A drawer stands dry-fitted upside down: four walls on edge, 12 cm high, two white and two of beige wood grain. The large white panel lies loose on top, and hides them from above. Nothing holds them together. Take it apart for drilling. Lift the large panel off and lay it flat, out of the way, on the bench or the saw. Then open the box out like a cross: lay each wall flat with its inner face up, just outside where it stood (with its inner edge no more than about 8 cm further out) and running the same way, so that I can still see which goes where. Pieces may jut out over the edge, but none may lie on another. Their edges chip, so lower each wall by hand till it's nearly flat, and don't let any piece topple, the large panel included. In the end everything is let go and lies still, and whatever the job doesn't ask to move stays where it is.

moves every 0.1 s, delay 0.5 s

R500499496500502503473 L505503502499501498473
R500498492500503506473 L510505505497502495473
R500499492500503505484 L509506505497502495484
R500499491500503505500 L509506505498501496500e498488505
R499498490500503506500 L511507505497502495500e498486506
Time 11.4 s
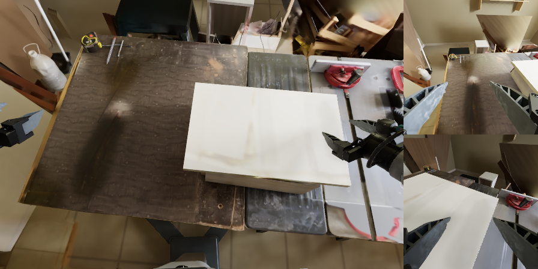C566 R587634316467558575591499541082e602600189 L412603308517558580598499480083e379588186

R500498488500504507500 L511509505496502495500
R500497488500504508500 L512507507496502494500
R500498492500503505500 L508504504498501496500
R500499493500502504500 L508504504498502496500
R499498491501503506500 L510506505497502495500
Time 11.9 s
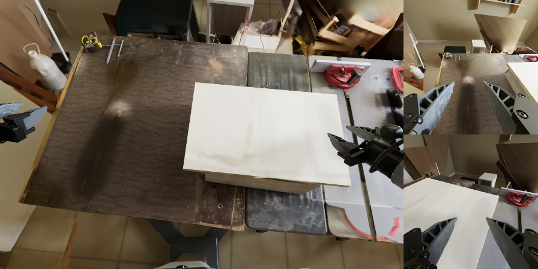C566 R587634312466555576593507537056e600601186 L416605310523559577597491477057e378586189

R500497489501504507500 L513508506496502494500e496493512
R500497488500504507500 L513507507497502494500e497492512
R500497488500504507500 L512508506496502494500
R500497489500504507500 L512508506496502494500
R500498489500504507500 L512507507497502494500
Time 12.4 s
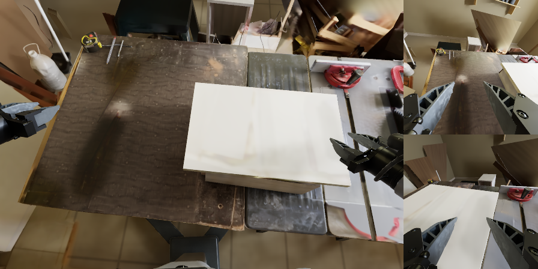C566 R586633308464551578593517532056e596603180 L421608313531560574595482475057e376584193

R500498489501503507500 L513507507497503494500
R500498488501503507500 L513507506496503494500
R500497489501504507500 L513507506496502494500
R500497489500504507500 L512508506496502494500
R500498489500504507500 L512508506497502494500
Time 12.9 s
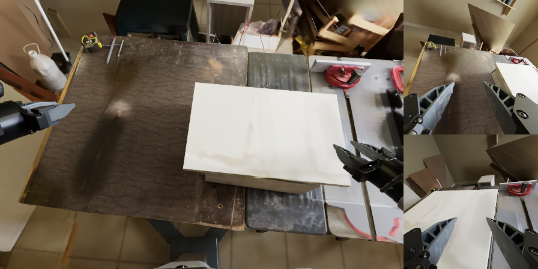C566 R586631302463546581592528526056e591604175 L427611315540561569592470474057e374583199

R500498489500504507500 L513508506497502494500
R500498489500504507500 L513508506496502494500
R500498489501504507500 L513508506496502494500
R500498489501504507500 L512508506496502494500
R500498490500504507500 L513508506496503493500
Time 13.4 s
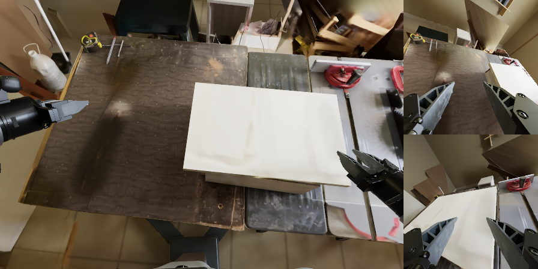C566 R586630297463541584590539521056e585606169 L433614318549560563587459472057e372585207

R500499490500503507500 L513507506497503493500
R500500490501503507500 L513508506496502494500
R500500490500504507500 L512508506496502494500
R500499490500504507500 L513508506497502494500
R500500490500504507500 L512508506497502494500
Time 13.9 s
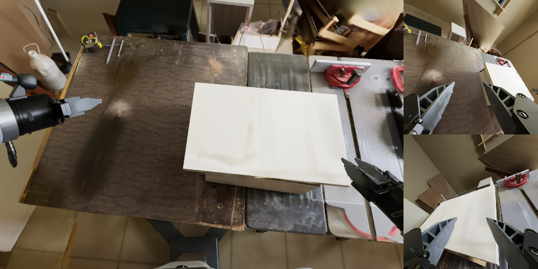C566 R586629292464535586585550515056e578607165 L440618321557558558581449472057e371588213

R500500490500504507500 L513508506496502494500
R500500491500504507500 L513508506496502494500
R500501491500504507500 L513508506496502494500
R500502491500503507500 L513508506496502494500
R500502491501503507500e490493494 L513508506496502494500
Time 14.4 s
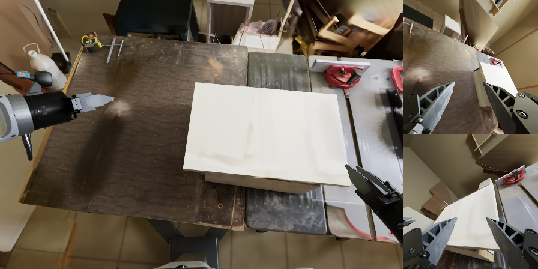C566 R586628287465530589579560511056e572608161 L446621324565555552574439472057e371591220

R501501492501504507500e490492494 L513508506496502494500
R501502491500504507500 L512508506497502493500
R500502492500504507500 L513508506497503493500
R500502493500504507500 L512509506496502494500
R500503493500504507500 L513508506496502494500
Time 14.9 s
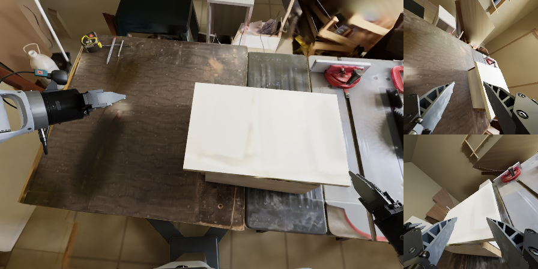C566 R586628283467525591572569507056e566608158 L452624327573551546566430474057e371595227

R500503493500503507500 L513508505496503494500
R500503493500503507500 L513508505496503494500
R501503493500504507500 L513508506496502494500
R501504494500504507500 L513508505496502494500
R500504494501503507500e493494497 L513508505496502494500
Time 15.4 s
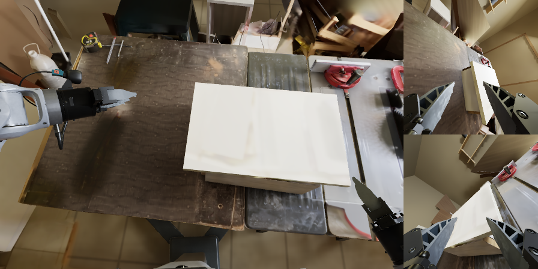C566 R586628280471520594563577504056e560606156 L458627330580544541557421475057e373599234

R500504495501503507500e494494497 L513508505496502494500
R501505494500504507500 L513508505496503494500
R501504495500504507500 L513509505496503494500
R501504496500504507500 L513509506496502494500
R500505496500503507500 L513509505496502494500
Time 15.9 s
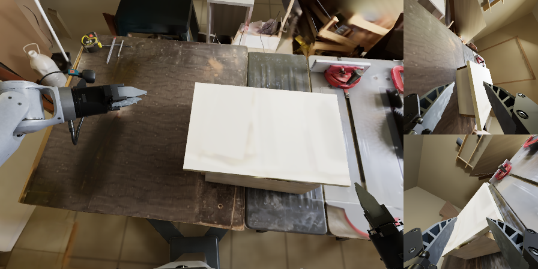C566 R586629277474515595554584501056e556606155 L464630333585538535547414478057e375603240

R500506496501503507500 L513508505496503494500
R501506496501504507500 L513509505496503494500
R501505497501504507500 L513509506497502494500
R501505497501504507500 L513509505496502495500e508503514
R502506498501503507500 L513508505496502495500e509502514
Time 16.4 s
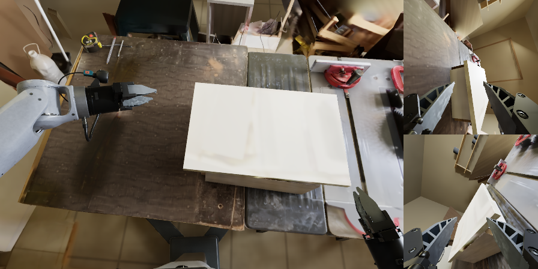C566 R587631275478511597543590499056e552605154 L471633336590531530537409482057e378608247

R502507498500504507500e498499500 L513506507497502494500
R501507499500504508500 L513507506497502494500
R500507498501503507500 L513509505496503495500
R501504499501502504500 L508507503497502497500
R502504499501502504500 L507506503498501497500
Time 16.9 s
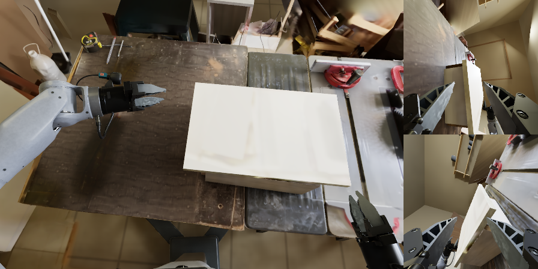C566 R587634273483507598531595499056e549606154 L477636338594522525526404487057e383612253

R501505500500502505500 L508506503498501496500e507499510
R501506500500503505500 L510507503497502496500e508498512
R501505500501502505500 L509505504498502497500
R501504500501502504500 L508503504498502496500
R501504500501502504500 L507504503498501497500
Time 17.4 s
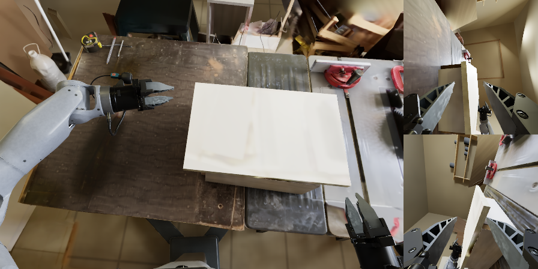C566 R587637273487504599521598499056e548607154 L482639341597515521518402491057e388615259

R501504500501502504500 L507506502498501498500
R501504500500502503500 L506504502498501497500e506497508
R501503500 L505504501e504495508
R500502500500501502500 L504504502499501499500
R501502500501501502500 L504502502
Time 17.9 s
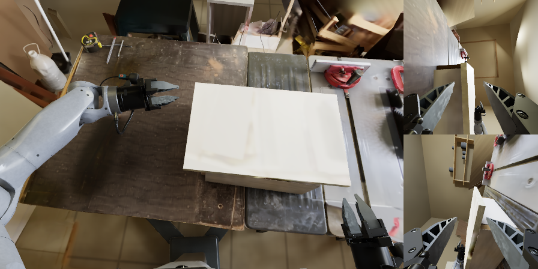C566 R588639273490502599513599499056e547608154 L486640343598509518510401494057e392616263

R501503500501502502500 L505503502499501499500
R501503500500502503500 L505503501499501498500
R501503501500501503500 L505503501498501498500
R500503501501501502500 L505504501498501498500e505495508
R500503501501501502500 L505504502e506493509
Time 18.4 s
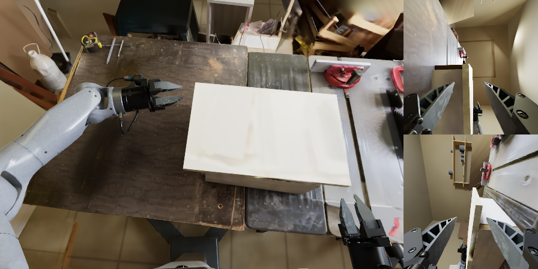C566 R588641273492502600508600499056e546609154 L488642344598506517506400496057e394616266

R500503500500501502500 L505504502499501499500
R501503500500501503500 L504502502
R501503500500502503500 L505503502499501498500
R501503500 L504503501
L503503500e503496504
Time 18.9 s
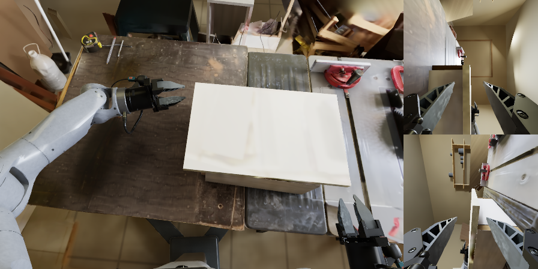C566 R588642273494500600504600500056e546610154 L490643345599503515503400499057e397616269

Le501495503
hold
hold
hold
R500500506 L506500499
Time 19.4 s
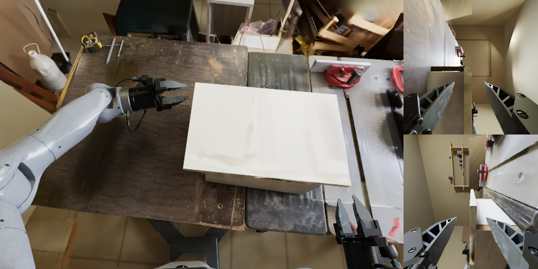C566 R588644273496501600500600499056e545610154 L492644346599500514500400500057e399616271

R500501511 L511500499
R498500513 L515500497
R497499511 L513500497
R498499510 L511501497
R498499510 L510501498
R498499510 L511501499e505494507
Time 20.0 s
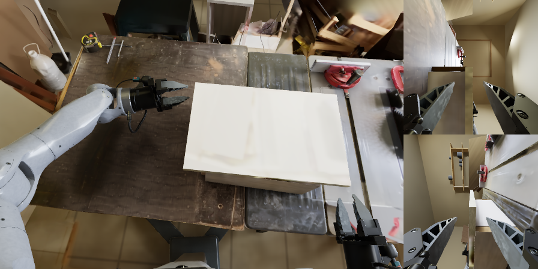C566 R589644274497501600500600499056e546611154 L493644346599500515500400500057e400615271

R498498509 L510501499e505493507
R498498508 L508501499
R498499507 L506500500
R498499506 L506501501
R499499506 L506501501
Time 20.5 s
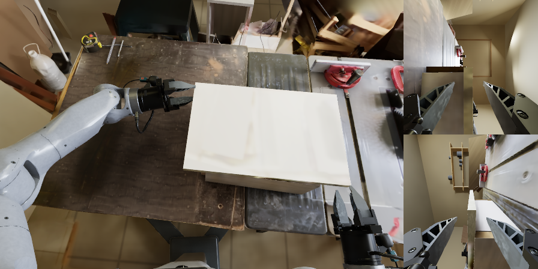C566 R589645279497501600500600499056e548614156 L498644346599500515500400500057e401615273

R499499505 L504500500
R499499505 L504500500
R499499505 L505500500e503494505
R498499505 L506500500e504494505
R498499505 L505501500
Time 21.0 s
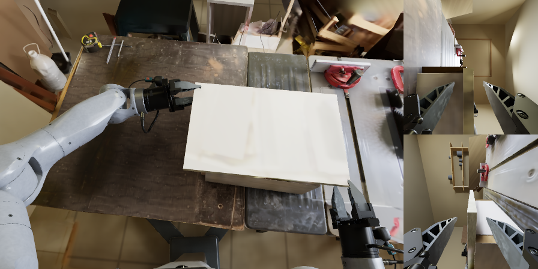C566 R588645282497501600500600499056e550616157 L502644346599500514500400500057e403614275

R498499505 L505500501
R499498506 L505501501
R499498506 L505501500
R498498505 L505501500
R498499504 L504500500
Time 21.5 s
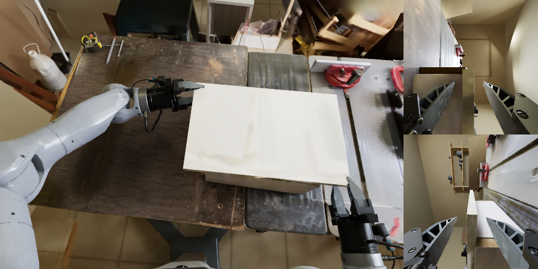C566 R588645284497501600500600499056e551618157 L504644346599500514500400500057e405613276

R499499503 L502500500
R499499502
hold
hold
R499500501500499500460 L500500500500500500460
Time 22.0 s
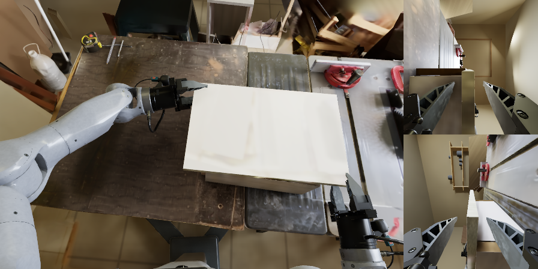C566 R588644286497501600500600499056e552619158 L506644346599500514500400500057e406613277

R499500501500499500460 L500500500500500500460
R500500500500500500460 L500500500500500500460
R500500500500500500477 L500500500500500500477
R500499500501500500484 L500500500500500500484
R500499500501500500484 L500500500500500500484
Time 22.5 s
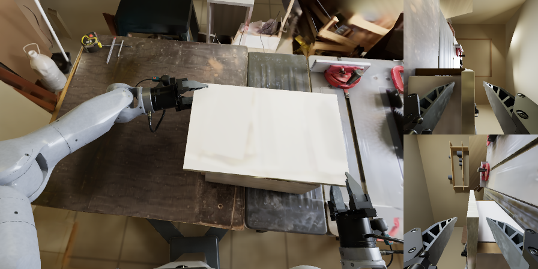C566 R588644287497500600500600500050e552619158 L507644347599500514500400500050e406613277

R500499500501500500484 L500500500500500500484
R500493500 L500495500
R500488500 L500489500
R499483500 L500484500
R499481500 L500481500
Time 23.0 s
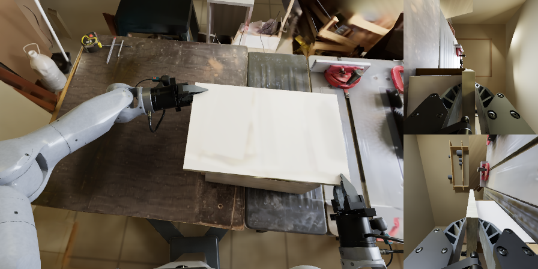C566 R588645287496500600500600500017e553619158 L507644346599500514500400500017e406613277

R499481500 L500481501
R499481501 L499481501
R499486501 L499486501
R499486500 L499485500
R499484500 L500483500
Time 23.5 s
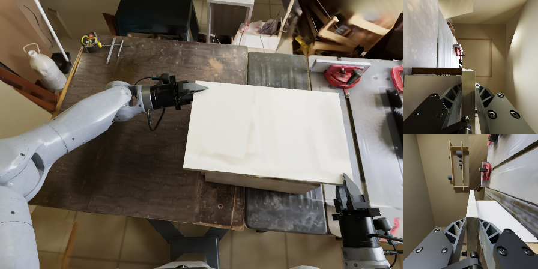C566 R588641287496501600500600499017e553618158 L507641346599501514501400501017e405611277

R499480501 L499480500
R499481501 L499480500
R499483500 L499483500
R500483500 L500483500
R500482501 L500482500
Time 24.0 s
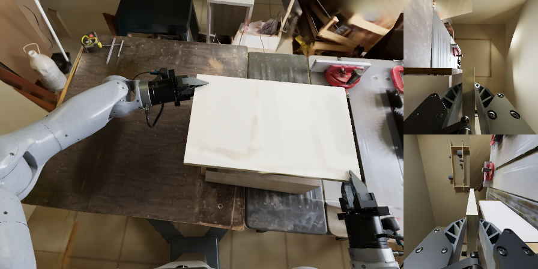C566 R588635286496501600500600499017e553614156 L507635346599501514501400501017e403608276

R499487501 L499486501
R499493501 L499492500
R499496500 L499496500
R499496500 L499496500
R499496500 L500496500
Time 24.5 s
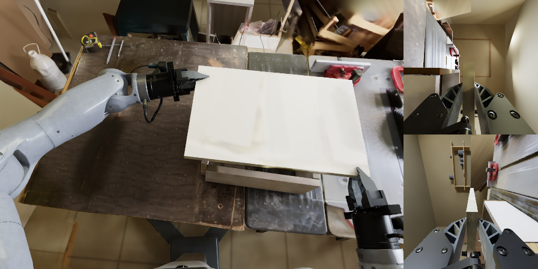C566 R588628286496501600500600499017e553611155 L507628346599501514501400501017e401605276

R500497501 L500496500
R500497501 L500497500
R500498501 L500498500
hold
hold
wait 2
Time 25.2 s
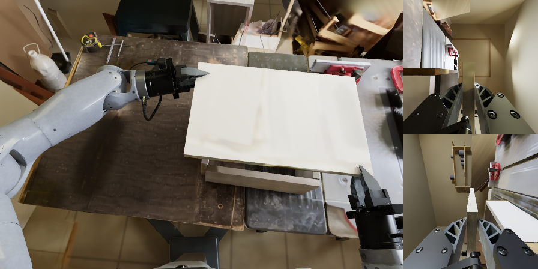C566 R588626287496500600500600500017e553610155 L507626346599501514501400500017e401604276

R497499503500498500490 L494500498500499500490
R494499506500497500490 L488500497500497500490
R494500507500496500490 L487501497499496500490
R494501508499496500490 L487501497499496500490
R493501508499496501490 L486502496500496500490
R492501509499495500490 L484502496500496500490
R492502509500495500490 L485502496499496500490
R493502508500496500490 L485502496499496500490
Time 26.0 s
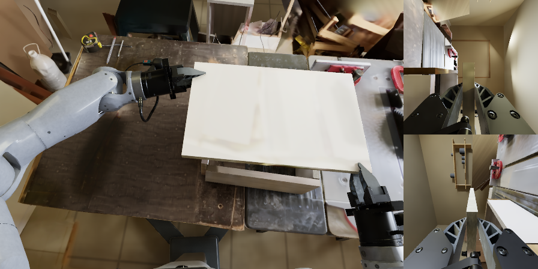C566 R587625288494500600500600500017e555610156 L504625346599500517500400500017e398604274

R495502505 L491503497
R495502506499497500490 L491503497499497500490
R494502508499496500490 L488503496499496500490
R492501509499495500490 L485502495500496500490e488505484
R492502509499495500490 L486502495500496500490e489505484
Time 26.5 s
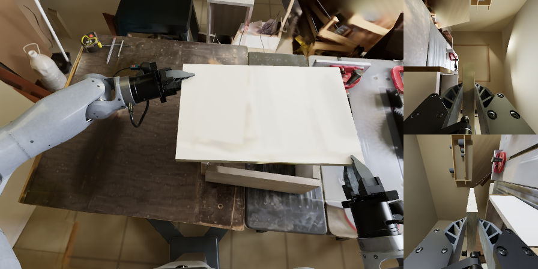C566 R584625292487500599500600500017e561612158 L497625344597500523500400500017e392603268

R492502509500495500490 L486502495499495499490
R492502509500495500490 L486502495499495500490
R492501510499495500490 L485502495500495500490
R494501507499497500490 L490501497500497500490
R494501507500496500490 L490502496499497500490
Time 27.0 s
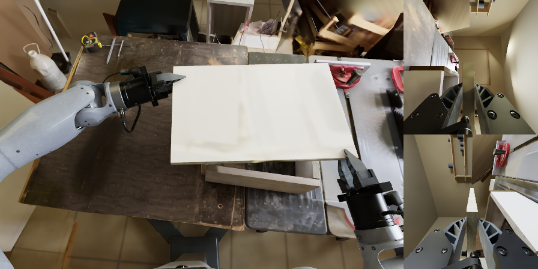C566 R581625296481500598500600500017e566613160 L491625343596500529500400500017e387603263

R493502508500496500490 L488502495499496500490
R491501510500495500490 L486502494500495500490
R491501510499495500490 L486502494500495500490
R491502511499495500490 L486503494499495500490
R490502510499495500490 L486503494499496500490
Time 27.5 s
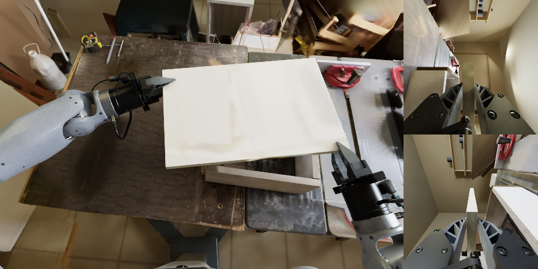C566 R577625300474500597500600500017e572615163 L485625341593500536500400500017e382602256

R490502510500495500490 L486503494499496499490
R492502510500495500490 L487503494499496499490
R492502510499495500490 L487503493499495500490
R491502510499495500490 L487503492499495500490
R489502510499494500490 L486503492499495500490
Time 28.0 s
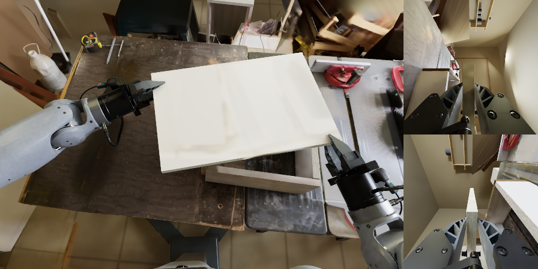C566 R574624305467500594500600500017e578616168 L478624338590500543500400500017e378601249

R489502511500494500490 L486503492500495500490
R489502511500494500490 L486503492500495500490
R490502510499495500490 L487504492499495500490
R490502510499495500490 L487504492499495500490
R490502510500495500490 L488504493499495499490
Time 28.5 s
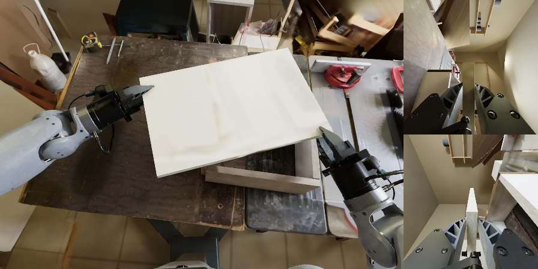C566 R569625310459500591500600500017e585617174 L472625335587500550500400500017e375600242

R490502510499495499490 L488504492499495499490
R489501510499494499490 L488503491499495499490
R488502510499494499490 L487503491499495500490
R488502510499494500490 L487504491499495500490
R488502510499494500490 L488504491499495499490
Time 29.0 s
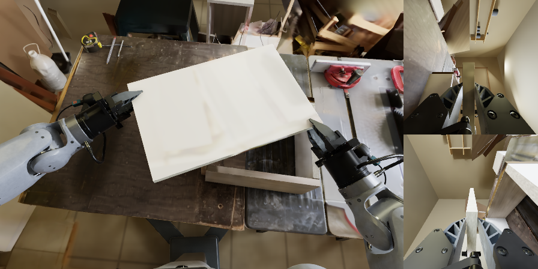C566 R564625315452500588500600500017e591618181 L465625332582500557500400500017e372598233

R488502510499494499490 L488504491499495499490
R488501510499494499490 L488503490499495499490
R489501509499495500490 L489503491499495500490
R489502508499496500490 L490503491499495500490
R489502508499496499490 L490504491499495499490
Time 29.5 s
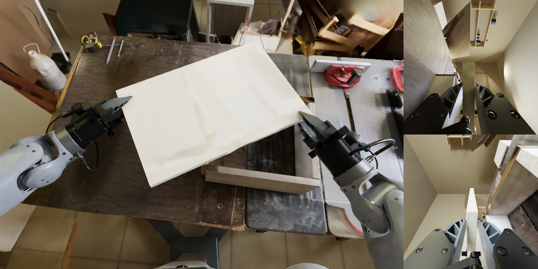C566 R559625320444501583500600499017e597618189 L459626328576500565500400501017e371595226

R488501509499496499490 L490504490498495499490
R487501510499496499490 L490504490498495499490
R487501509499496499490 L490504490499496499490
R487501509499495499490 L490505490499496499490
R488501509498495499490e509487521 L491504490498495499490
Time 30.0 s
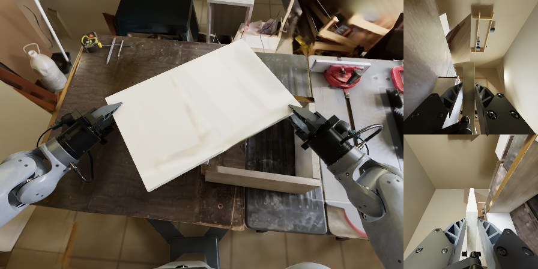C566 R554625325438502578501600498017e602616197 L453627324570501571499400502017e371593218

R489501509499496499490 L491504490498496499490
R488502508499497499490 L491504490499496499490
R488502508499497498490 L492505489499496499490
R488501509499497498490 L493505489498495499490
R488502509498497498490 L492505489498495499490
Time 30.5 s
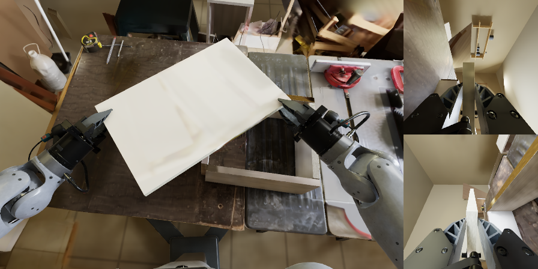C566 R548626330432504574502600497017e606613206 L447628320564501577498400503017e371590211

R487501508498496498490 L492505489498496498490
R487501508499496498490 L492505490499496498490
R487502508499497499490 L492505490499496499490
R488502508499497499490 L493504490498496499490
R488502507499497498490 L493504489498496499490
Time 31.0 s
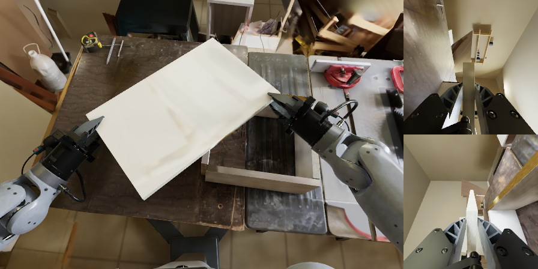C566 R542626334429506570504600495017e609607215 L442629316557502582496400505017e372588205

R487501507499497497490 L494505489498496498490
R487502507499497497490 L494506489498496498490
R487502507499497498490 L494506490498496498490
R487502507499497498490 L494506489498496498490
R486503506498497497490 L494506489498496498490
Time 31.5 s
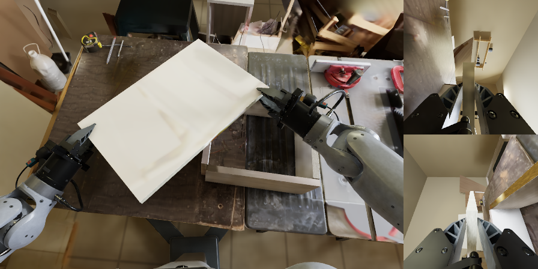C566 R535626337425508566505600493017e611598225 L437630312551502586494400506017e374585200

R486503506498497497490 L494506489498496498490
R487502506499496498490 L494506490498496498490
R487503506499497498490 L494505490499496498490
R486503505499497497490 L494506489498496498490
R486503505499497497490 L494506489498496498490
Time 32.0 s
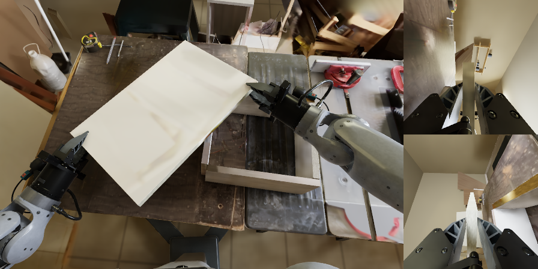C566 R529626341422511562508599492017e610589236 L433632308544503590491401508017e375582196

R486502505499497498490e495498513 L495506490498496498490
R486502505499497498490e495500512 L495506490499497498490
R486503505498497498490 L495506489498497498490
R486503505498497497490 L495506489498496498490
R487502505499497497490 L495505490498496498490
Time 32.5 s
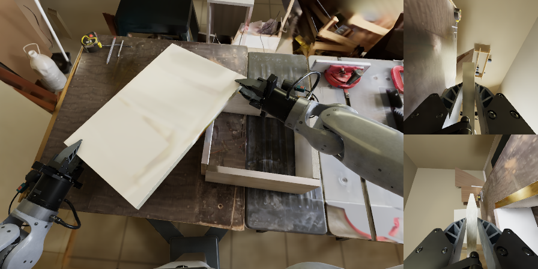C566 R522626344420515558512599491017e607582245 L429634303537504593488401509017e377580193

R487502504499498497490 L495506490499497498490
R486502504499498497490e496504510 L494506490499497498490
R486503504499497498490e496506509 L494506490498497498490
R486504503499497498490 L495506491498497498490
R486504503499498497490 L495507490498496497490
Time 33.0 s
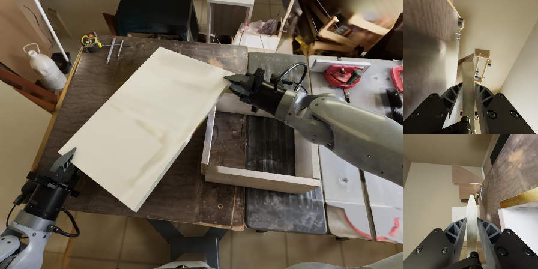C566 R515627346418519554516598490017e604579252 L426636299531505595484402510017e378578191

R485502504499498497490 L495506490499496497490
R485502504499497498490 L495506490499497498490
R486502504499497498490e496508509 L495505491499497498490e504500493
R487502503499498497490e498510507 L495505491499497498490e504500492
R487502503499498498490 L496505492499497498490
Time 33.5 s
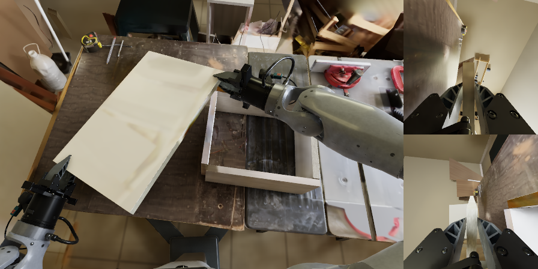C566 R508627348417522550519597489017e601579257 L422639295525506597481402511017e379576189

R486503503499498498490 L495505492499497498490
R485502503500498498490 L495505492499497498490
R485502502500498497490e495508508 L495505491499497498490
R485503502499498497490e496510508 L495505491499497498490
R486503502499498498490 L495505491499497498490
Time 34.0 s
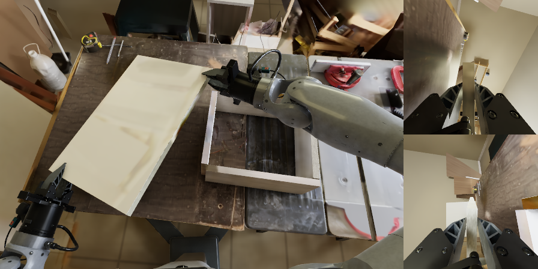C566 R501628350416526547524596489017e599580262 L419641291519507598476403511017e380576187

R486504502499498498490 L495506492499497498490
R486503502499498497490 L495505492499497497490e504501492
R485502502499498497490 L495505492499498497490e505501491
R485502502500498498490 L494504493499498498490
R486502503500498498490 L495504493499497498490
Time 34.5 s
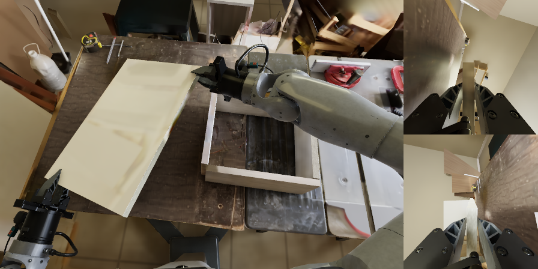C566 R493628351415529544527596489017e596582267 L416643287514507599473404511017e381576186

R485502503500498497490e494512508 L496505492499497498490
R485502502500498498490e494514508 L495505492499497498490
R485503502499498498490 L495506493499498498490
R486503502 L495506493499498498490
R486503501500499498490e493512507 L495505493500498498490e504504491
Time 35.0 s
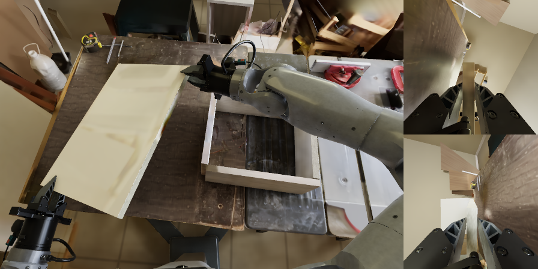C566 R486629352415533541531594489017e592583271 L412645284509509599469406511017e382576184

R486504501501499499490e494517506 L495506492500498499490e505505490
R486506501500498500490 L495505492500497500490
R486507502 L495506493
R486506501500499499490 L495506493500498499490
R486505501501499499490e492516506 L495506493500497499490
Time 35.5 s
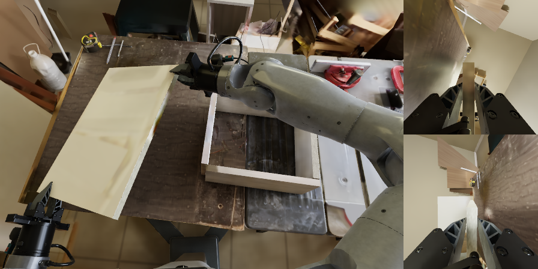C566 R479629353415536538535593490017e588586275 L409648281504510599465407510017e382576183

R486505501e492520505 L495506493
R487507501500499500490 L495506493500498500490e505504492
R487508501500498499490 L495507493499498500490e506505490
R487506501 L495505494500498499490
R486506500500498500490e490517505 L494506493500498500490
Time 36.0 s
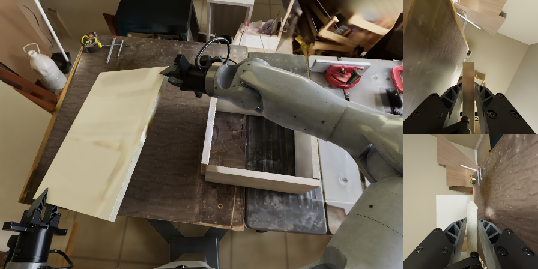C566 R472631353414537537536593491017e584591279 L406650278499509600464407509017e384578180

R486507500e490520504 L495506493500498500490
R487509500499498500490 L495507493499498500490
R486508500 L495507493500498499490e504505493
R486506500500498499490 L494506493500498500490e505506491
R486506500e489515504 L494506494500498500490
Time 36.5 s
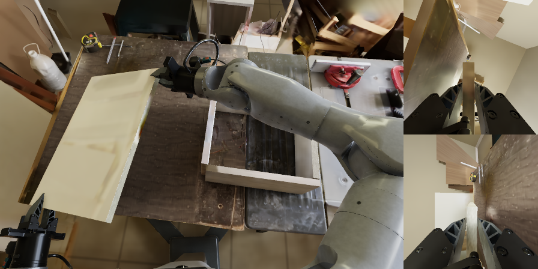C566 R465634353414537535537593493017e580596282 L403653275495509599463407507017e385580178

R487507500500498500490e489518503 L494506494500498500490
R487508499500498500490 L493507493
R486508499500498500490 L493507493500498500490
R486507499500498500490 L493506494e506505492
R487508499499498500490 L494507494499498500490e507505491
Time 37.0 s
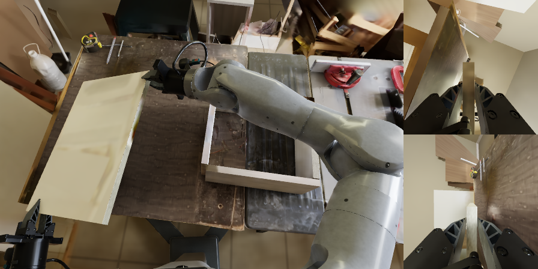C566 R458636353413537532537593494017e575602284 L399655272491510599463407506017e386582175

R486508499500498500490e487513502 L493507493500498500490
R486508498500498499490e487515502 L492507493500498500490
R488507498499498499490 L494506494
R490508499 L494508495499499500490
R490511499 L493510496e504508495
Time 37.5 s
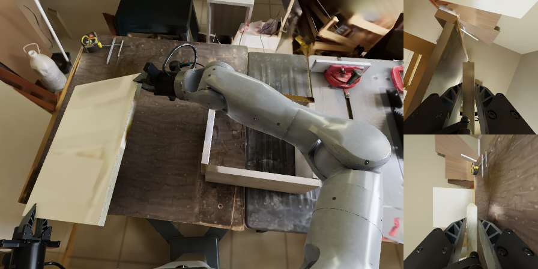C566 R451639353412536530537593496017e570607286 L395658270488509599463407504017e387584174

R489513498 L491512496e504510494
R489513498 L491512496500499500490
R489512498500499500490 L492512496
R492510498e491511499 L494509496
R495512499e493511499 L495510497
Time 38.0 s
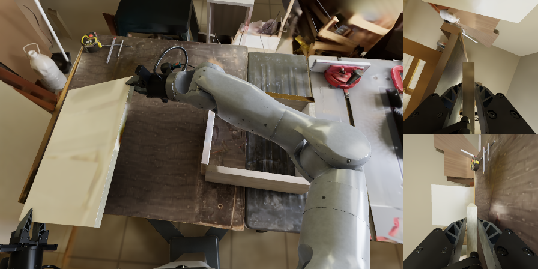C566 R445642352411537527537593497017e565611287 L392661268485509598463407503017e388586172

R496515500499500498490 L496511498500500501490
R497517500 L496512499e504513496
R498515500500500497490 L497510499500500502490e505511495
R501517499499500495490 L498506499500500505490
R504519499499500493490 L500503499500500507490
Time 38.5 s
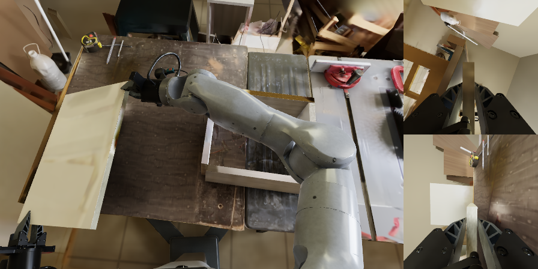C566 R440647351411536527537593498017e561614288 L388666266484509598463407503017e389590171

R505519499499500492490 L502503498500500506490
R504518499500499493490 L502503498500500505490
R504516499500499494490 L502503499500500505490
R504517499499500493490 L501502499500500505490
R504516499499500493490 L501502499500500504490
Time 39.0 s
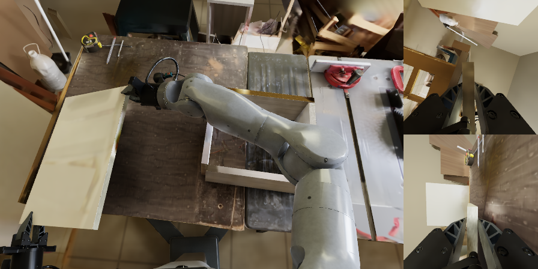C566 R439653351412540526541591497018e558616288 L386670266484508598467406503018e390595170

R503515499500499494490 L501502499500500504490
R503515499500499494490 L502502499500500504490
R503515498499499494490 L502502498500501504490
R503514498499500495490 L502502498500501503490
R503513498499500495490 L502502499500500503490
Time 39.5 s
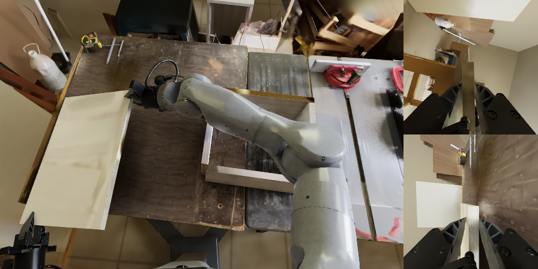C566 R440658351416547526548588496021e557615288 L386671266483506598476403502018e390597170

R503513498500500495490 L502502499
R503512498500499496490 L502502499500500502490
R503513498499499496490 L502502499500501503490
R502513498499499495490 L502502499
R502512498499499495490 L501502499500500503490
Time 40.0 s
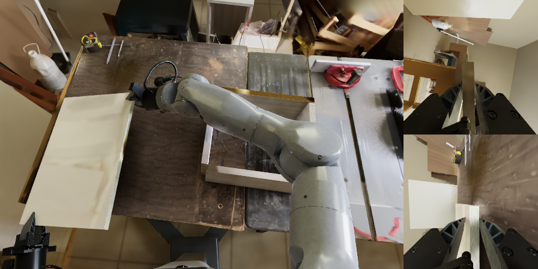C566 R441662351419552526553585496024e556615289 L387672266482505598482402502018e391599170

R503512498500500495490 L501502499500500503490
R503512497500500495490 L501502499
R502512497499499495490 L501501499500500503490
R502513497499499496490 L501502500500500503490
R502512497499499496490 L501502500500501503490
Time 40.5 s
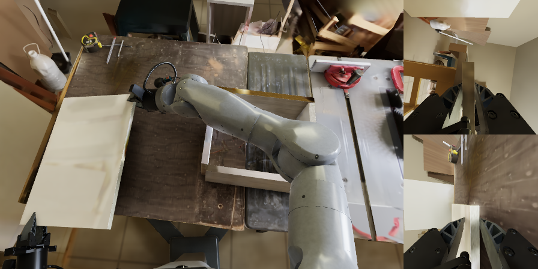C566 R441665351421555526556583496025e555614289 L387672266482504598485401501017e391600170

R502511497500499496490
R502508497500499497490
R502507498
R502507498
R502507498
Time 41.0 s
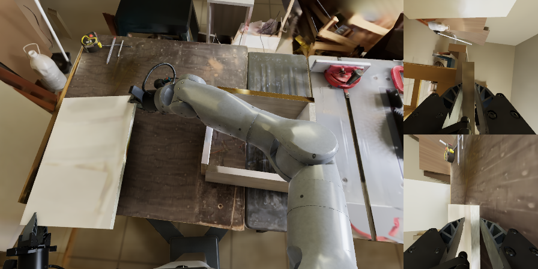C566 R441667352423558526559581495026e554614289 L387672266482503598488401501017e391601170

R501506498
R501504498
R501503498
R501503498
R501503498
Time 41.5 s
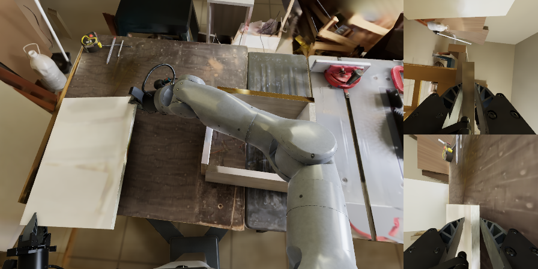C566 R442668351424559526560580496027e553614290 L387673266482503598490401501017e391601170

R501502498
R500502498
R500502498
R500502498
R500502498
R500502498
R500502498
R500502498
R500502498
R500502498
R500501498499500500524 L500500500500499500534
R500502498499500500524 L500500500500499500534
R499498501500501501520 L499499499500499500527
R499494504 L498500498500499500508
R500495504 L498500498
R501498503 L498500499
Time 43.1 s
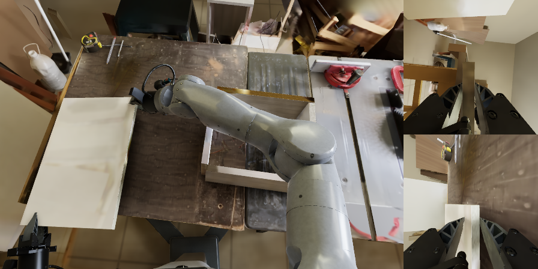C566 R442669351425561525562579496028e553614290 L387673266483503598490400501021e391601170

R501499503
R505500502 L500500494
R508500501 L501500488
R510500500 L503501485
R508500500 L503502484
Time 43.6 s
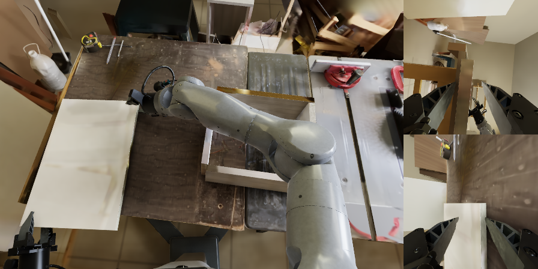C566 R442670350424561525562579496051e553615289 L388672266482503598490401501050e392601169

R507501501 L503501484
R507501501 L503501484
R507501500 L504501484
R506501499 L504502484
R506501499 L504502484e511497490
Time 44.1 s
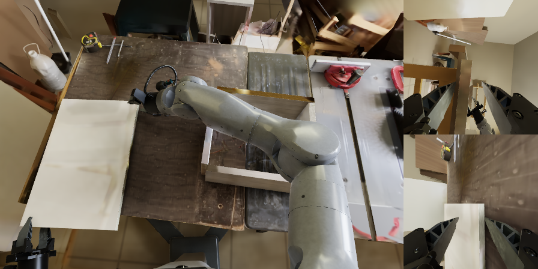C566 R444669350424560525561579496051e555614289 L388672262482502598490400500050e393600168

R504501500 L502501490e511499491
R507498499 L502496492499501501500
R509496498500500498500 L505492493498504502500
R512495498501500497500 L507490492498505502500
R511493499 L508489492498505502500
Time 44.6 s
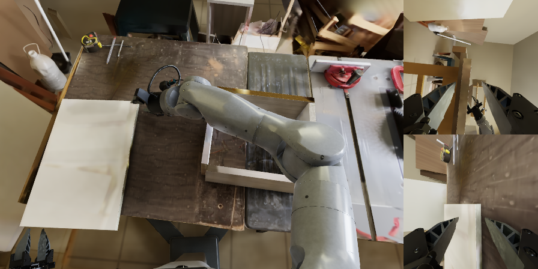C566 R446669350424560526561579495051e558614289 L390672254482502598490400500050e394597166

R509496500500500498500 L506493495499503501500e506490495
R510496500500501497500 L506493501498504501500e505490496
R511493497501501497500 L505489506498505502500
R512491497501501497500 L507487508498507503500
R513491498501500497500 L508488508498507503500
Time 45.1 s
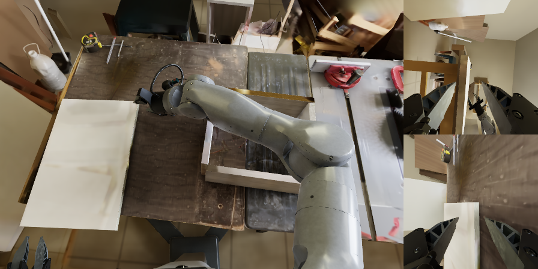C566 R449667349425561526563578496051e561612288 L392669250486504599493400503050e396593164

R513491498501500496500 L508489508498507503500
R511494499501501497500 L507491506498505502500
R510493499501501498500 L506493507498505502500
R513493498501501497500 L507493508498505503500
R514491498501501496500 L508492510498506503500
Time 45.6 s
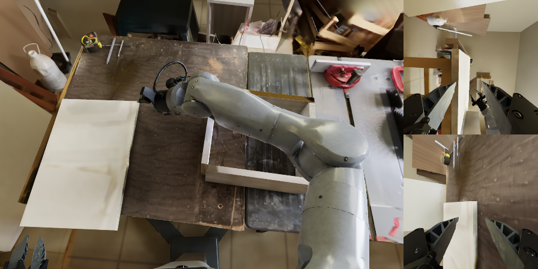C566 R454663348428564527566575496051e565610288 L394665251495507600497400507050e396586164

R514491497501501497500 L508493510498506503500
R513491498501501497500 L508493510499506503500e500492502
R514492498501501496500 L508493509499506503500
R511493499 L505493507499504502500
R511494498501500498500e508501496 L506495508499504502500
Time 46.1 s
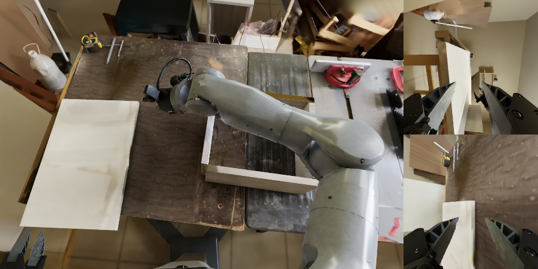C566 R459659347432568528570572497051e569606287 L397661255503511599503401511050e395580167

R513494498501500497500e509501495 L507495510498505502500
R513495496501501497500 L508495512498506503500
R514494496501501497500 L509495512499506503500
R514493497501501496500 L509495512499506503500
R514492498501501496500 L509495512499505503500
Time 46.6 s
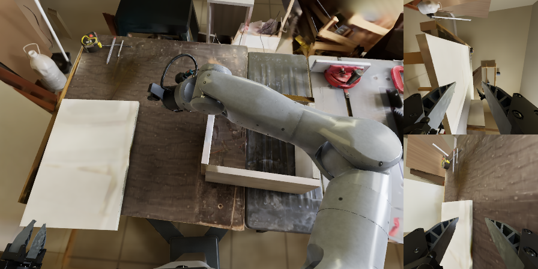C566 R464654345435570530573568497051e573603285 L400658259511514598509401513050e394576169

R511493498 L507495510499504502500
R512494499501501498500 L508496510499505502500
R513495498501501497500 L509497512499506503500
R514493497501501497500 L510497514499506503500
R514493497501501497500 L510496513499505503500
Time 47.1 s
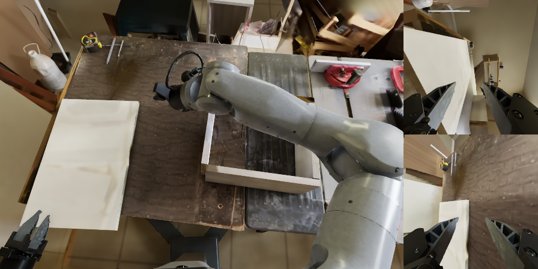C566 R470651343439573531577564498051e577602283 L403656264518517597516402514050e393574171

R515493498501501496500e508501494 L510496513499505503500
R515493498501501496500e507502494 L510496513499506503500
R511496497 L509497511499505503500
R511498497500500498500 L509498511499505503500
R513497496501500497500 L509498512499505503500
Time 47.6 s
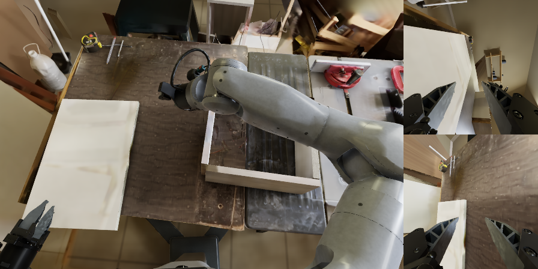C566 R476648342443575533579561498051e581599281 L407654270525521595523404515050e392572172

R514495497501501497500 L510497513499505503500
R514495497501501497500 L511498513499505503500
R514495498501501497500 L511498513499505503500
R514495497501501497500 L511498513499505503500
R514495497501501497500 L511497513500506503500
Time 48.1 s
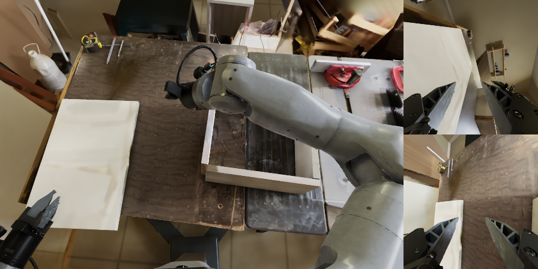C566 R481644340447577535582557498051e584599279 L410653275530524592530406515050e390572174

R514495497501501497500 L512497513500506503500
R514496497501500497500 L512498513500505503500
R514496497501500497500e506503494 L512497513500505503500
R515496497501501497500e506504494 L511497514499505504500
R514498496500501497500 L512497514499505504500
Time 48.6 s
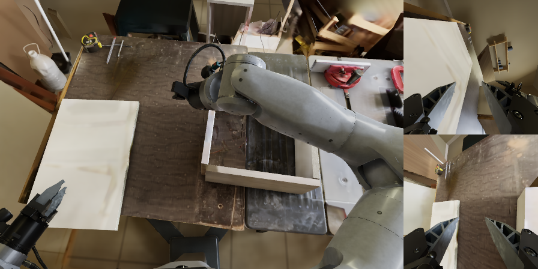C566 R487642339451579537584554498051e587597276 L414653281535528589537408515050e388573177

R514499496500501497500 L513497513500505503500
R514497497501501497500 L512497513500505503500
R510498498 L509498509500504502500
R510498498501500497500 L510497509500503502500
R512498497501500497500 L511499510500504503500
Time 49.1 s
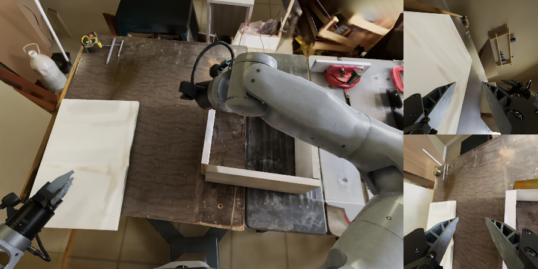C566 R493639337455580538587550498051e591596273 L418652288540533586544411513050e385574179

R514497497501501497500 L513497513500505504500
R515498497501501497500 L513498513500504504500
R514498497501501497500 L514496512500504503500
R514498497501501497500 L513497512500505503500
R514497497 L513497512500505504500
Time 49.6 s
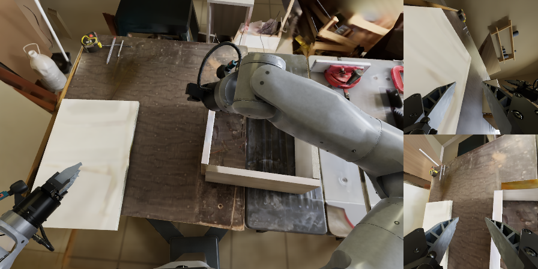C566 R499637336458582540589546498051e593595271 L422652293543536583549414512050e383576182

R512498497500501498500e504504494 L510498510500504503500
R512499498500501497500e504504495 L511497509500504503500
R512501496500500497500 L512498510499503504500
R514501496501501497500 L514497511500504504500
R515500497501501497500 L515496510500505503500
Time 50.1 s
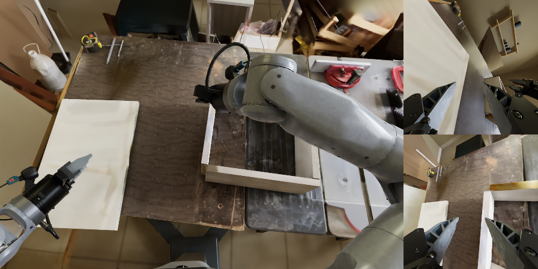C566 R505636334462583542591542498051e596594267 L427652298545540580556418509050e380579187

R515499497501501497500 L514498510500504504500
R515499497501501497500 L514497511500504504500
R514499497 L515497511500504503500
R512499498500501498500 L512497509500504503500
R512499498501501497500 L512497508500504503500
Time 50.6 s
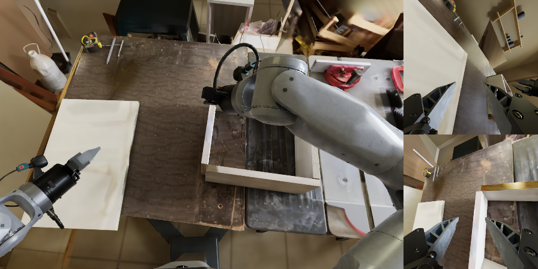C566 R510635332466584543592539498051e598594264 L431651303546544577562422507050e377582192

R513500497501501497500 L513497509500503504500
R514500497501501497500 L515497509500503504500
R515500497501501497500 L516496509500504504500
R515500497 L515496509500504504500
R515500497501501497500 L515496509500504504500
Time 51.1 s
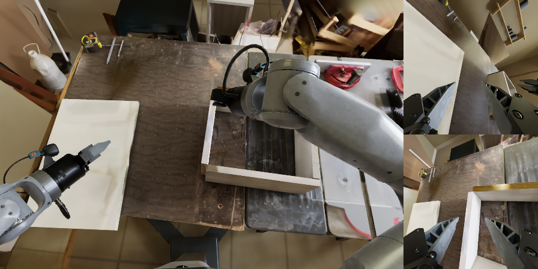C566 R516634331470584544594535497051e601594260 L437651308547548574567426504050e374585198

R515500497501501497500 L516497509500504504500
R512500497 L514497508500504503500
R513500498501501498500 L513497507500503503500
R513501498501501497500 L513497508499503504500
R514501497501501497500 L516496508499503504500
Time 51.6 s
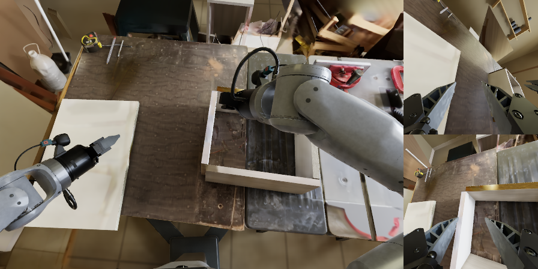C566 R522634329473585546595532497051e603593256 L442650312547552571573432502050e372588205

R515501497501501497500 L516495508500503505500
R515501497501501497500 L515496508500503505500
R514501497500501497500 L517496507500504504500
R514501497500501497500 L516496507500504504500
R513501497 L514497507500503504500
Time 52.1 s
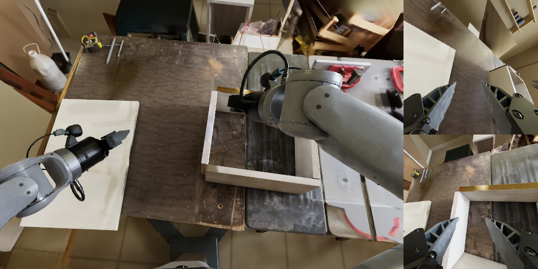C566 R527634328477585547596528496051e605592252 L448650316546557568578437500050e371591213

R514501497501501498500 L514496507500503504500
R514502497501502497500 L515496506500503504500
R514503496501501497500 L516496506500503504500
R514503497 L516496506500503504500
R514503496500501498500 L516496506500503504500
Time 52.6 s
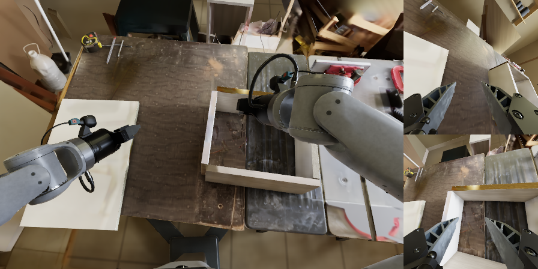C566 R533634326481586548597524496051e607592247 L455649319544561566583444497050e371593223

R515503496500502497500 L516496506499503504500
R514503496500501497500 L516496506499503505500
R514503497500501497500 L516495507500503505500
R514504496 L516495506500503504500
R514505496501501498500 L516496505500502504500
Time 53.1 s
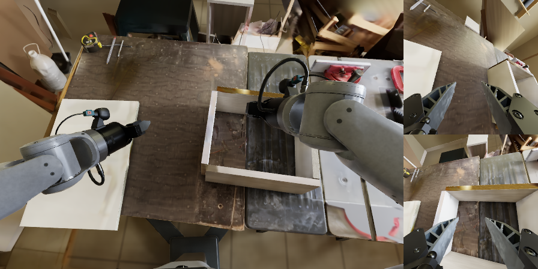C566 R539634325484585550598522495051e609592242 L461648322542565564587450494050e372595233

R514505496501501497500 L516496504500502504500
R514505495500501497500 L517495504500502504500
R514504496 L516495505500502505500
R514504496500501498500 L517495506500502504500
R514504496500502497500 L517496505499502504500
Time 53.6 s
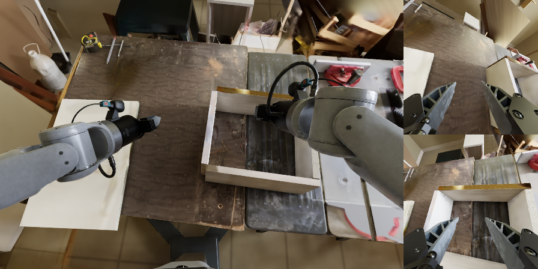C566 R545634323488585551598518494051e610591237 L468647325538570561590457492050e376596245

R513504495500501497500 L515496505499502504500
R514505495 L516495505500503504500
R514505495500501498500 L516496504500502505500
R515505496500502497500 L517496503499502505500
R514504496 L517496503499502504500
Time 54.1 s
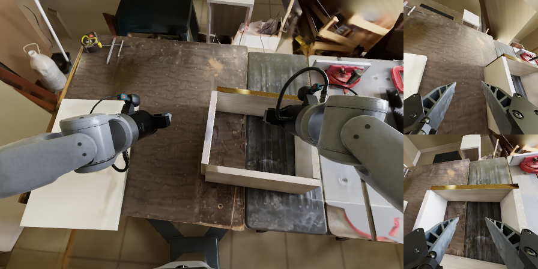C566 R551635322491584553599515493051e611591231 L475646327534573559593465491050e381596256

R513505496500501498500 L516497504500502505500e517501519
R514505496500502497500 L516497504499502505500e518500519
R513505495 L518497503499502504500
R514504495500501498500 L516496504500501504500
R514504495 L516497503499501504500
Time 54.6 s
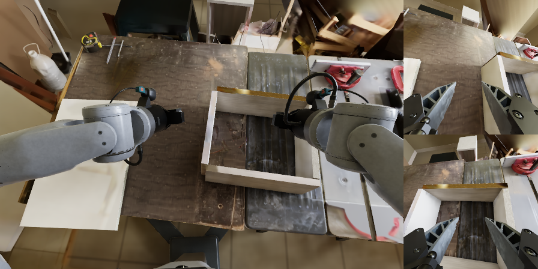C566 R557636320495584554599511492051e611590226 L482644328529577557595472489050e389594266

R514505495500501498500 L516497503499501504500
R514505496500501497500 L516497503499502505500
R513505495499501497500 L516498503499502505500e521483514
R512504495 L515498503499501505500e521480512
R512504496500501498500 L513497504500501505500
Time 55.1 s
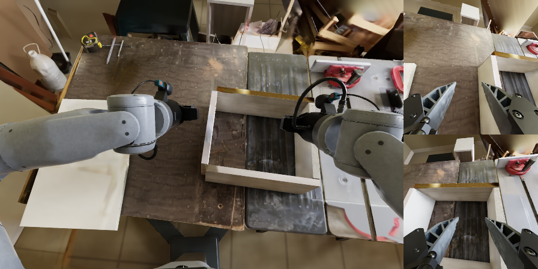C566 R563637319498583555599509491051e611590221 L489643330524580555597479488050e397593274

R513504496 L513498503500501504500
R511504496500501498500 L512499502499501504500
R510504496e499504494 L511499502499501504500e516482506
R508504496 L510498502499501503500e515479504
R507501498500501499500 L507497503500501503500
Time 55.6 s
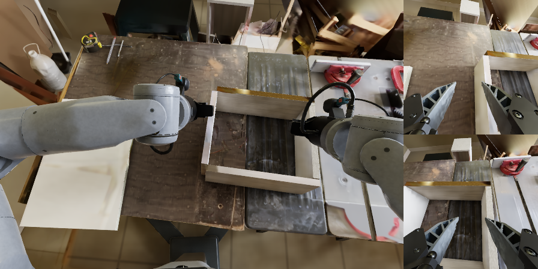C566 R568638318501583556599505490051e611589216 L496642331519583553598486487050e407587281

R507501498 L507499503
R507502498500501498500 L507500501500501503500
R507502498 L506500501500501503500e512486502
R506502498 L506499501e511484501
R506502498 L504498503500500502500
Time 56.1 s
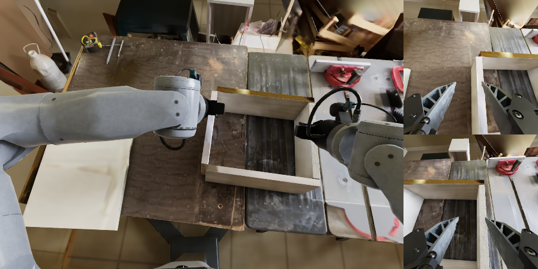C566 R572639316503583556599504489051e610590212 L501642332514585551599492486050e415581284

R506502498 L505499501500500502500
R506502498500501499500 L505500501500500503500
R506502499 L505500501
R505502498 L505500501499501502500
R506502498500501499500 L505500501e509491500
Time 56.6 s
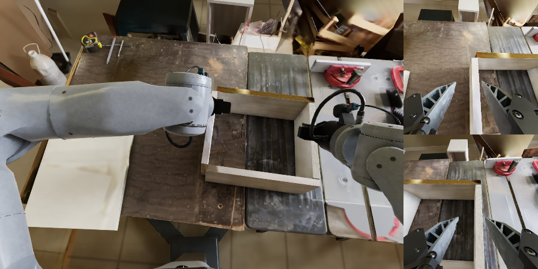C566 R574639316505582556599502488051e610590211 L504642333512585550599494485050e420577285

R506502498 L506499501500500502500e510490500
R505502498 L505498502
R505502498500501499500 L505499501500500502500
R505502498 L503500501
R503502499
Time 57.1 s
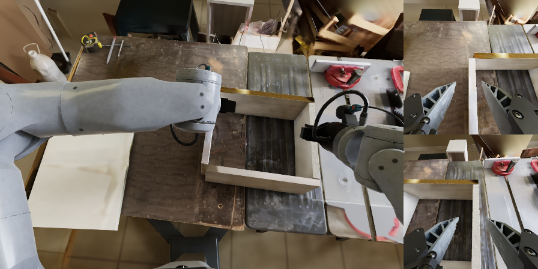C566 R576640315506582557599502488051e610590209 L507642333510586549599497485050e424576286

R502502499
R501502499
R501501499
R501501499
hold
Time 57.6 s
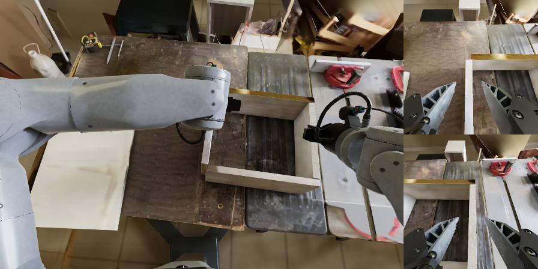C566 R578640315507582557599501487051e610590208 L509641334508587549599499486050e427574287

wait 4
R500506499 L499505500
R500510499 L499510500
R499512498 L500513499
R499509498 L500511499499499500500
R499508499 L500510498
R500508500 L500509499
R500508500 L501509499
R500507500 L501509499
R500506500 L501508499
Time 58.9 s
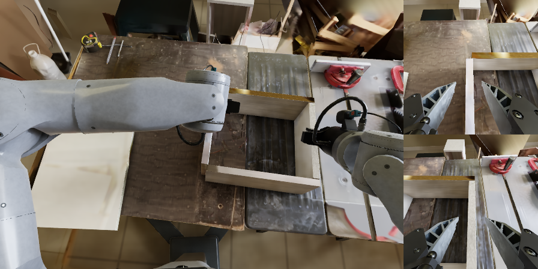C566 R578643314508582557599500486051e610590207 L508644334507587549599500486050e428575287

R500506500 L500507499
R500505500 L501506499e502498500
R500505501 L501506499e502498500
R500503501 L500504500
R500504501 L500504500
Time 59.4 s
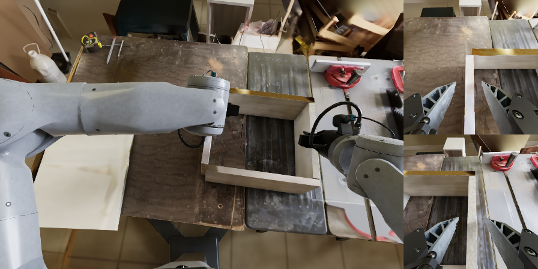C566 R578647314508582557599500487051e610590207 L508648334507587549599500486050e428577287

R500504501 L501505500
R499505500 L501506499
R500505501 L501506499
R499505501 L501506500
R500505501 L501506499
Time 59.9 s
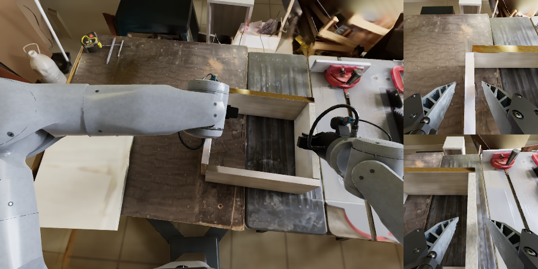C566 R578649314508582557599500486051e610589207 L508650334507587549599500486050e429577287

R500505501 L500506499
R500503501 L500505499
L501503499
L501502499
hold
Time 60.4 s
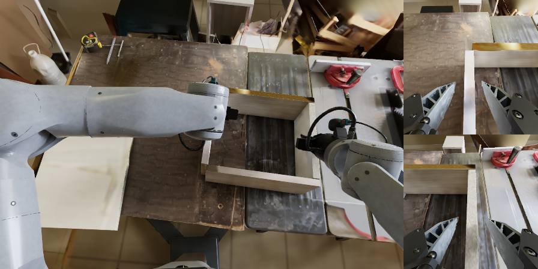C566 R578652314508582557599500486051e610589208 L508653334507587549599500486050e429578288

hold
R500500500500500500460 L501501499500500500460
R500500500500500500460 L501500500500500500460
R500500500500500500463 L500500500500500500463
R500500500500500500483 L500500500500500500483
R500500500500500500484 L500500500500500500484
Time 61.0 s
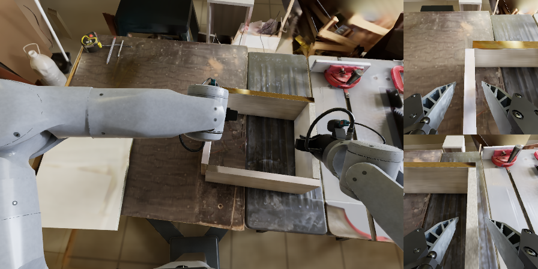C566 R578653314507582557599500486051e610589208 L508654334507587549599500486050e429578288

R500500500500500500484 L500500500500500500484
R500500500500500500484 L500500500500500500484
R506500499500500502490 L494500501500500497490
R511500499501500504490 L488500502500500495490
R513500498500501503490 L488500501499499496490
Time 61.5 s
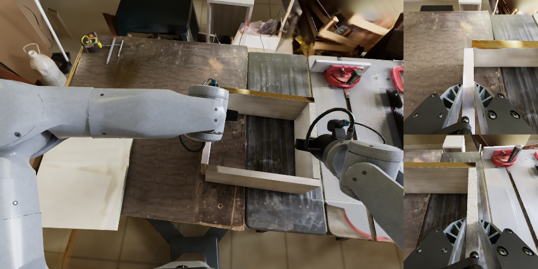C566 R578653314507582557599500487017e610589208 L508654334507587549599500486017e428578288

R514500497500501507490 L488500501499499493490
R514499497501501511490 L489500501498500488490
R518500497502502513490 L485500501498500486490
R519500498502501513490 L484501501498500486490
R517500498501501511490 L487500501498499489490
R517501498501502511490 L487501501498499488490
R516501498502501513490 L487502501498500486490
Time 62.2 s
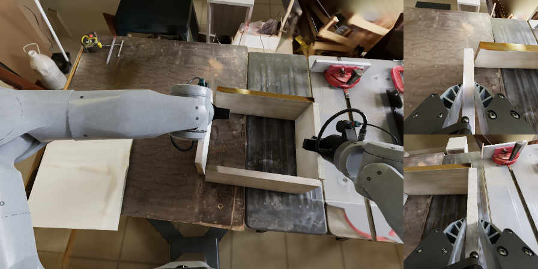C566 R581653314498582558599511488017e608589203 L505654335516586548598490486017e420580286

R516501498502501512490 L486502502498499488490
R516502499501502512490 L487502502498499488490
R514503499502501514490 L487503501498500486490
R513503500502501512490 L487504501498500488490
R513504500501501512490e502496506 L488505501498500488490
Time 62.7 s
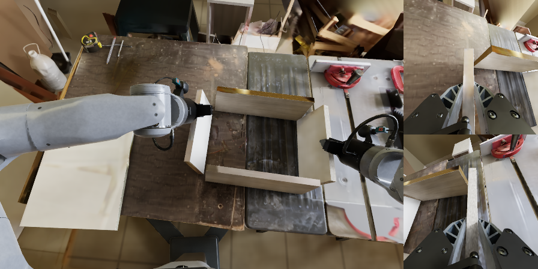C566 R588653313480577560594533488017e606589197 L499654335536582545593466487017e404585279

R512504500502500513490e503496509 L488505502498500486490
R512506499501500511490 L486506503498498488490
R511507499501501511490 L488507502498498489490
R508505500501500511490 L491506501499500489490
R509506500501500510490 L489507502498499490490
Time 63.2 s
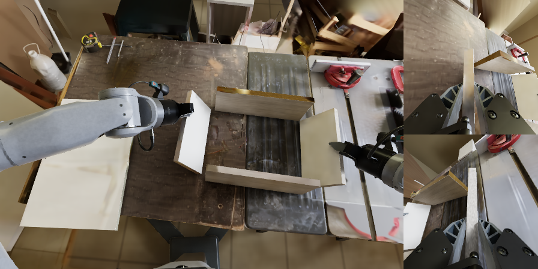C566 R594655312464569563583554489017e606590196 L493656336554573542583446488017e392591270

R506504501501500508490 L491505502498499492490
R505504501501501507490 L493505502499500493490
R504503501502500508490 L494505502499500493490
R505504500501500508490 L494506501499499493490
R505505501501500507490 L494505501499499493490
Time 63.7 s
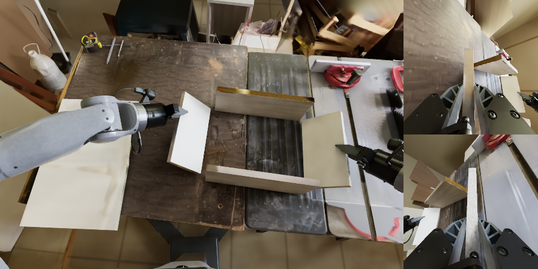C566 R599658311450558564570571490017e608590201 L489659336568561541569429490017e386596263

R503503501501500506490 L494504501499500494490
R502502501501500504490 L495503502499500496490
R502501501501500504490 L496503501499499496490
R503502501501500505490 L497503501499500495490
R503502501501500506490 L496503501499500494490
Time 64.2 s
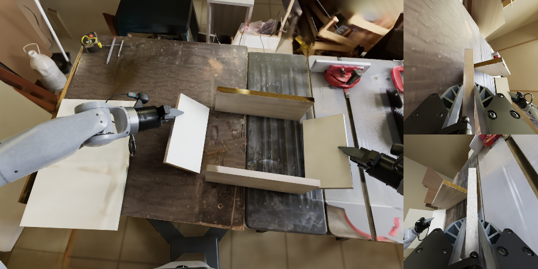C566 R602660310443550565560580492017e609591206 L486661337576552540559420491017e385600261

R502503501501500506490 L496503502499500495490
R502503502501500505490 L497504500499500495490
R502503502500500505490 L497503501500500495490
R502502501501500505490 L498504500499500495490
R502503501501500505490 L498504501499500495490
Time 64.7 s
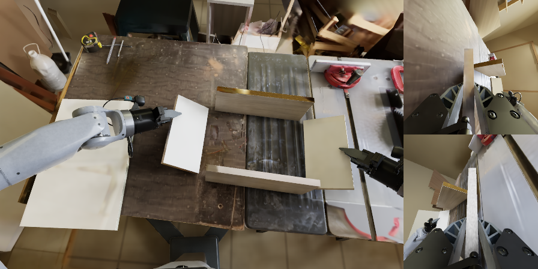C566 R603662310438543566552585493017e610592211 L485663337581544539551414493017e384602259

R502503501501500505490 L499504500499500495490
R501502501501500505490 L499503500499500495490
hold
hold
hold
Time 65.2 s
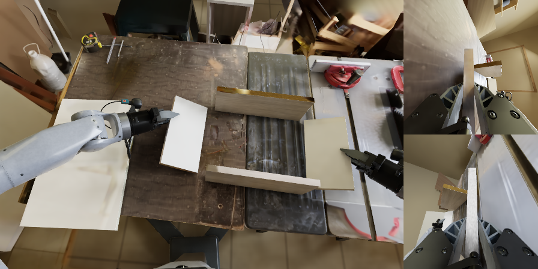C566 R604664310435537566545589494017e611593216 L483664338584538539544410494017e384604259

hold
hold
hold
R500499501500500500540 L500500500500500500540
R500499501500500500540 L500500500500500500540
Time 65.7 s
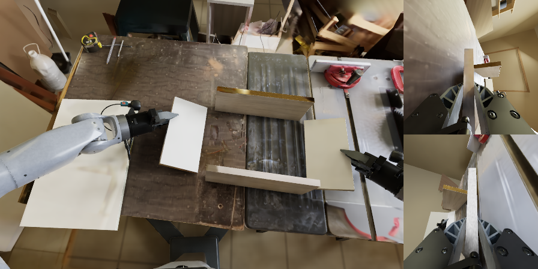C566 R605665310434534567541591495017e611593220 L483665338586534539539408495017e385606259

R500500500500500500540 L500500500500500500540
R500501500500500500530 L500500500500500500527
R500501500499500500515 L500500500500500500513
R500501500499500500506 L500500500500500500505
hold
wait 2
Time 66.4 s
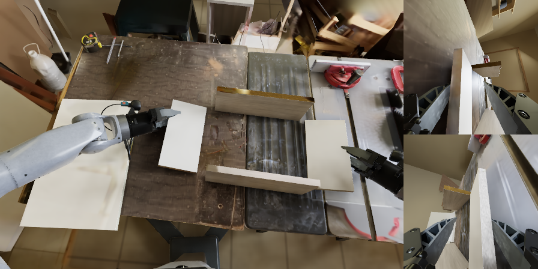C566 R605664310434533567541591495063e611593220 L483665337586534538539408495062e385606259

R500501500500500496500 L499501500501500504500
R501502500499500492500 L499502500501500508500
R501500500499500489500 L500499501502500511500
R501500500499501487500 L499499501503500513500
R506499499500501487500 L493499501503500513500
R511499498500500487500 L488500502503500513500
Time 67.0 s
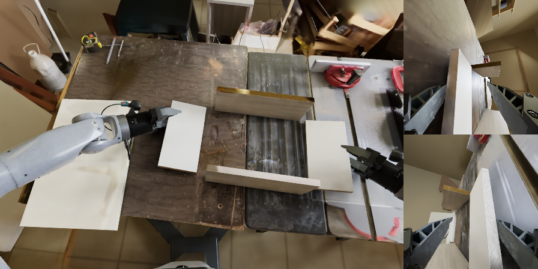C566 R605665310434535566542591494073e611593219 L483666337585536538540409495071e385606259

R510499499500500492500 L490499502502500508500
R509498500500500495500 L492497502502500506500
R512500499499500493500 L488499502502500507500
R517501498499500491500 L486497502502501508500
R511500498500500494500 L489498501501501506500
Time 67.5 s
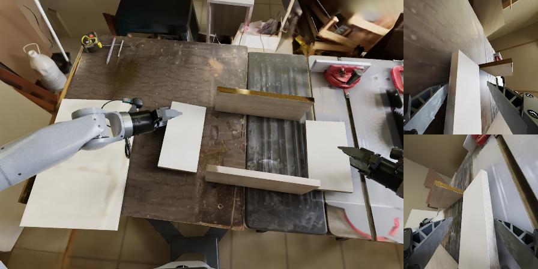C566 R607667310443550565560579492073e610592212 L481668338576552540559420492071e384602259

R503496503502499496500 L498493503503502503500
R498492506503497496500 L504491503505503503500
R495489508504497496500 L507488504507503503500
R495488508505497496500 L509487504507504502500
R496489508505496495500 L508487504506504502500
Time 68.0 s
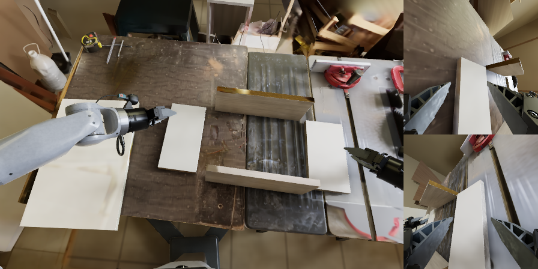C566 R612666310450557565570571492073e610591209 L475668339569560541569428490071e383599258

R495490508505496495500 L509487505506504503500
R493490509505496496500 L510488505507504503500
R492491509504496496500 L512488504507504503500
R492491509505496495500 L511488504507504502500
R491491510505496495500 L512488504507504502500
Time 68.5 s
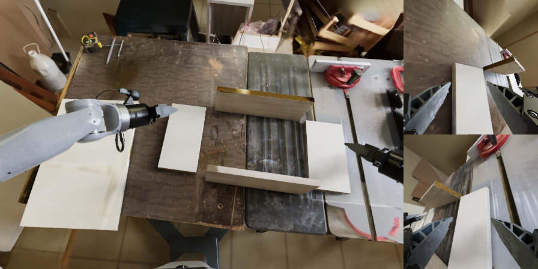C566 R611662313451557566575566500073e610591209 L477664341568560543572433480071e383597259

R495495506503498497500 L507492503504502501500
R495495506503498497500 L509492503504502502500
R493494507504496496500 L510492504506503503500
R490492510505496496500 L514490504507504502500
R489493510505496496500 L513490504507504502500
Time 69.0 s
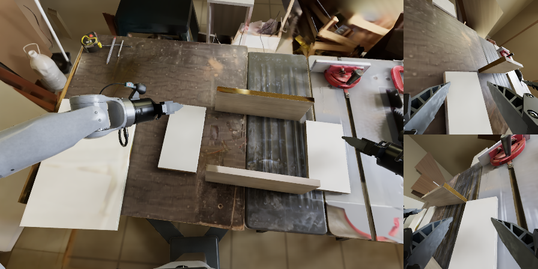C566 R608657317451555567580559510073e610591209 L481659343567559545573440468071e385596261

R489493510505495495500 L513490504507504502500
R494496506503497497500 L509492502504503501500
R493496506503498498500 L510493502504503501500
R491495508504497496500 L511493504506503502500
R489494510504496495500 L513491505507503503500
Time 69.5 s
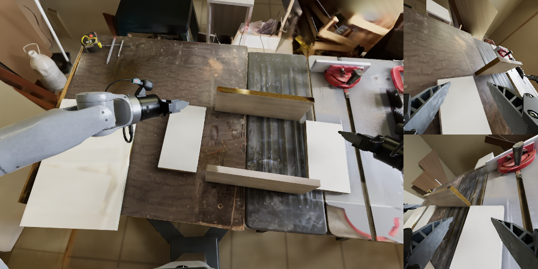C566 R604654321450554568583553519073e610592209 L486656344567557547574447459071e387595264

R489494510504495496500 L513492505506503503500
R489494510505495496500 L514491504506504502500
R492496507503497497500 L509494504505503501500
R492496506503498497500 L509494504505502501500
R491496508504497496500 L511494504506503502500
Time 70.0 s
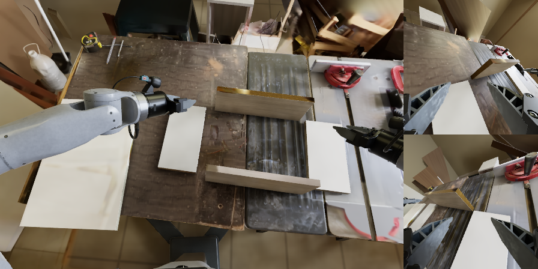C566 R601651325450553569585546527073e610592210 L491653346568556548573453450071e389594267

R489495510505496496500 L513493504506504503500
R488495510505496496500 L513493505506504503500
R488495510504496496500 L513493504506503502500e507503506
R491496507503497497500 L509496503504502501500e504504504
R491496507504497497500 L510496502504503501500
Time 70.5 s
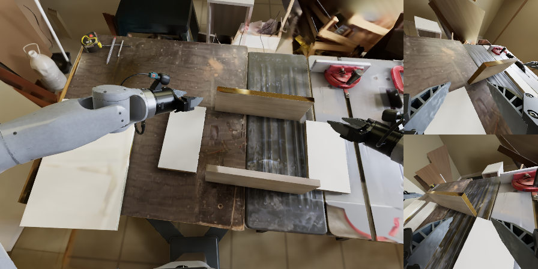C566 R596649329449551569586538535073e611592212 L496650347569553549572461442071e392593270

R490496508504496496500 L511495503506503502500
R488495509504495496500 L514494504506504502500
R488494510505496496500 L513494504506504502500
R488494510505496496500 L513494504506503503500
R491496507503497497500 L510495503505502502500
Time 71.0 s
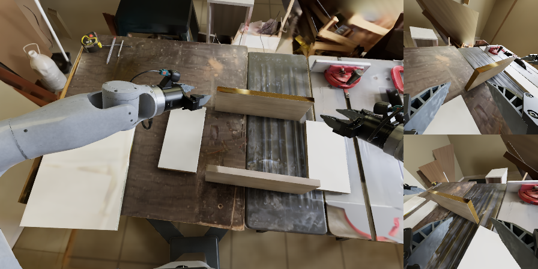C566 R592646333448549570585530543073e611592215 L502648349569552550570469435071e395593273

R491496507503497497500 L510495503505503501500
R491496508504497497500 L509495504505503502500
R490495508504496497500 L510495504505503502500
R491496507503497497500 L510495503505503502500
R492496507503497497500 L508496503504502501500
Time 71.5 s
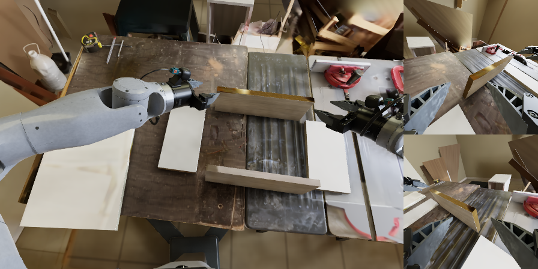C566 R587644337447548570584520550073e611592218 L508645350570549551567479428071e399593276

R493497506503498497500 L508495502503502501500
R493497506503498498500 L507496502503502501500
R494498505503498498500 L506497502503502501500
R496499503 L504498502
R497499503501499499500 L504497502502501501500
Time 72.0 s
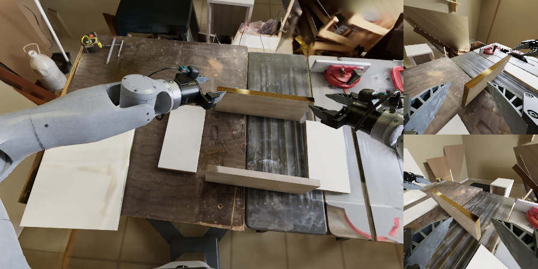C566 R583641341445546570582512556073e611592221 L513643352572547551563488423071e403592278

R496498504501498499500 L504497502503501501500
R496498504502498499500 L504497502503501501500
R496498504502499498500 L504498502
R497499503 L504497502502501500500
R495498503501499499500 L504497502503501500500
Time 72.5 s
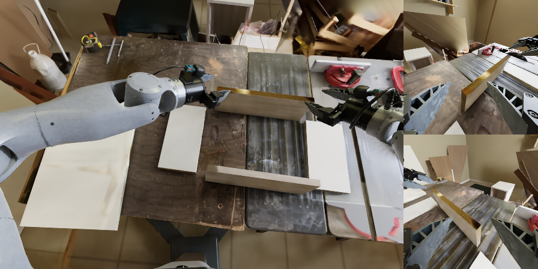C566 R580640343445545570581508559073e611592222 L516642352572546551561491421071e405591280

R496499504502498499500 L504497502503501501500
R496499504502498498500 L504498502
R497500503 L504497502502501501500
R496498503501499499500 L504498502503502501500
R495498503502499499500 L504498502503502501500
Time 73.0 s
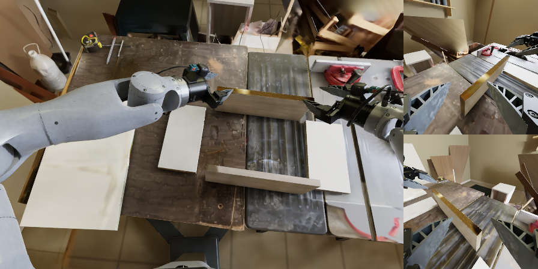C566 R579639344444545570579505561073e611592224 L518641353573545552560495420071e406591281

R496499503 L503498502
R498500502 L502498501
L501498501
hold
hold
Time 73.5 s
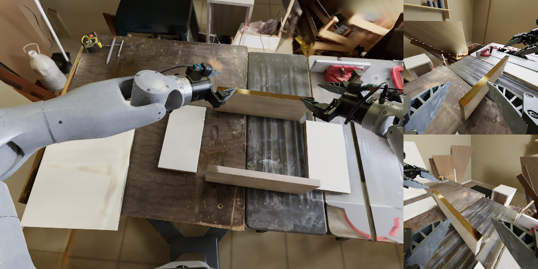C566 R577638346443544570578502563073e611593225 L520640353573544552558499419071e408590281

hold
R500507500 L500504500
R500512500 L501510500
R500516499 L501515500
R500513499 L501514500
R499512499 L500512500
R500512499 L500512499
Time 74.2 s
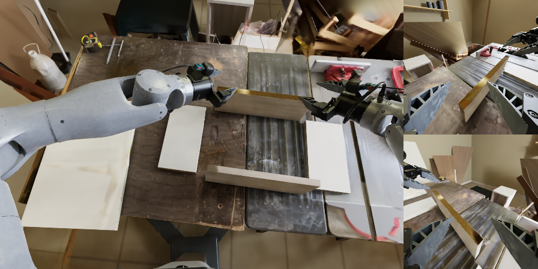C566 R576638346443543570578500563073e611593226 L521640354573544552558500418071e408590282

R500512499 L500511499
R500510500 L500510499
R499509500 L500509499
R500508499 L500509499
R500508499 L500508499
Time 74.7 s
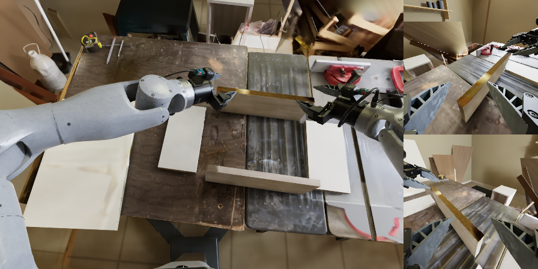C566 R576643347443543570578500563073e611593227 L521645354573544552558500418071e409592282

R500507499 L500507500
R500506499 L500506499
R500506499 L500506499
R500507500 L500507499
R500507499 L500507500
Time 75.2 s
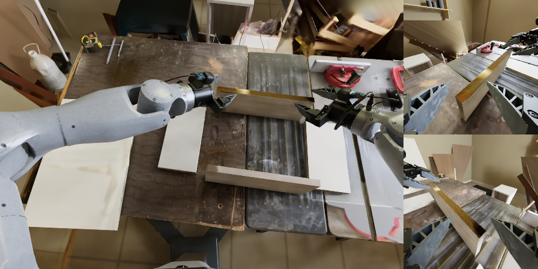C566 R576647347443544570578500563073e611593228 L521649354573544552558500418071e410594283

R500507499 L500507499
R500507499 L500506499
R500507499 L500507499
R500507499 L500507500
R500507500 L500507499
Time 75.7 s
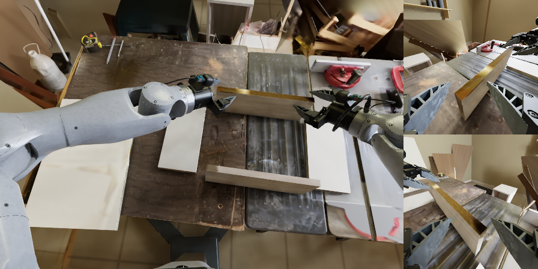C566 R576650347443544570578500563073e611593229 L521651354573544552558500418071e410595283

R500506500 L500506499
R500503499 L500504499
R500502499 L500502499
hold
hold
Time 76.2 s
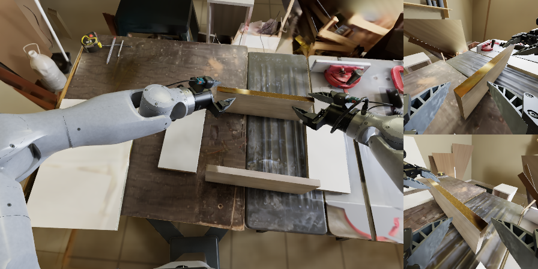C566 R576652347443544570578500563073e611593230 L521653354573544552558500418071e411596283

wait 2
R500501499500500499494 L500501500500500500494
R500500500500499499494 L500500500500500500494
R500500500500499500488 L500500500500500500488
R501500501500500500488 L500500500500500500488
R499499500500500500488 L500500500500500500488
R500500500500500500488 L500500500500500500488
R500500500500500500488 L500500500500500500488
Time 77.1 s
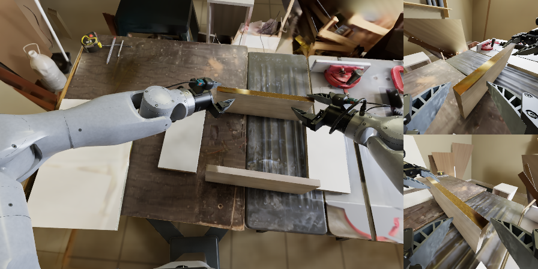C566 R576653346443544570578500563070e611593231 L521654354573544552558500418068e411597283

R501500500500500500488 L500500500500500500490
R500500500500500500492 L500500500500500500492
R499500500500500500494 L500500500500500500494
R499500500500500500494 L500500500500500500494
R499500500500500500494 L500500500500500500504
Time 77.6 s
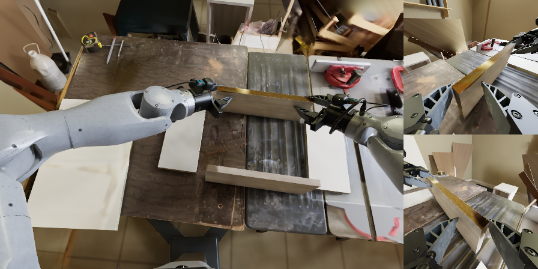C566 R576653346443544570578500563049e611593231 L521655354573544552558500418048e411597283

R500499504499500503504 L500500504498500498500
R501499508497500506500 L501500508495500495500
R501500513495501508500 L502500513493499493500
R502501515494501508500 L502500515493498493500
R501502513495501507500 L502500512494499494500
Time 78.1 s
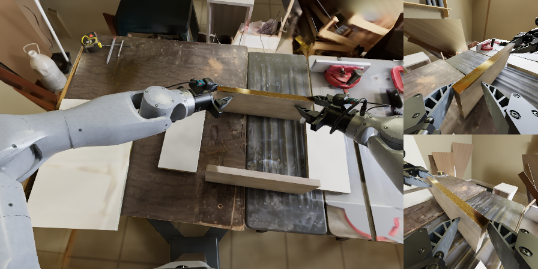C566 R576653346443544570578500563045e611593231 L521655354574544552558500418047e411597283

R500503513495501507500 L502501512494498494500
R501504514495502508500 L502502514493497493500
R501504515495502509500 L503502514492497492500
R500506514494503509500 L503503514492497493500
R500507514494503508500 L503504514493497493500
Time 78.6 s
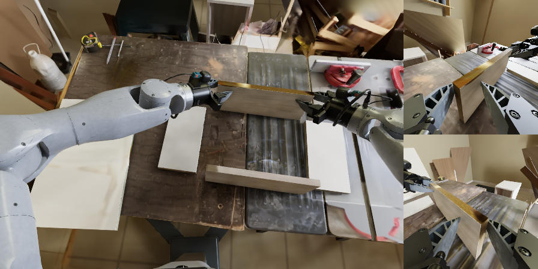C566 R577653351439542567578513562044e610594237 L522655358577542548558487419046e413600284

R500507513494503507500 L503504514493497493500
R500507514494504508500 L503505513492496493504
R500508514494504508500 L503505513492495494500
R500508513494504507500 L504505512493495494500
R499508513494505507500 L504506512493495494500
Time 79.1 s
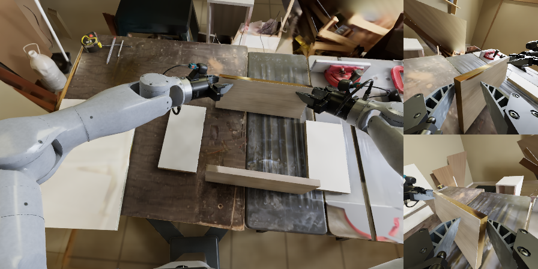C566 R579654358436538567577531556043e607596246 L523656365580539546559469425045e417604285

R499508512495505507500 L504506511493495494500
R498507511495504506500 L504505510494495495500
R498505508496503504500 L504503506496497497500
R498504507497503504500 L504503505496497497500
R498504507497504504500 L504503505495496497500
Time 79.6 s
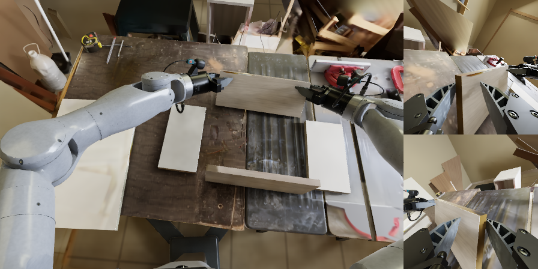C566 R580657364436536568576547546042e604599253 L523659372580536548560453435044e423609285

R498505508497504504500 L504504505495496497500
R498504507497503504500 L505503505496497497500
R498504507497502503500 L505503504496497497500
R497501505 L504501502498498498500
R497501504499502502500 L504500501498499498500
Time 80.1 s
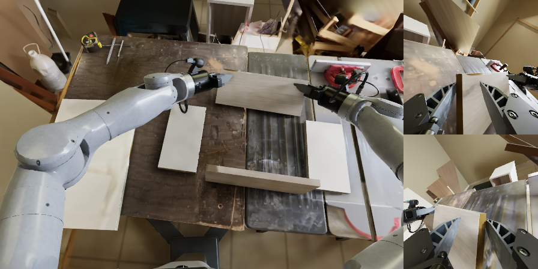C566 R581661368439536570574556536042e602601257 L524662376578536551562444445044e427612286

R497502504498503503500 L504501502498498498500
R497502504498502503500 L505502502497498498500
R497502504498502502500 L505502502498498498500
R497501504498502502500 L504501502498498498500
R496501504499502503500 L504501501497498498500
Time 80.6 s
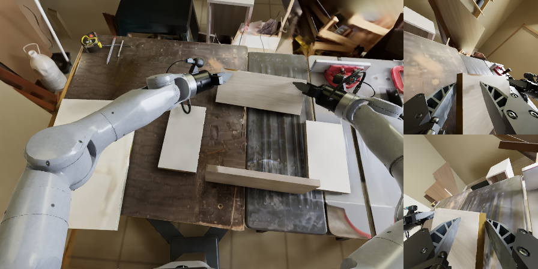C566 R581663371441537572574561529042e601603259 L524665379576537553563439453043e430614286

R496501505499502503500 L504501502497498498500
R496502504499502502500 L505501502498498498500
R497502504498501502500 L505502501497499499500
R497502503497501502500 L505502500496500499500
R496501504496501502500 L505502500496500499500
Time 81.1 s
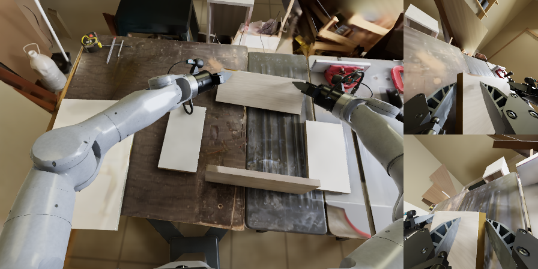C566 R581665372444538573573565523042e600603259 L524666380574538555564435458043e432616285

R496501504496501502500 L505501501496499499500
R497499504 L505499500
R497497504 L505498499
R497496503 L505497498
R497496502 L505497498
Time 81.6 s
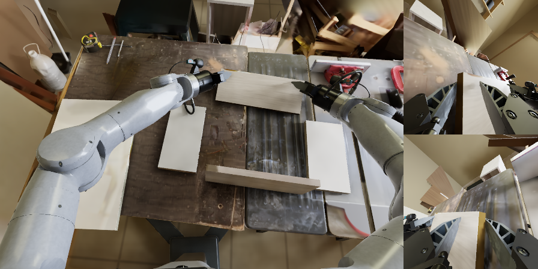C566 R582668373445540573572568517041e600604260 L524669382573540555565432464042e434616285

R497496502 L505497497
R497496502 L505497497
R497497502 L505497498
R497497501 L505498498
R496498501 L504499498
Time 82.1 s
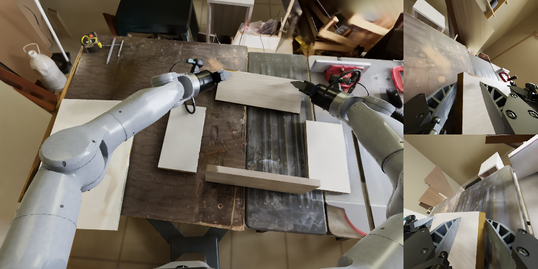C566 R582669374446542573571569514041e599604261 L524669382572542556565432467042e436616286

R497499500 L504499498
R497499500 L504499498
R497499500 L504499498
R497499500 L504499498
R497499500 L504499498
R497499500 L504499498
R497499500 L504499498
R497499500 L504499498
R496499500498499501521 L505499498497501500520
R495500500495499501521 L505499498495501500520
R499500502494500500513 L501499502494500501512
R503500501493500500500 L496499504494499502500
R510500500496500500500 L490498505497499501500
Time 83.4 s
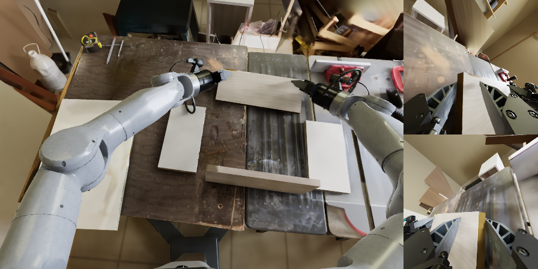C566 R582668375446542573571569514041e599604261 L524669382572541555565431467042e436616286

R516501499 L484498506
R515504498 L482500507
R516505497 L481501507
R517504496 L480501506
R516504497 L482502506
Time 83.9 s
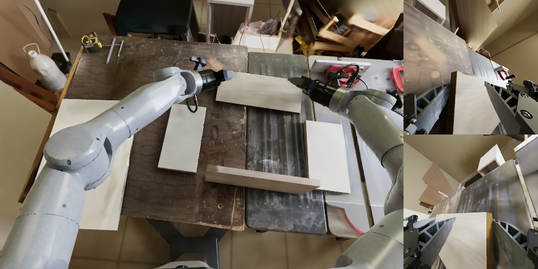C566 R580667375443546568569571510063e598604263 L527669380573547549564429472062e438615286

R509502492499500498500 L486499503
R505500487500498497500 L490497499
R506496485501497496500 L488495500
R507496487501497497500 L489495502
R506496487501497497500 L489495502
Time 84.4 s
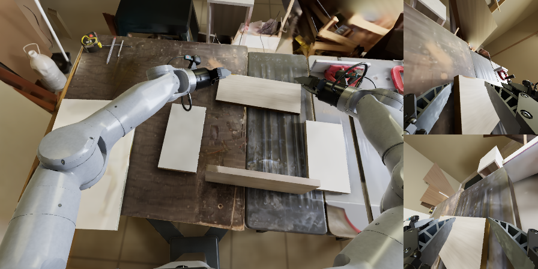C566 R585666375443545568569572510063e597604264 L522669382574546549564428473062e435615286

R506497486501497497500 L489495501
R505496485502497497500 L488495501
R505496485502497496500 L488495501
R505496485502497497500 L489495501
R505496485502497497500 L489495500
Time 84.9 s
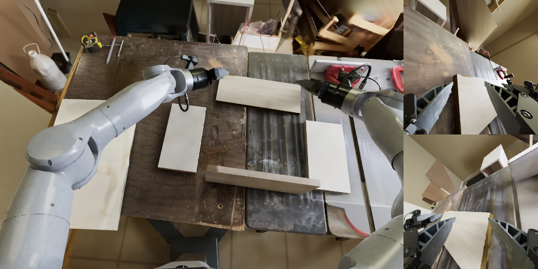C566 R584664370440546566570569516063e600602260 L520667380574547549564428472062e431614286

R506500489500498497500 L490497502
R505499489501498497500 L489497502
R503499487501497497500 L489495500
R503498485501497497500 L488493500
R503497485502497497500 L488493500
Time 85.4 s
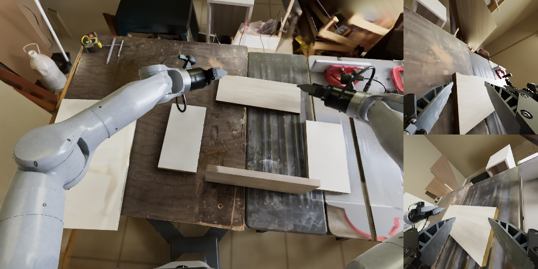C566 R583660363436545563572565526063e603599255 L518664377574547549564428472062e426613285

R502497485502496497500 L488494500
R503498485502496497500 L488494499
R503499487502497497500 L488495500
R502500486501497497500 L488494500
R501499485501497496500 L488493499
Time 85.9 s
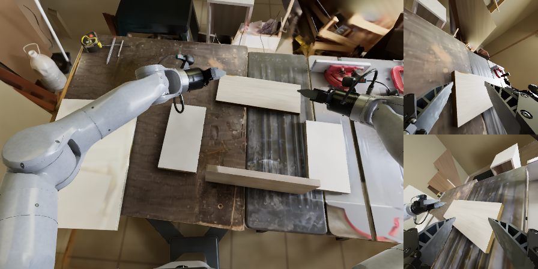C566 R581658358434545560572562533063e605597251 L517661375574547549564428472062e422612284

R501498486502497496500 L488492499
R502498486502497497500 L488493499
R501498486502497497500 L488493499
R501498486502497497500 L488493499
R501498487502497497500 L488494500
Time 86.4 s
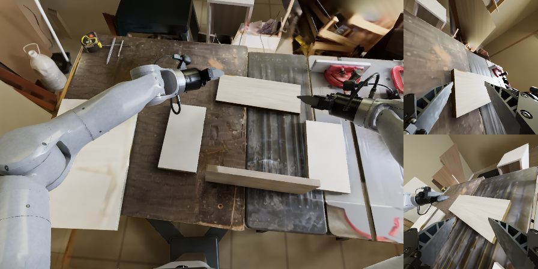C566 R579655352430545556571557542063e607596246 L515658372574547549564428472062e417610283

R501499488502497497500 L488494500
R500499487502497497500 L488493499
R500499486502497497500 L488492499
R500499486502496497500 L488493499
R500499487502496497500 L488493499
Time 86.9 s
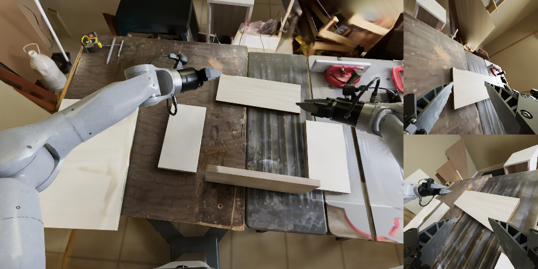C566 R576653345428545552569552550063e609594241 L513655369574547549564428472062e412609282

R499499487502497497500 L488493498
R500499488502498498500 L488493499
R500499488502497498500 L489494500
R500500487502497497500 L489494500
R499499487502497497500 L489494500
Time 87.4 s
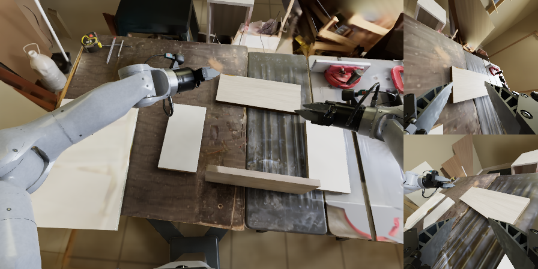C566 R573651339425546548566547558063e610594236 L510651366574547549564428472062e408607280

R499499486502497497500 L488494500
R499499487502496497500 L488494500
R498499487502496497500 L489494499
R499499489502497497500 L489494500
R499499488502497497500 L490495501
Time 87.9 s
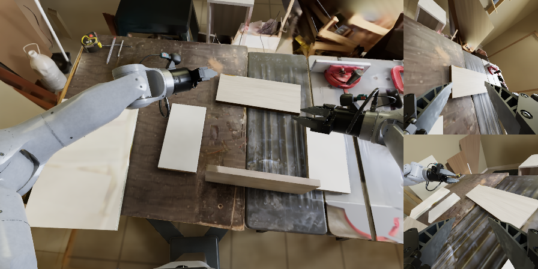C566 R570649332423547544563542566063e611593232 L508648363574547549564428472062e405606278

R499500488502497497500 L490496501
R498500487502497498500 L490496500
R498499487502497498500 L490495501
R499499487502497497500 L490495501
R498499487502497497500 L490496501
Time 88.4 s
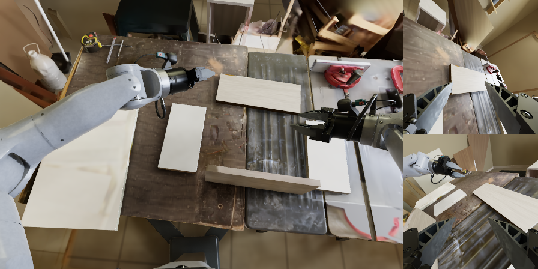C566 R567647326421548539558536573063e611593227 L506644361574547549564428472062e402605276

R499500489502497497500 L490497501
R499500489502497497500 L491498503
R498499488502497497500 L493499504
R497499487503497498500 L493500505
R498499487503497498500 L493501505
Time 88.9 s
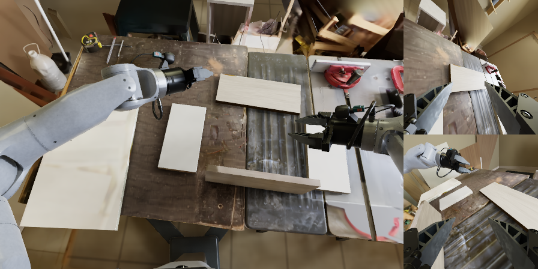C566 R563645320420549535553531579063e611593223 L505642359574547549564428472062e399604275

R498500487502497497500 L493501505
R498499488502496497500 L493501505
R498499489502497498500 L494501504
R498500490502497498500 L496501503
R498500488502497497500 L498501502
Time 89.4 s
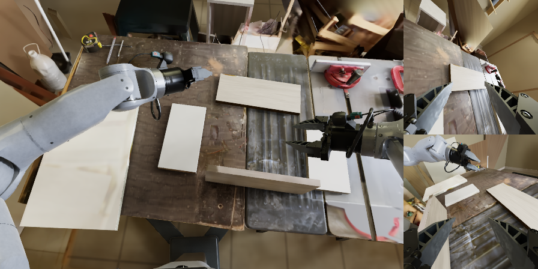C566 R560644313419551530547525585063e611593219 L504641358574547549564428472062e399603274

R497499488502497497500
R497499488502497497500
R497500488503497497500
R497500488503497498500
R498500489502497498500
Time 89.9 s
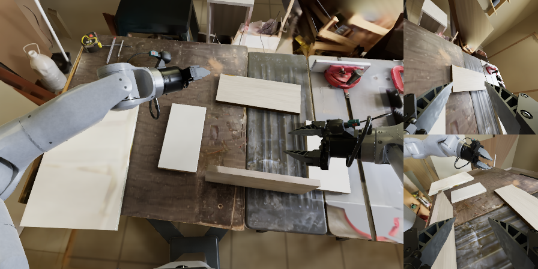C566 R556642307419552525540519589063e611592215 L503641359573547550565429473062e398603274

R498500489502497498500
R497499488502497497500
R497500488502497497500
R498500489502497498500
R498500490502497498500
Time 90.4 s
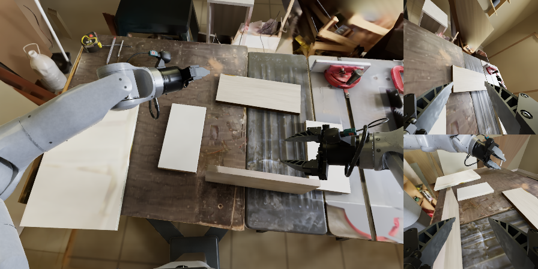C566 R553641301419554521533514593063e610592211 L503641360573547550565429473062e398603274

R499500492502498498500
R499500493502498498500
R499501493
R500501495501500499500
R501502496501500499500
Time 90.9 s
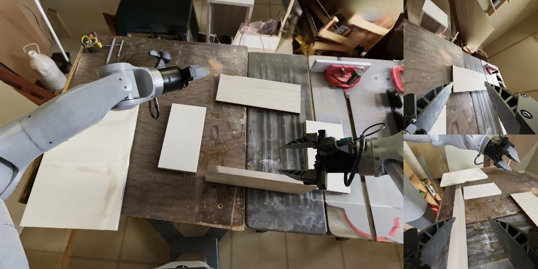C566 R550640295419556516525509596063e610592208 L503641360573547550565429473062e398603274

R501502496501499498500
R500501496
R500501497501500499500
R501502497501500499500
R502502497501500499500
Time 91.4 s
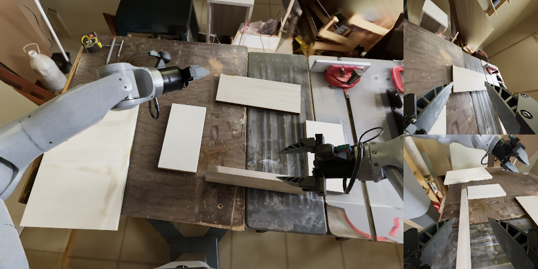C566 R547639291419557514521505598063e609592206 L503641360573547550565429473062e398603274

R501501497500500499500
R501501497500500499500
R501502497501500499500
R501502497501500499500
R501502497501500499500
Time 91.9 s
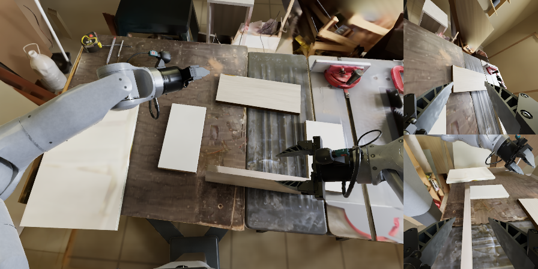C566 R546639288420558513518503598063e609592204 L503641360573547550565429473062e398603274

R501502497501500498500
R501501497500500498500
R501501497
R502502500
R503502501
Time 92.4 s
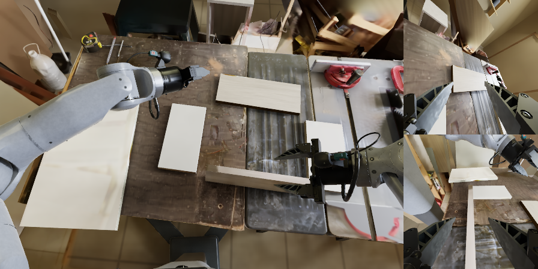C566 R545639286420559511515501599063e609592203 L502641360573547550565429473062e398603274

R503503502
R503503502
R503503501
R503502501
R502501501
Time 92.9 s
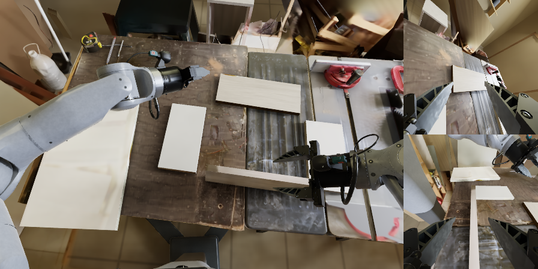C566 R544638285421560510513500599063e608592202 L503641360573547550565429473062e398603274

hold
hold
hold
R501505500501499500488
R501510501501499500488
R501511501500500500493
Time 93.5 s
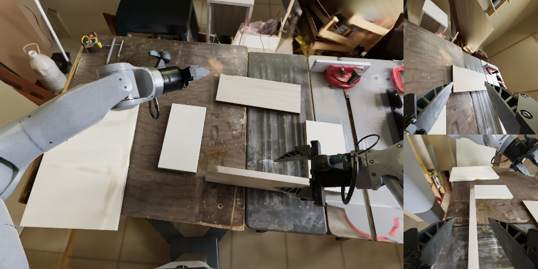C566 R545639285421560511514500599063e608592202 L503641360573547550565429473062e398603274

R500509500
R500507500
R499507500
R499507500
R499507500
R500506500
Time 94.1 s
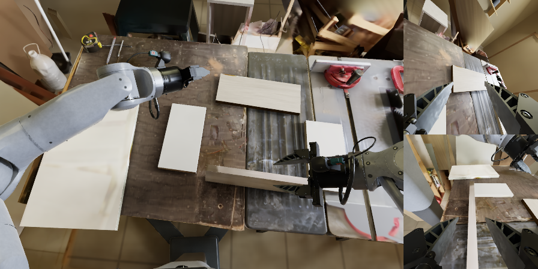C566 R545642285421561511514500599051e608592203 L503641360573547550565429473062e398603274

R500505500
R499504500
R499504500
R499503500
R499503500
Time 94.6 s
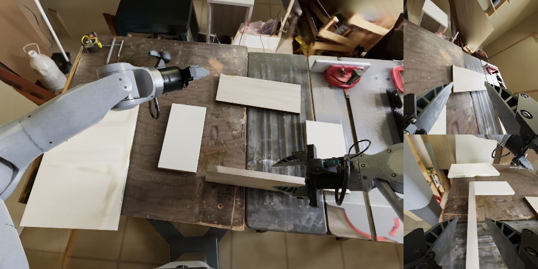C566 R545646285421561511514500599051e609592203 L503641360573547550565429473062e398603274

R499504500
R500505500
R500505500
R499504500
R499504500
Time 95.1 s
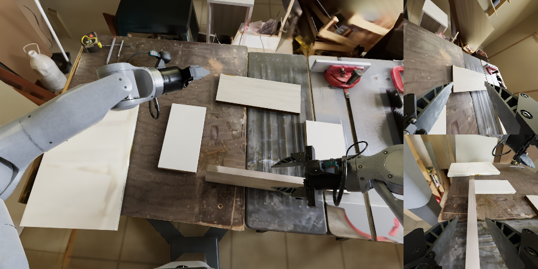C566 R545648285421561511514500599051e609592204 L503641360573547550565429473062e398603274

R499504500
R499503500
hold
hold
hold
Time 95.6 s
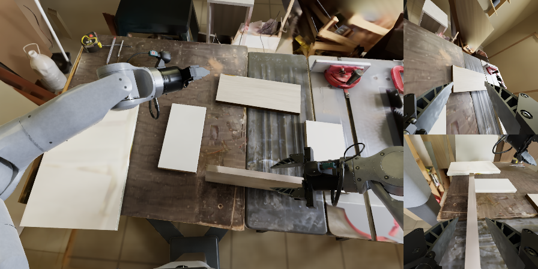C566 R546650285421561511514500599051e609592205 L503641360573547550565429473062e398603274

hold
R500500500500499501460
R500500500500499500460
R500500499500500500463
R499499499500500500482
R500499500500500500484
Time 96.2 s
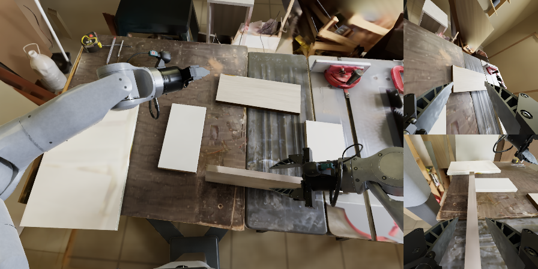C566 R545651285421561511514500599051e609592205 L503641360573547550565429473062e398603274

R500499500500500500484
R500499500500500500484
R499499496503500500490
R499499492507500500490
R499500487510500499490
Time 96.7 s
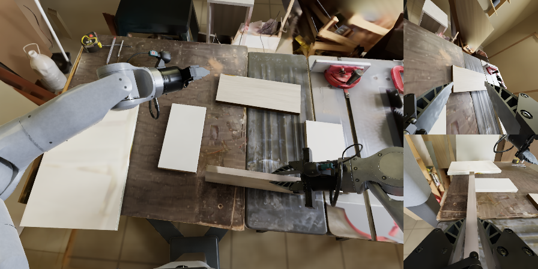C566 R545651285421561511514500599017e609592204 L503641360573547550565429473062e398603274

R499500485510501499490
R498500486509501499490
R499501487509501499490
R499501486510500499490
R499501485511501499490
R499500488509501499490
R498501488509501499490
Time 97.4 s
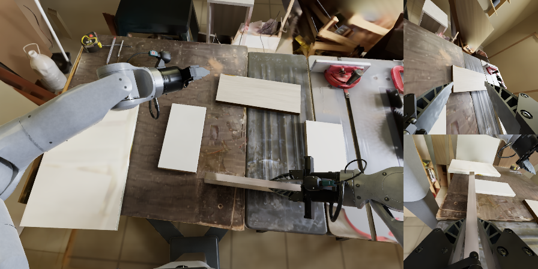C566 R545651281422560519513486598017e606591195 L503641360573547550565429473062e398603274

R498502487511501499490
R498502485511501500490
R499502489508501500490
R499502490509501499490
R498503489511501499490
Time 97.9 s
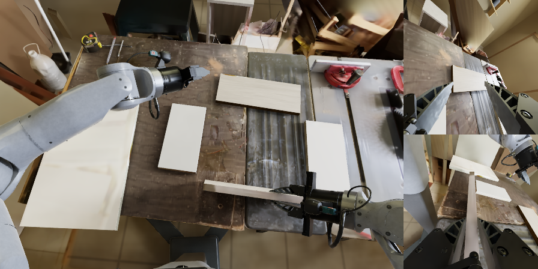C566 R544652274424558529512468594017e598590182 L503641360573547550565429473062e398603274

R498504487512501499490
R499502491509501500490
R499503492509501500490
R499504491511501499490
R499505489513501499490
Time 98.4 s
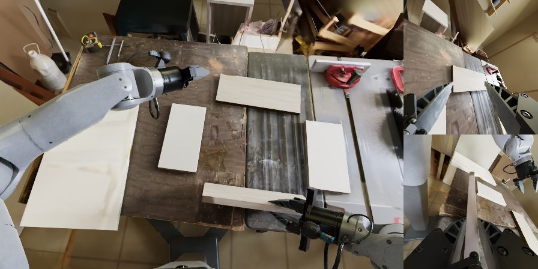C566 R543653268425553539511451587017e589591171 L503641360573547550565429473062e398603274

R499503493509501500490
R500504494509502500490
R499506492512501499490
R500507491513502500490
R500504496508502500490
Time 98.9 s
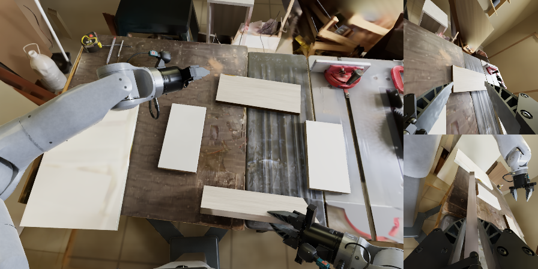C566 R542656262426547548509436576017e576595162 L503641360573547550565429473062e398603274

R497506489507499500490
R497508489511500499490
R496511485512499500490
R497511487512499500490e500500500
R498511491512500500490e494510498
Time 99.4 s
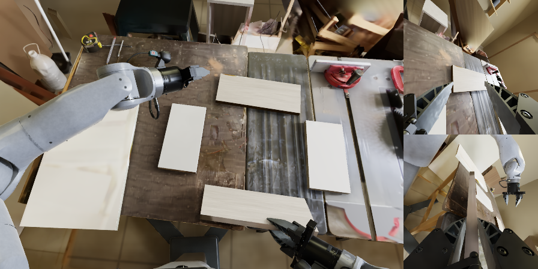C566 R542658259428538558508422562017e565600157 L503641360573547550565429473062e398603274

R499509494512501500490
R500506497508502500490
R501506499507502500490e507501503
R500507498509501499490e518497507
R497509493507498499490
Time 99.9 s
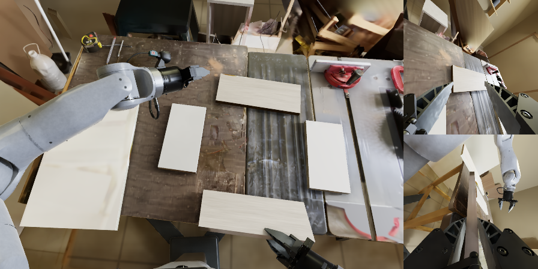C566 R541663254428528563505411545017e568594157 L503641360573547550565429473062e398603274

R498507495507499500490
R499506498507500500490e517500508
R500504499504500500490e521494510
R498504497502498500490
R499504498504499500490
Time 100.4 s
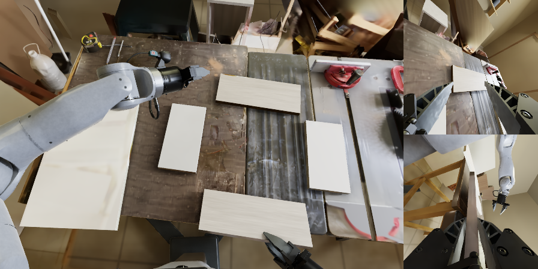C566 R541667251429518568503404529017e569598158 L503641360573547550565429473062e398603274

R499505498505500500490
R499505499505500499490e506506504
R499505499505500499490e506506504
R499505498505499500490
R499505499505500500490
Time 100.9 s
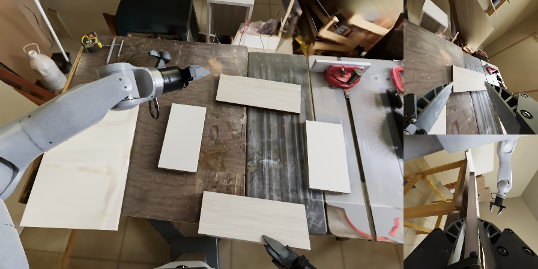C566 R541669251429513569503402521017e574598161 L503641360573547550565429473062e398603274

R499503500503500500490
R499503500503500499490
R500504499504500499490
R500505499505500500490
R500506500505500500490
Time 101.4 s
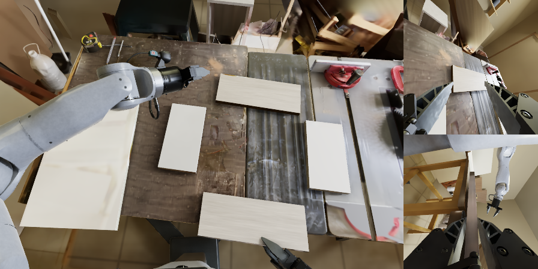C566 R541671250429507570502401512017e575601162 L503641360573547550565429473062e398603274

R499505500505500499490
R499503500
hold
hold
hold
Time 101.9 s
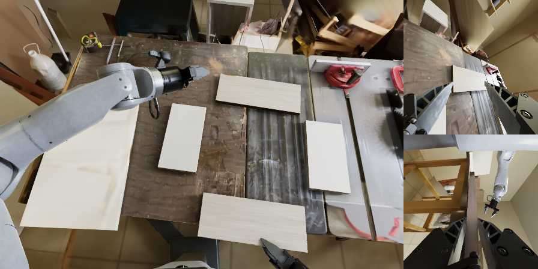C566 R541673249429503571501400505017e575605162 L503641360573547550565429473062e398603274

R500501500500500500534
R500501500500500500534
R500500500500500500527
R500500500500500500508
hold
hold
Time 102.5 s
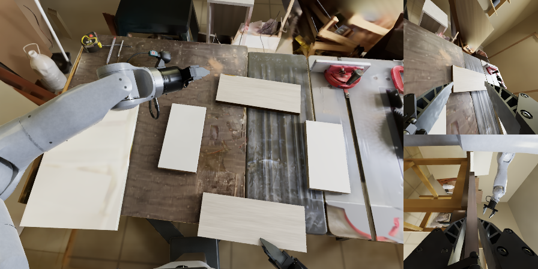C566 R540674249429501571500400502020e575607163 L503641360573547550565429473062e398603274

hold
R504499496
R509499492
R511501489
R511501489
R510501490
R509501491
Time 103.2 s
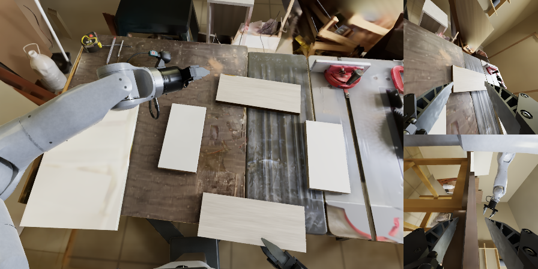C566 R541674249429501571500400501050e575607163 L503641360573547550565429473062e398603274

R508501492e509493504
R508500493e510493505
R506500492
R506501493
R505501495
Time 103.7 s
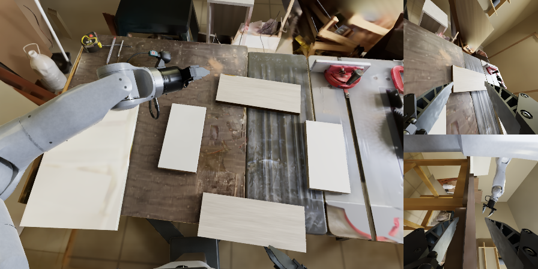C566 R545673245430501571500400501050e576605163 L503641360573547550565429473062e398603274

R504500496
R504500496
R505500496
R505500496e508495505
R504500496e509495505
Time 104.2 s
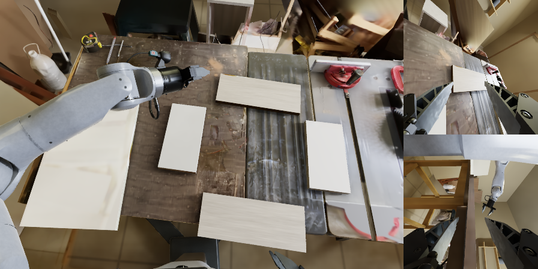C566 R548674242430501571500400501050e579603164 L503641360573547550565429473062e398603274

R503501495
R504500496
R504500496
R504500496
R504500496
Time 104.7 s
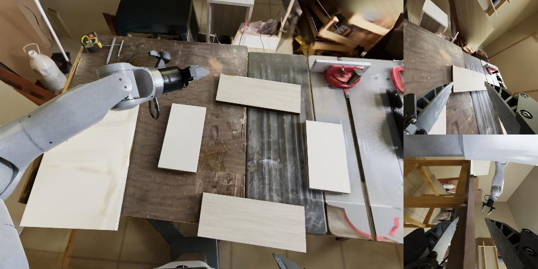C566 R550673240430501571500400501050e580602165 L503641360573547550565429473062e398603274

R504500496
R504500496e507496505
R503500497e508496506
R501501498
hold
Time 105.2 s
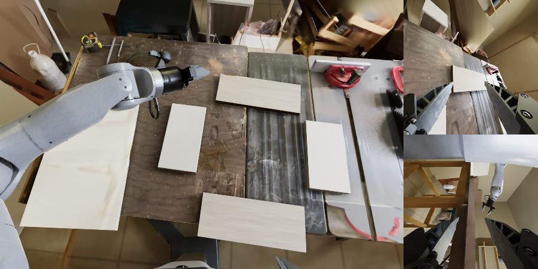C566 R552673238430501571500400501050e582601166 L503641360573547550565429473062e398603274

hold
hold
hold
hold
hold
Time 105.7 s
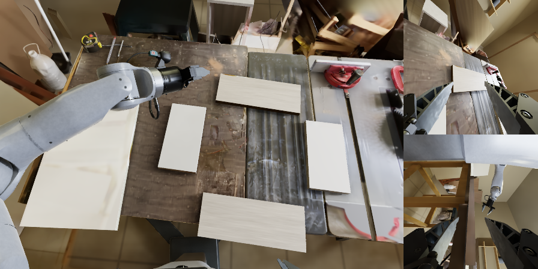C566 R553674237429501571500400502050e583600167 L503641360573547550565429473062e398603274

hold
hold
hold
hold
hold
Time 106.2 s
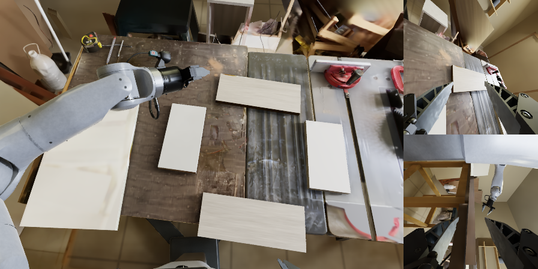C566 R553674237429501571500400502050e584600167 L503641360573547550565429473062e398603274

hold
hold
hold
hold
hold
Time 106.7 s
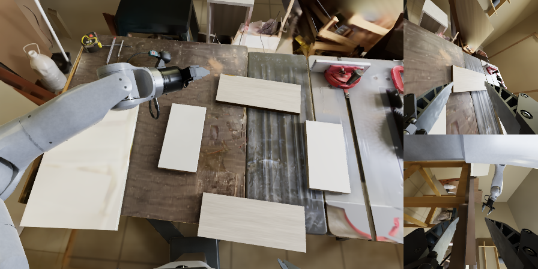C566 R553674237429501571500400502050e584600167 L503641360573547550565429473062e398603274

done
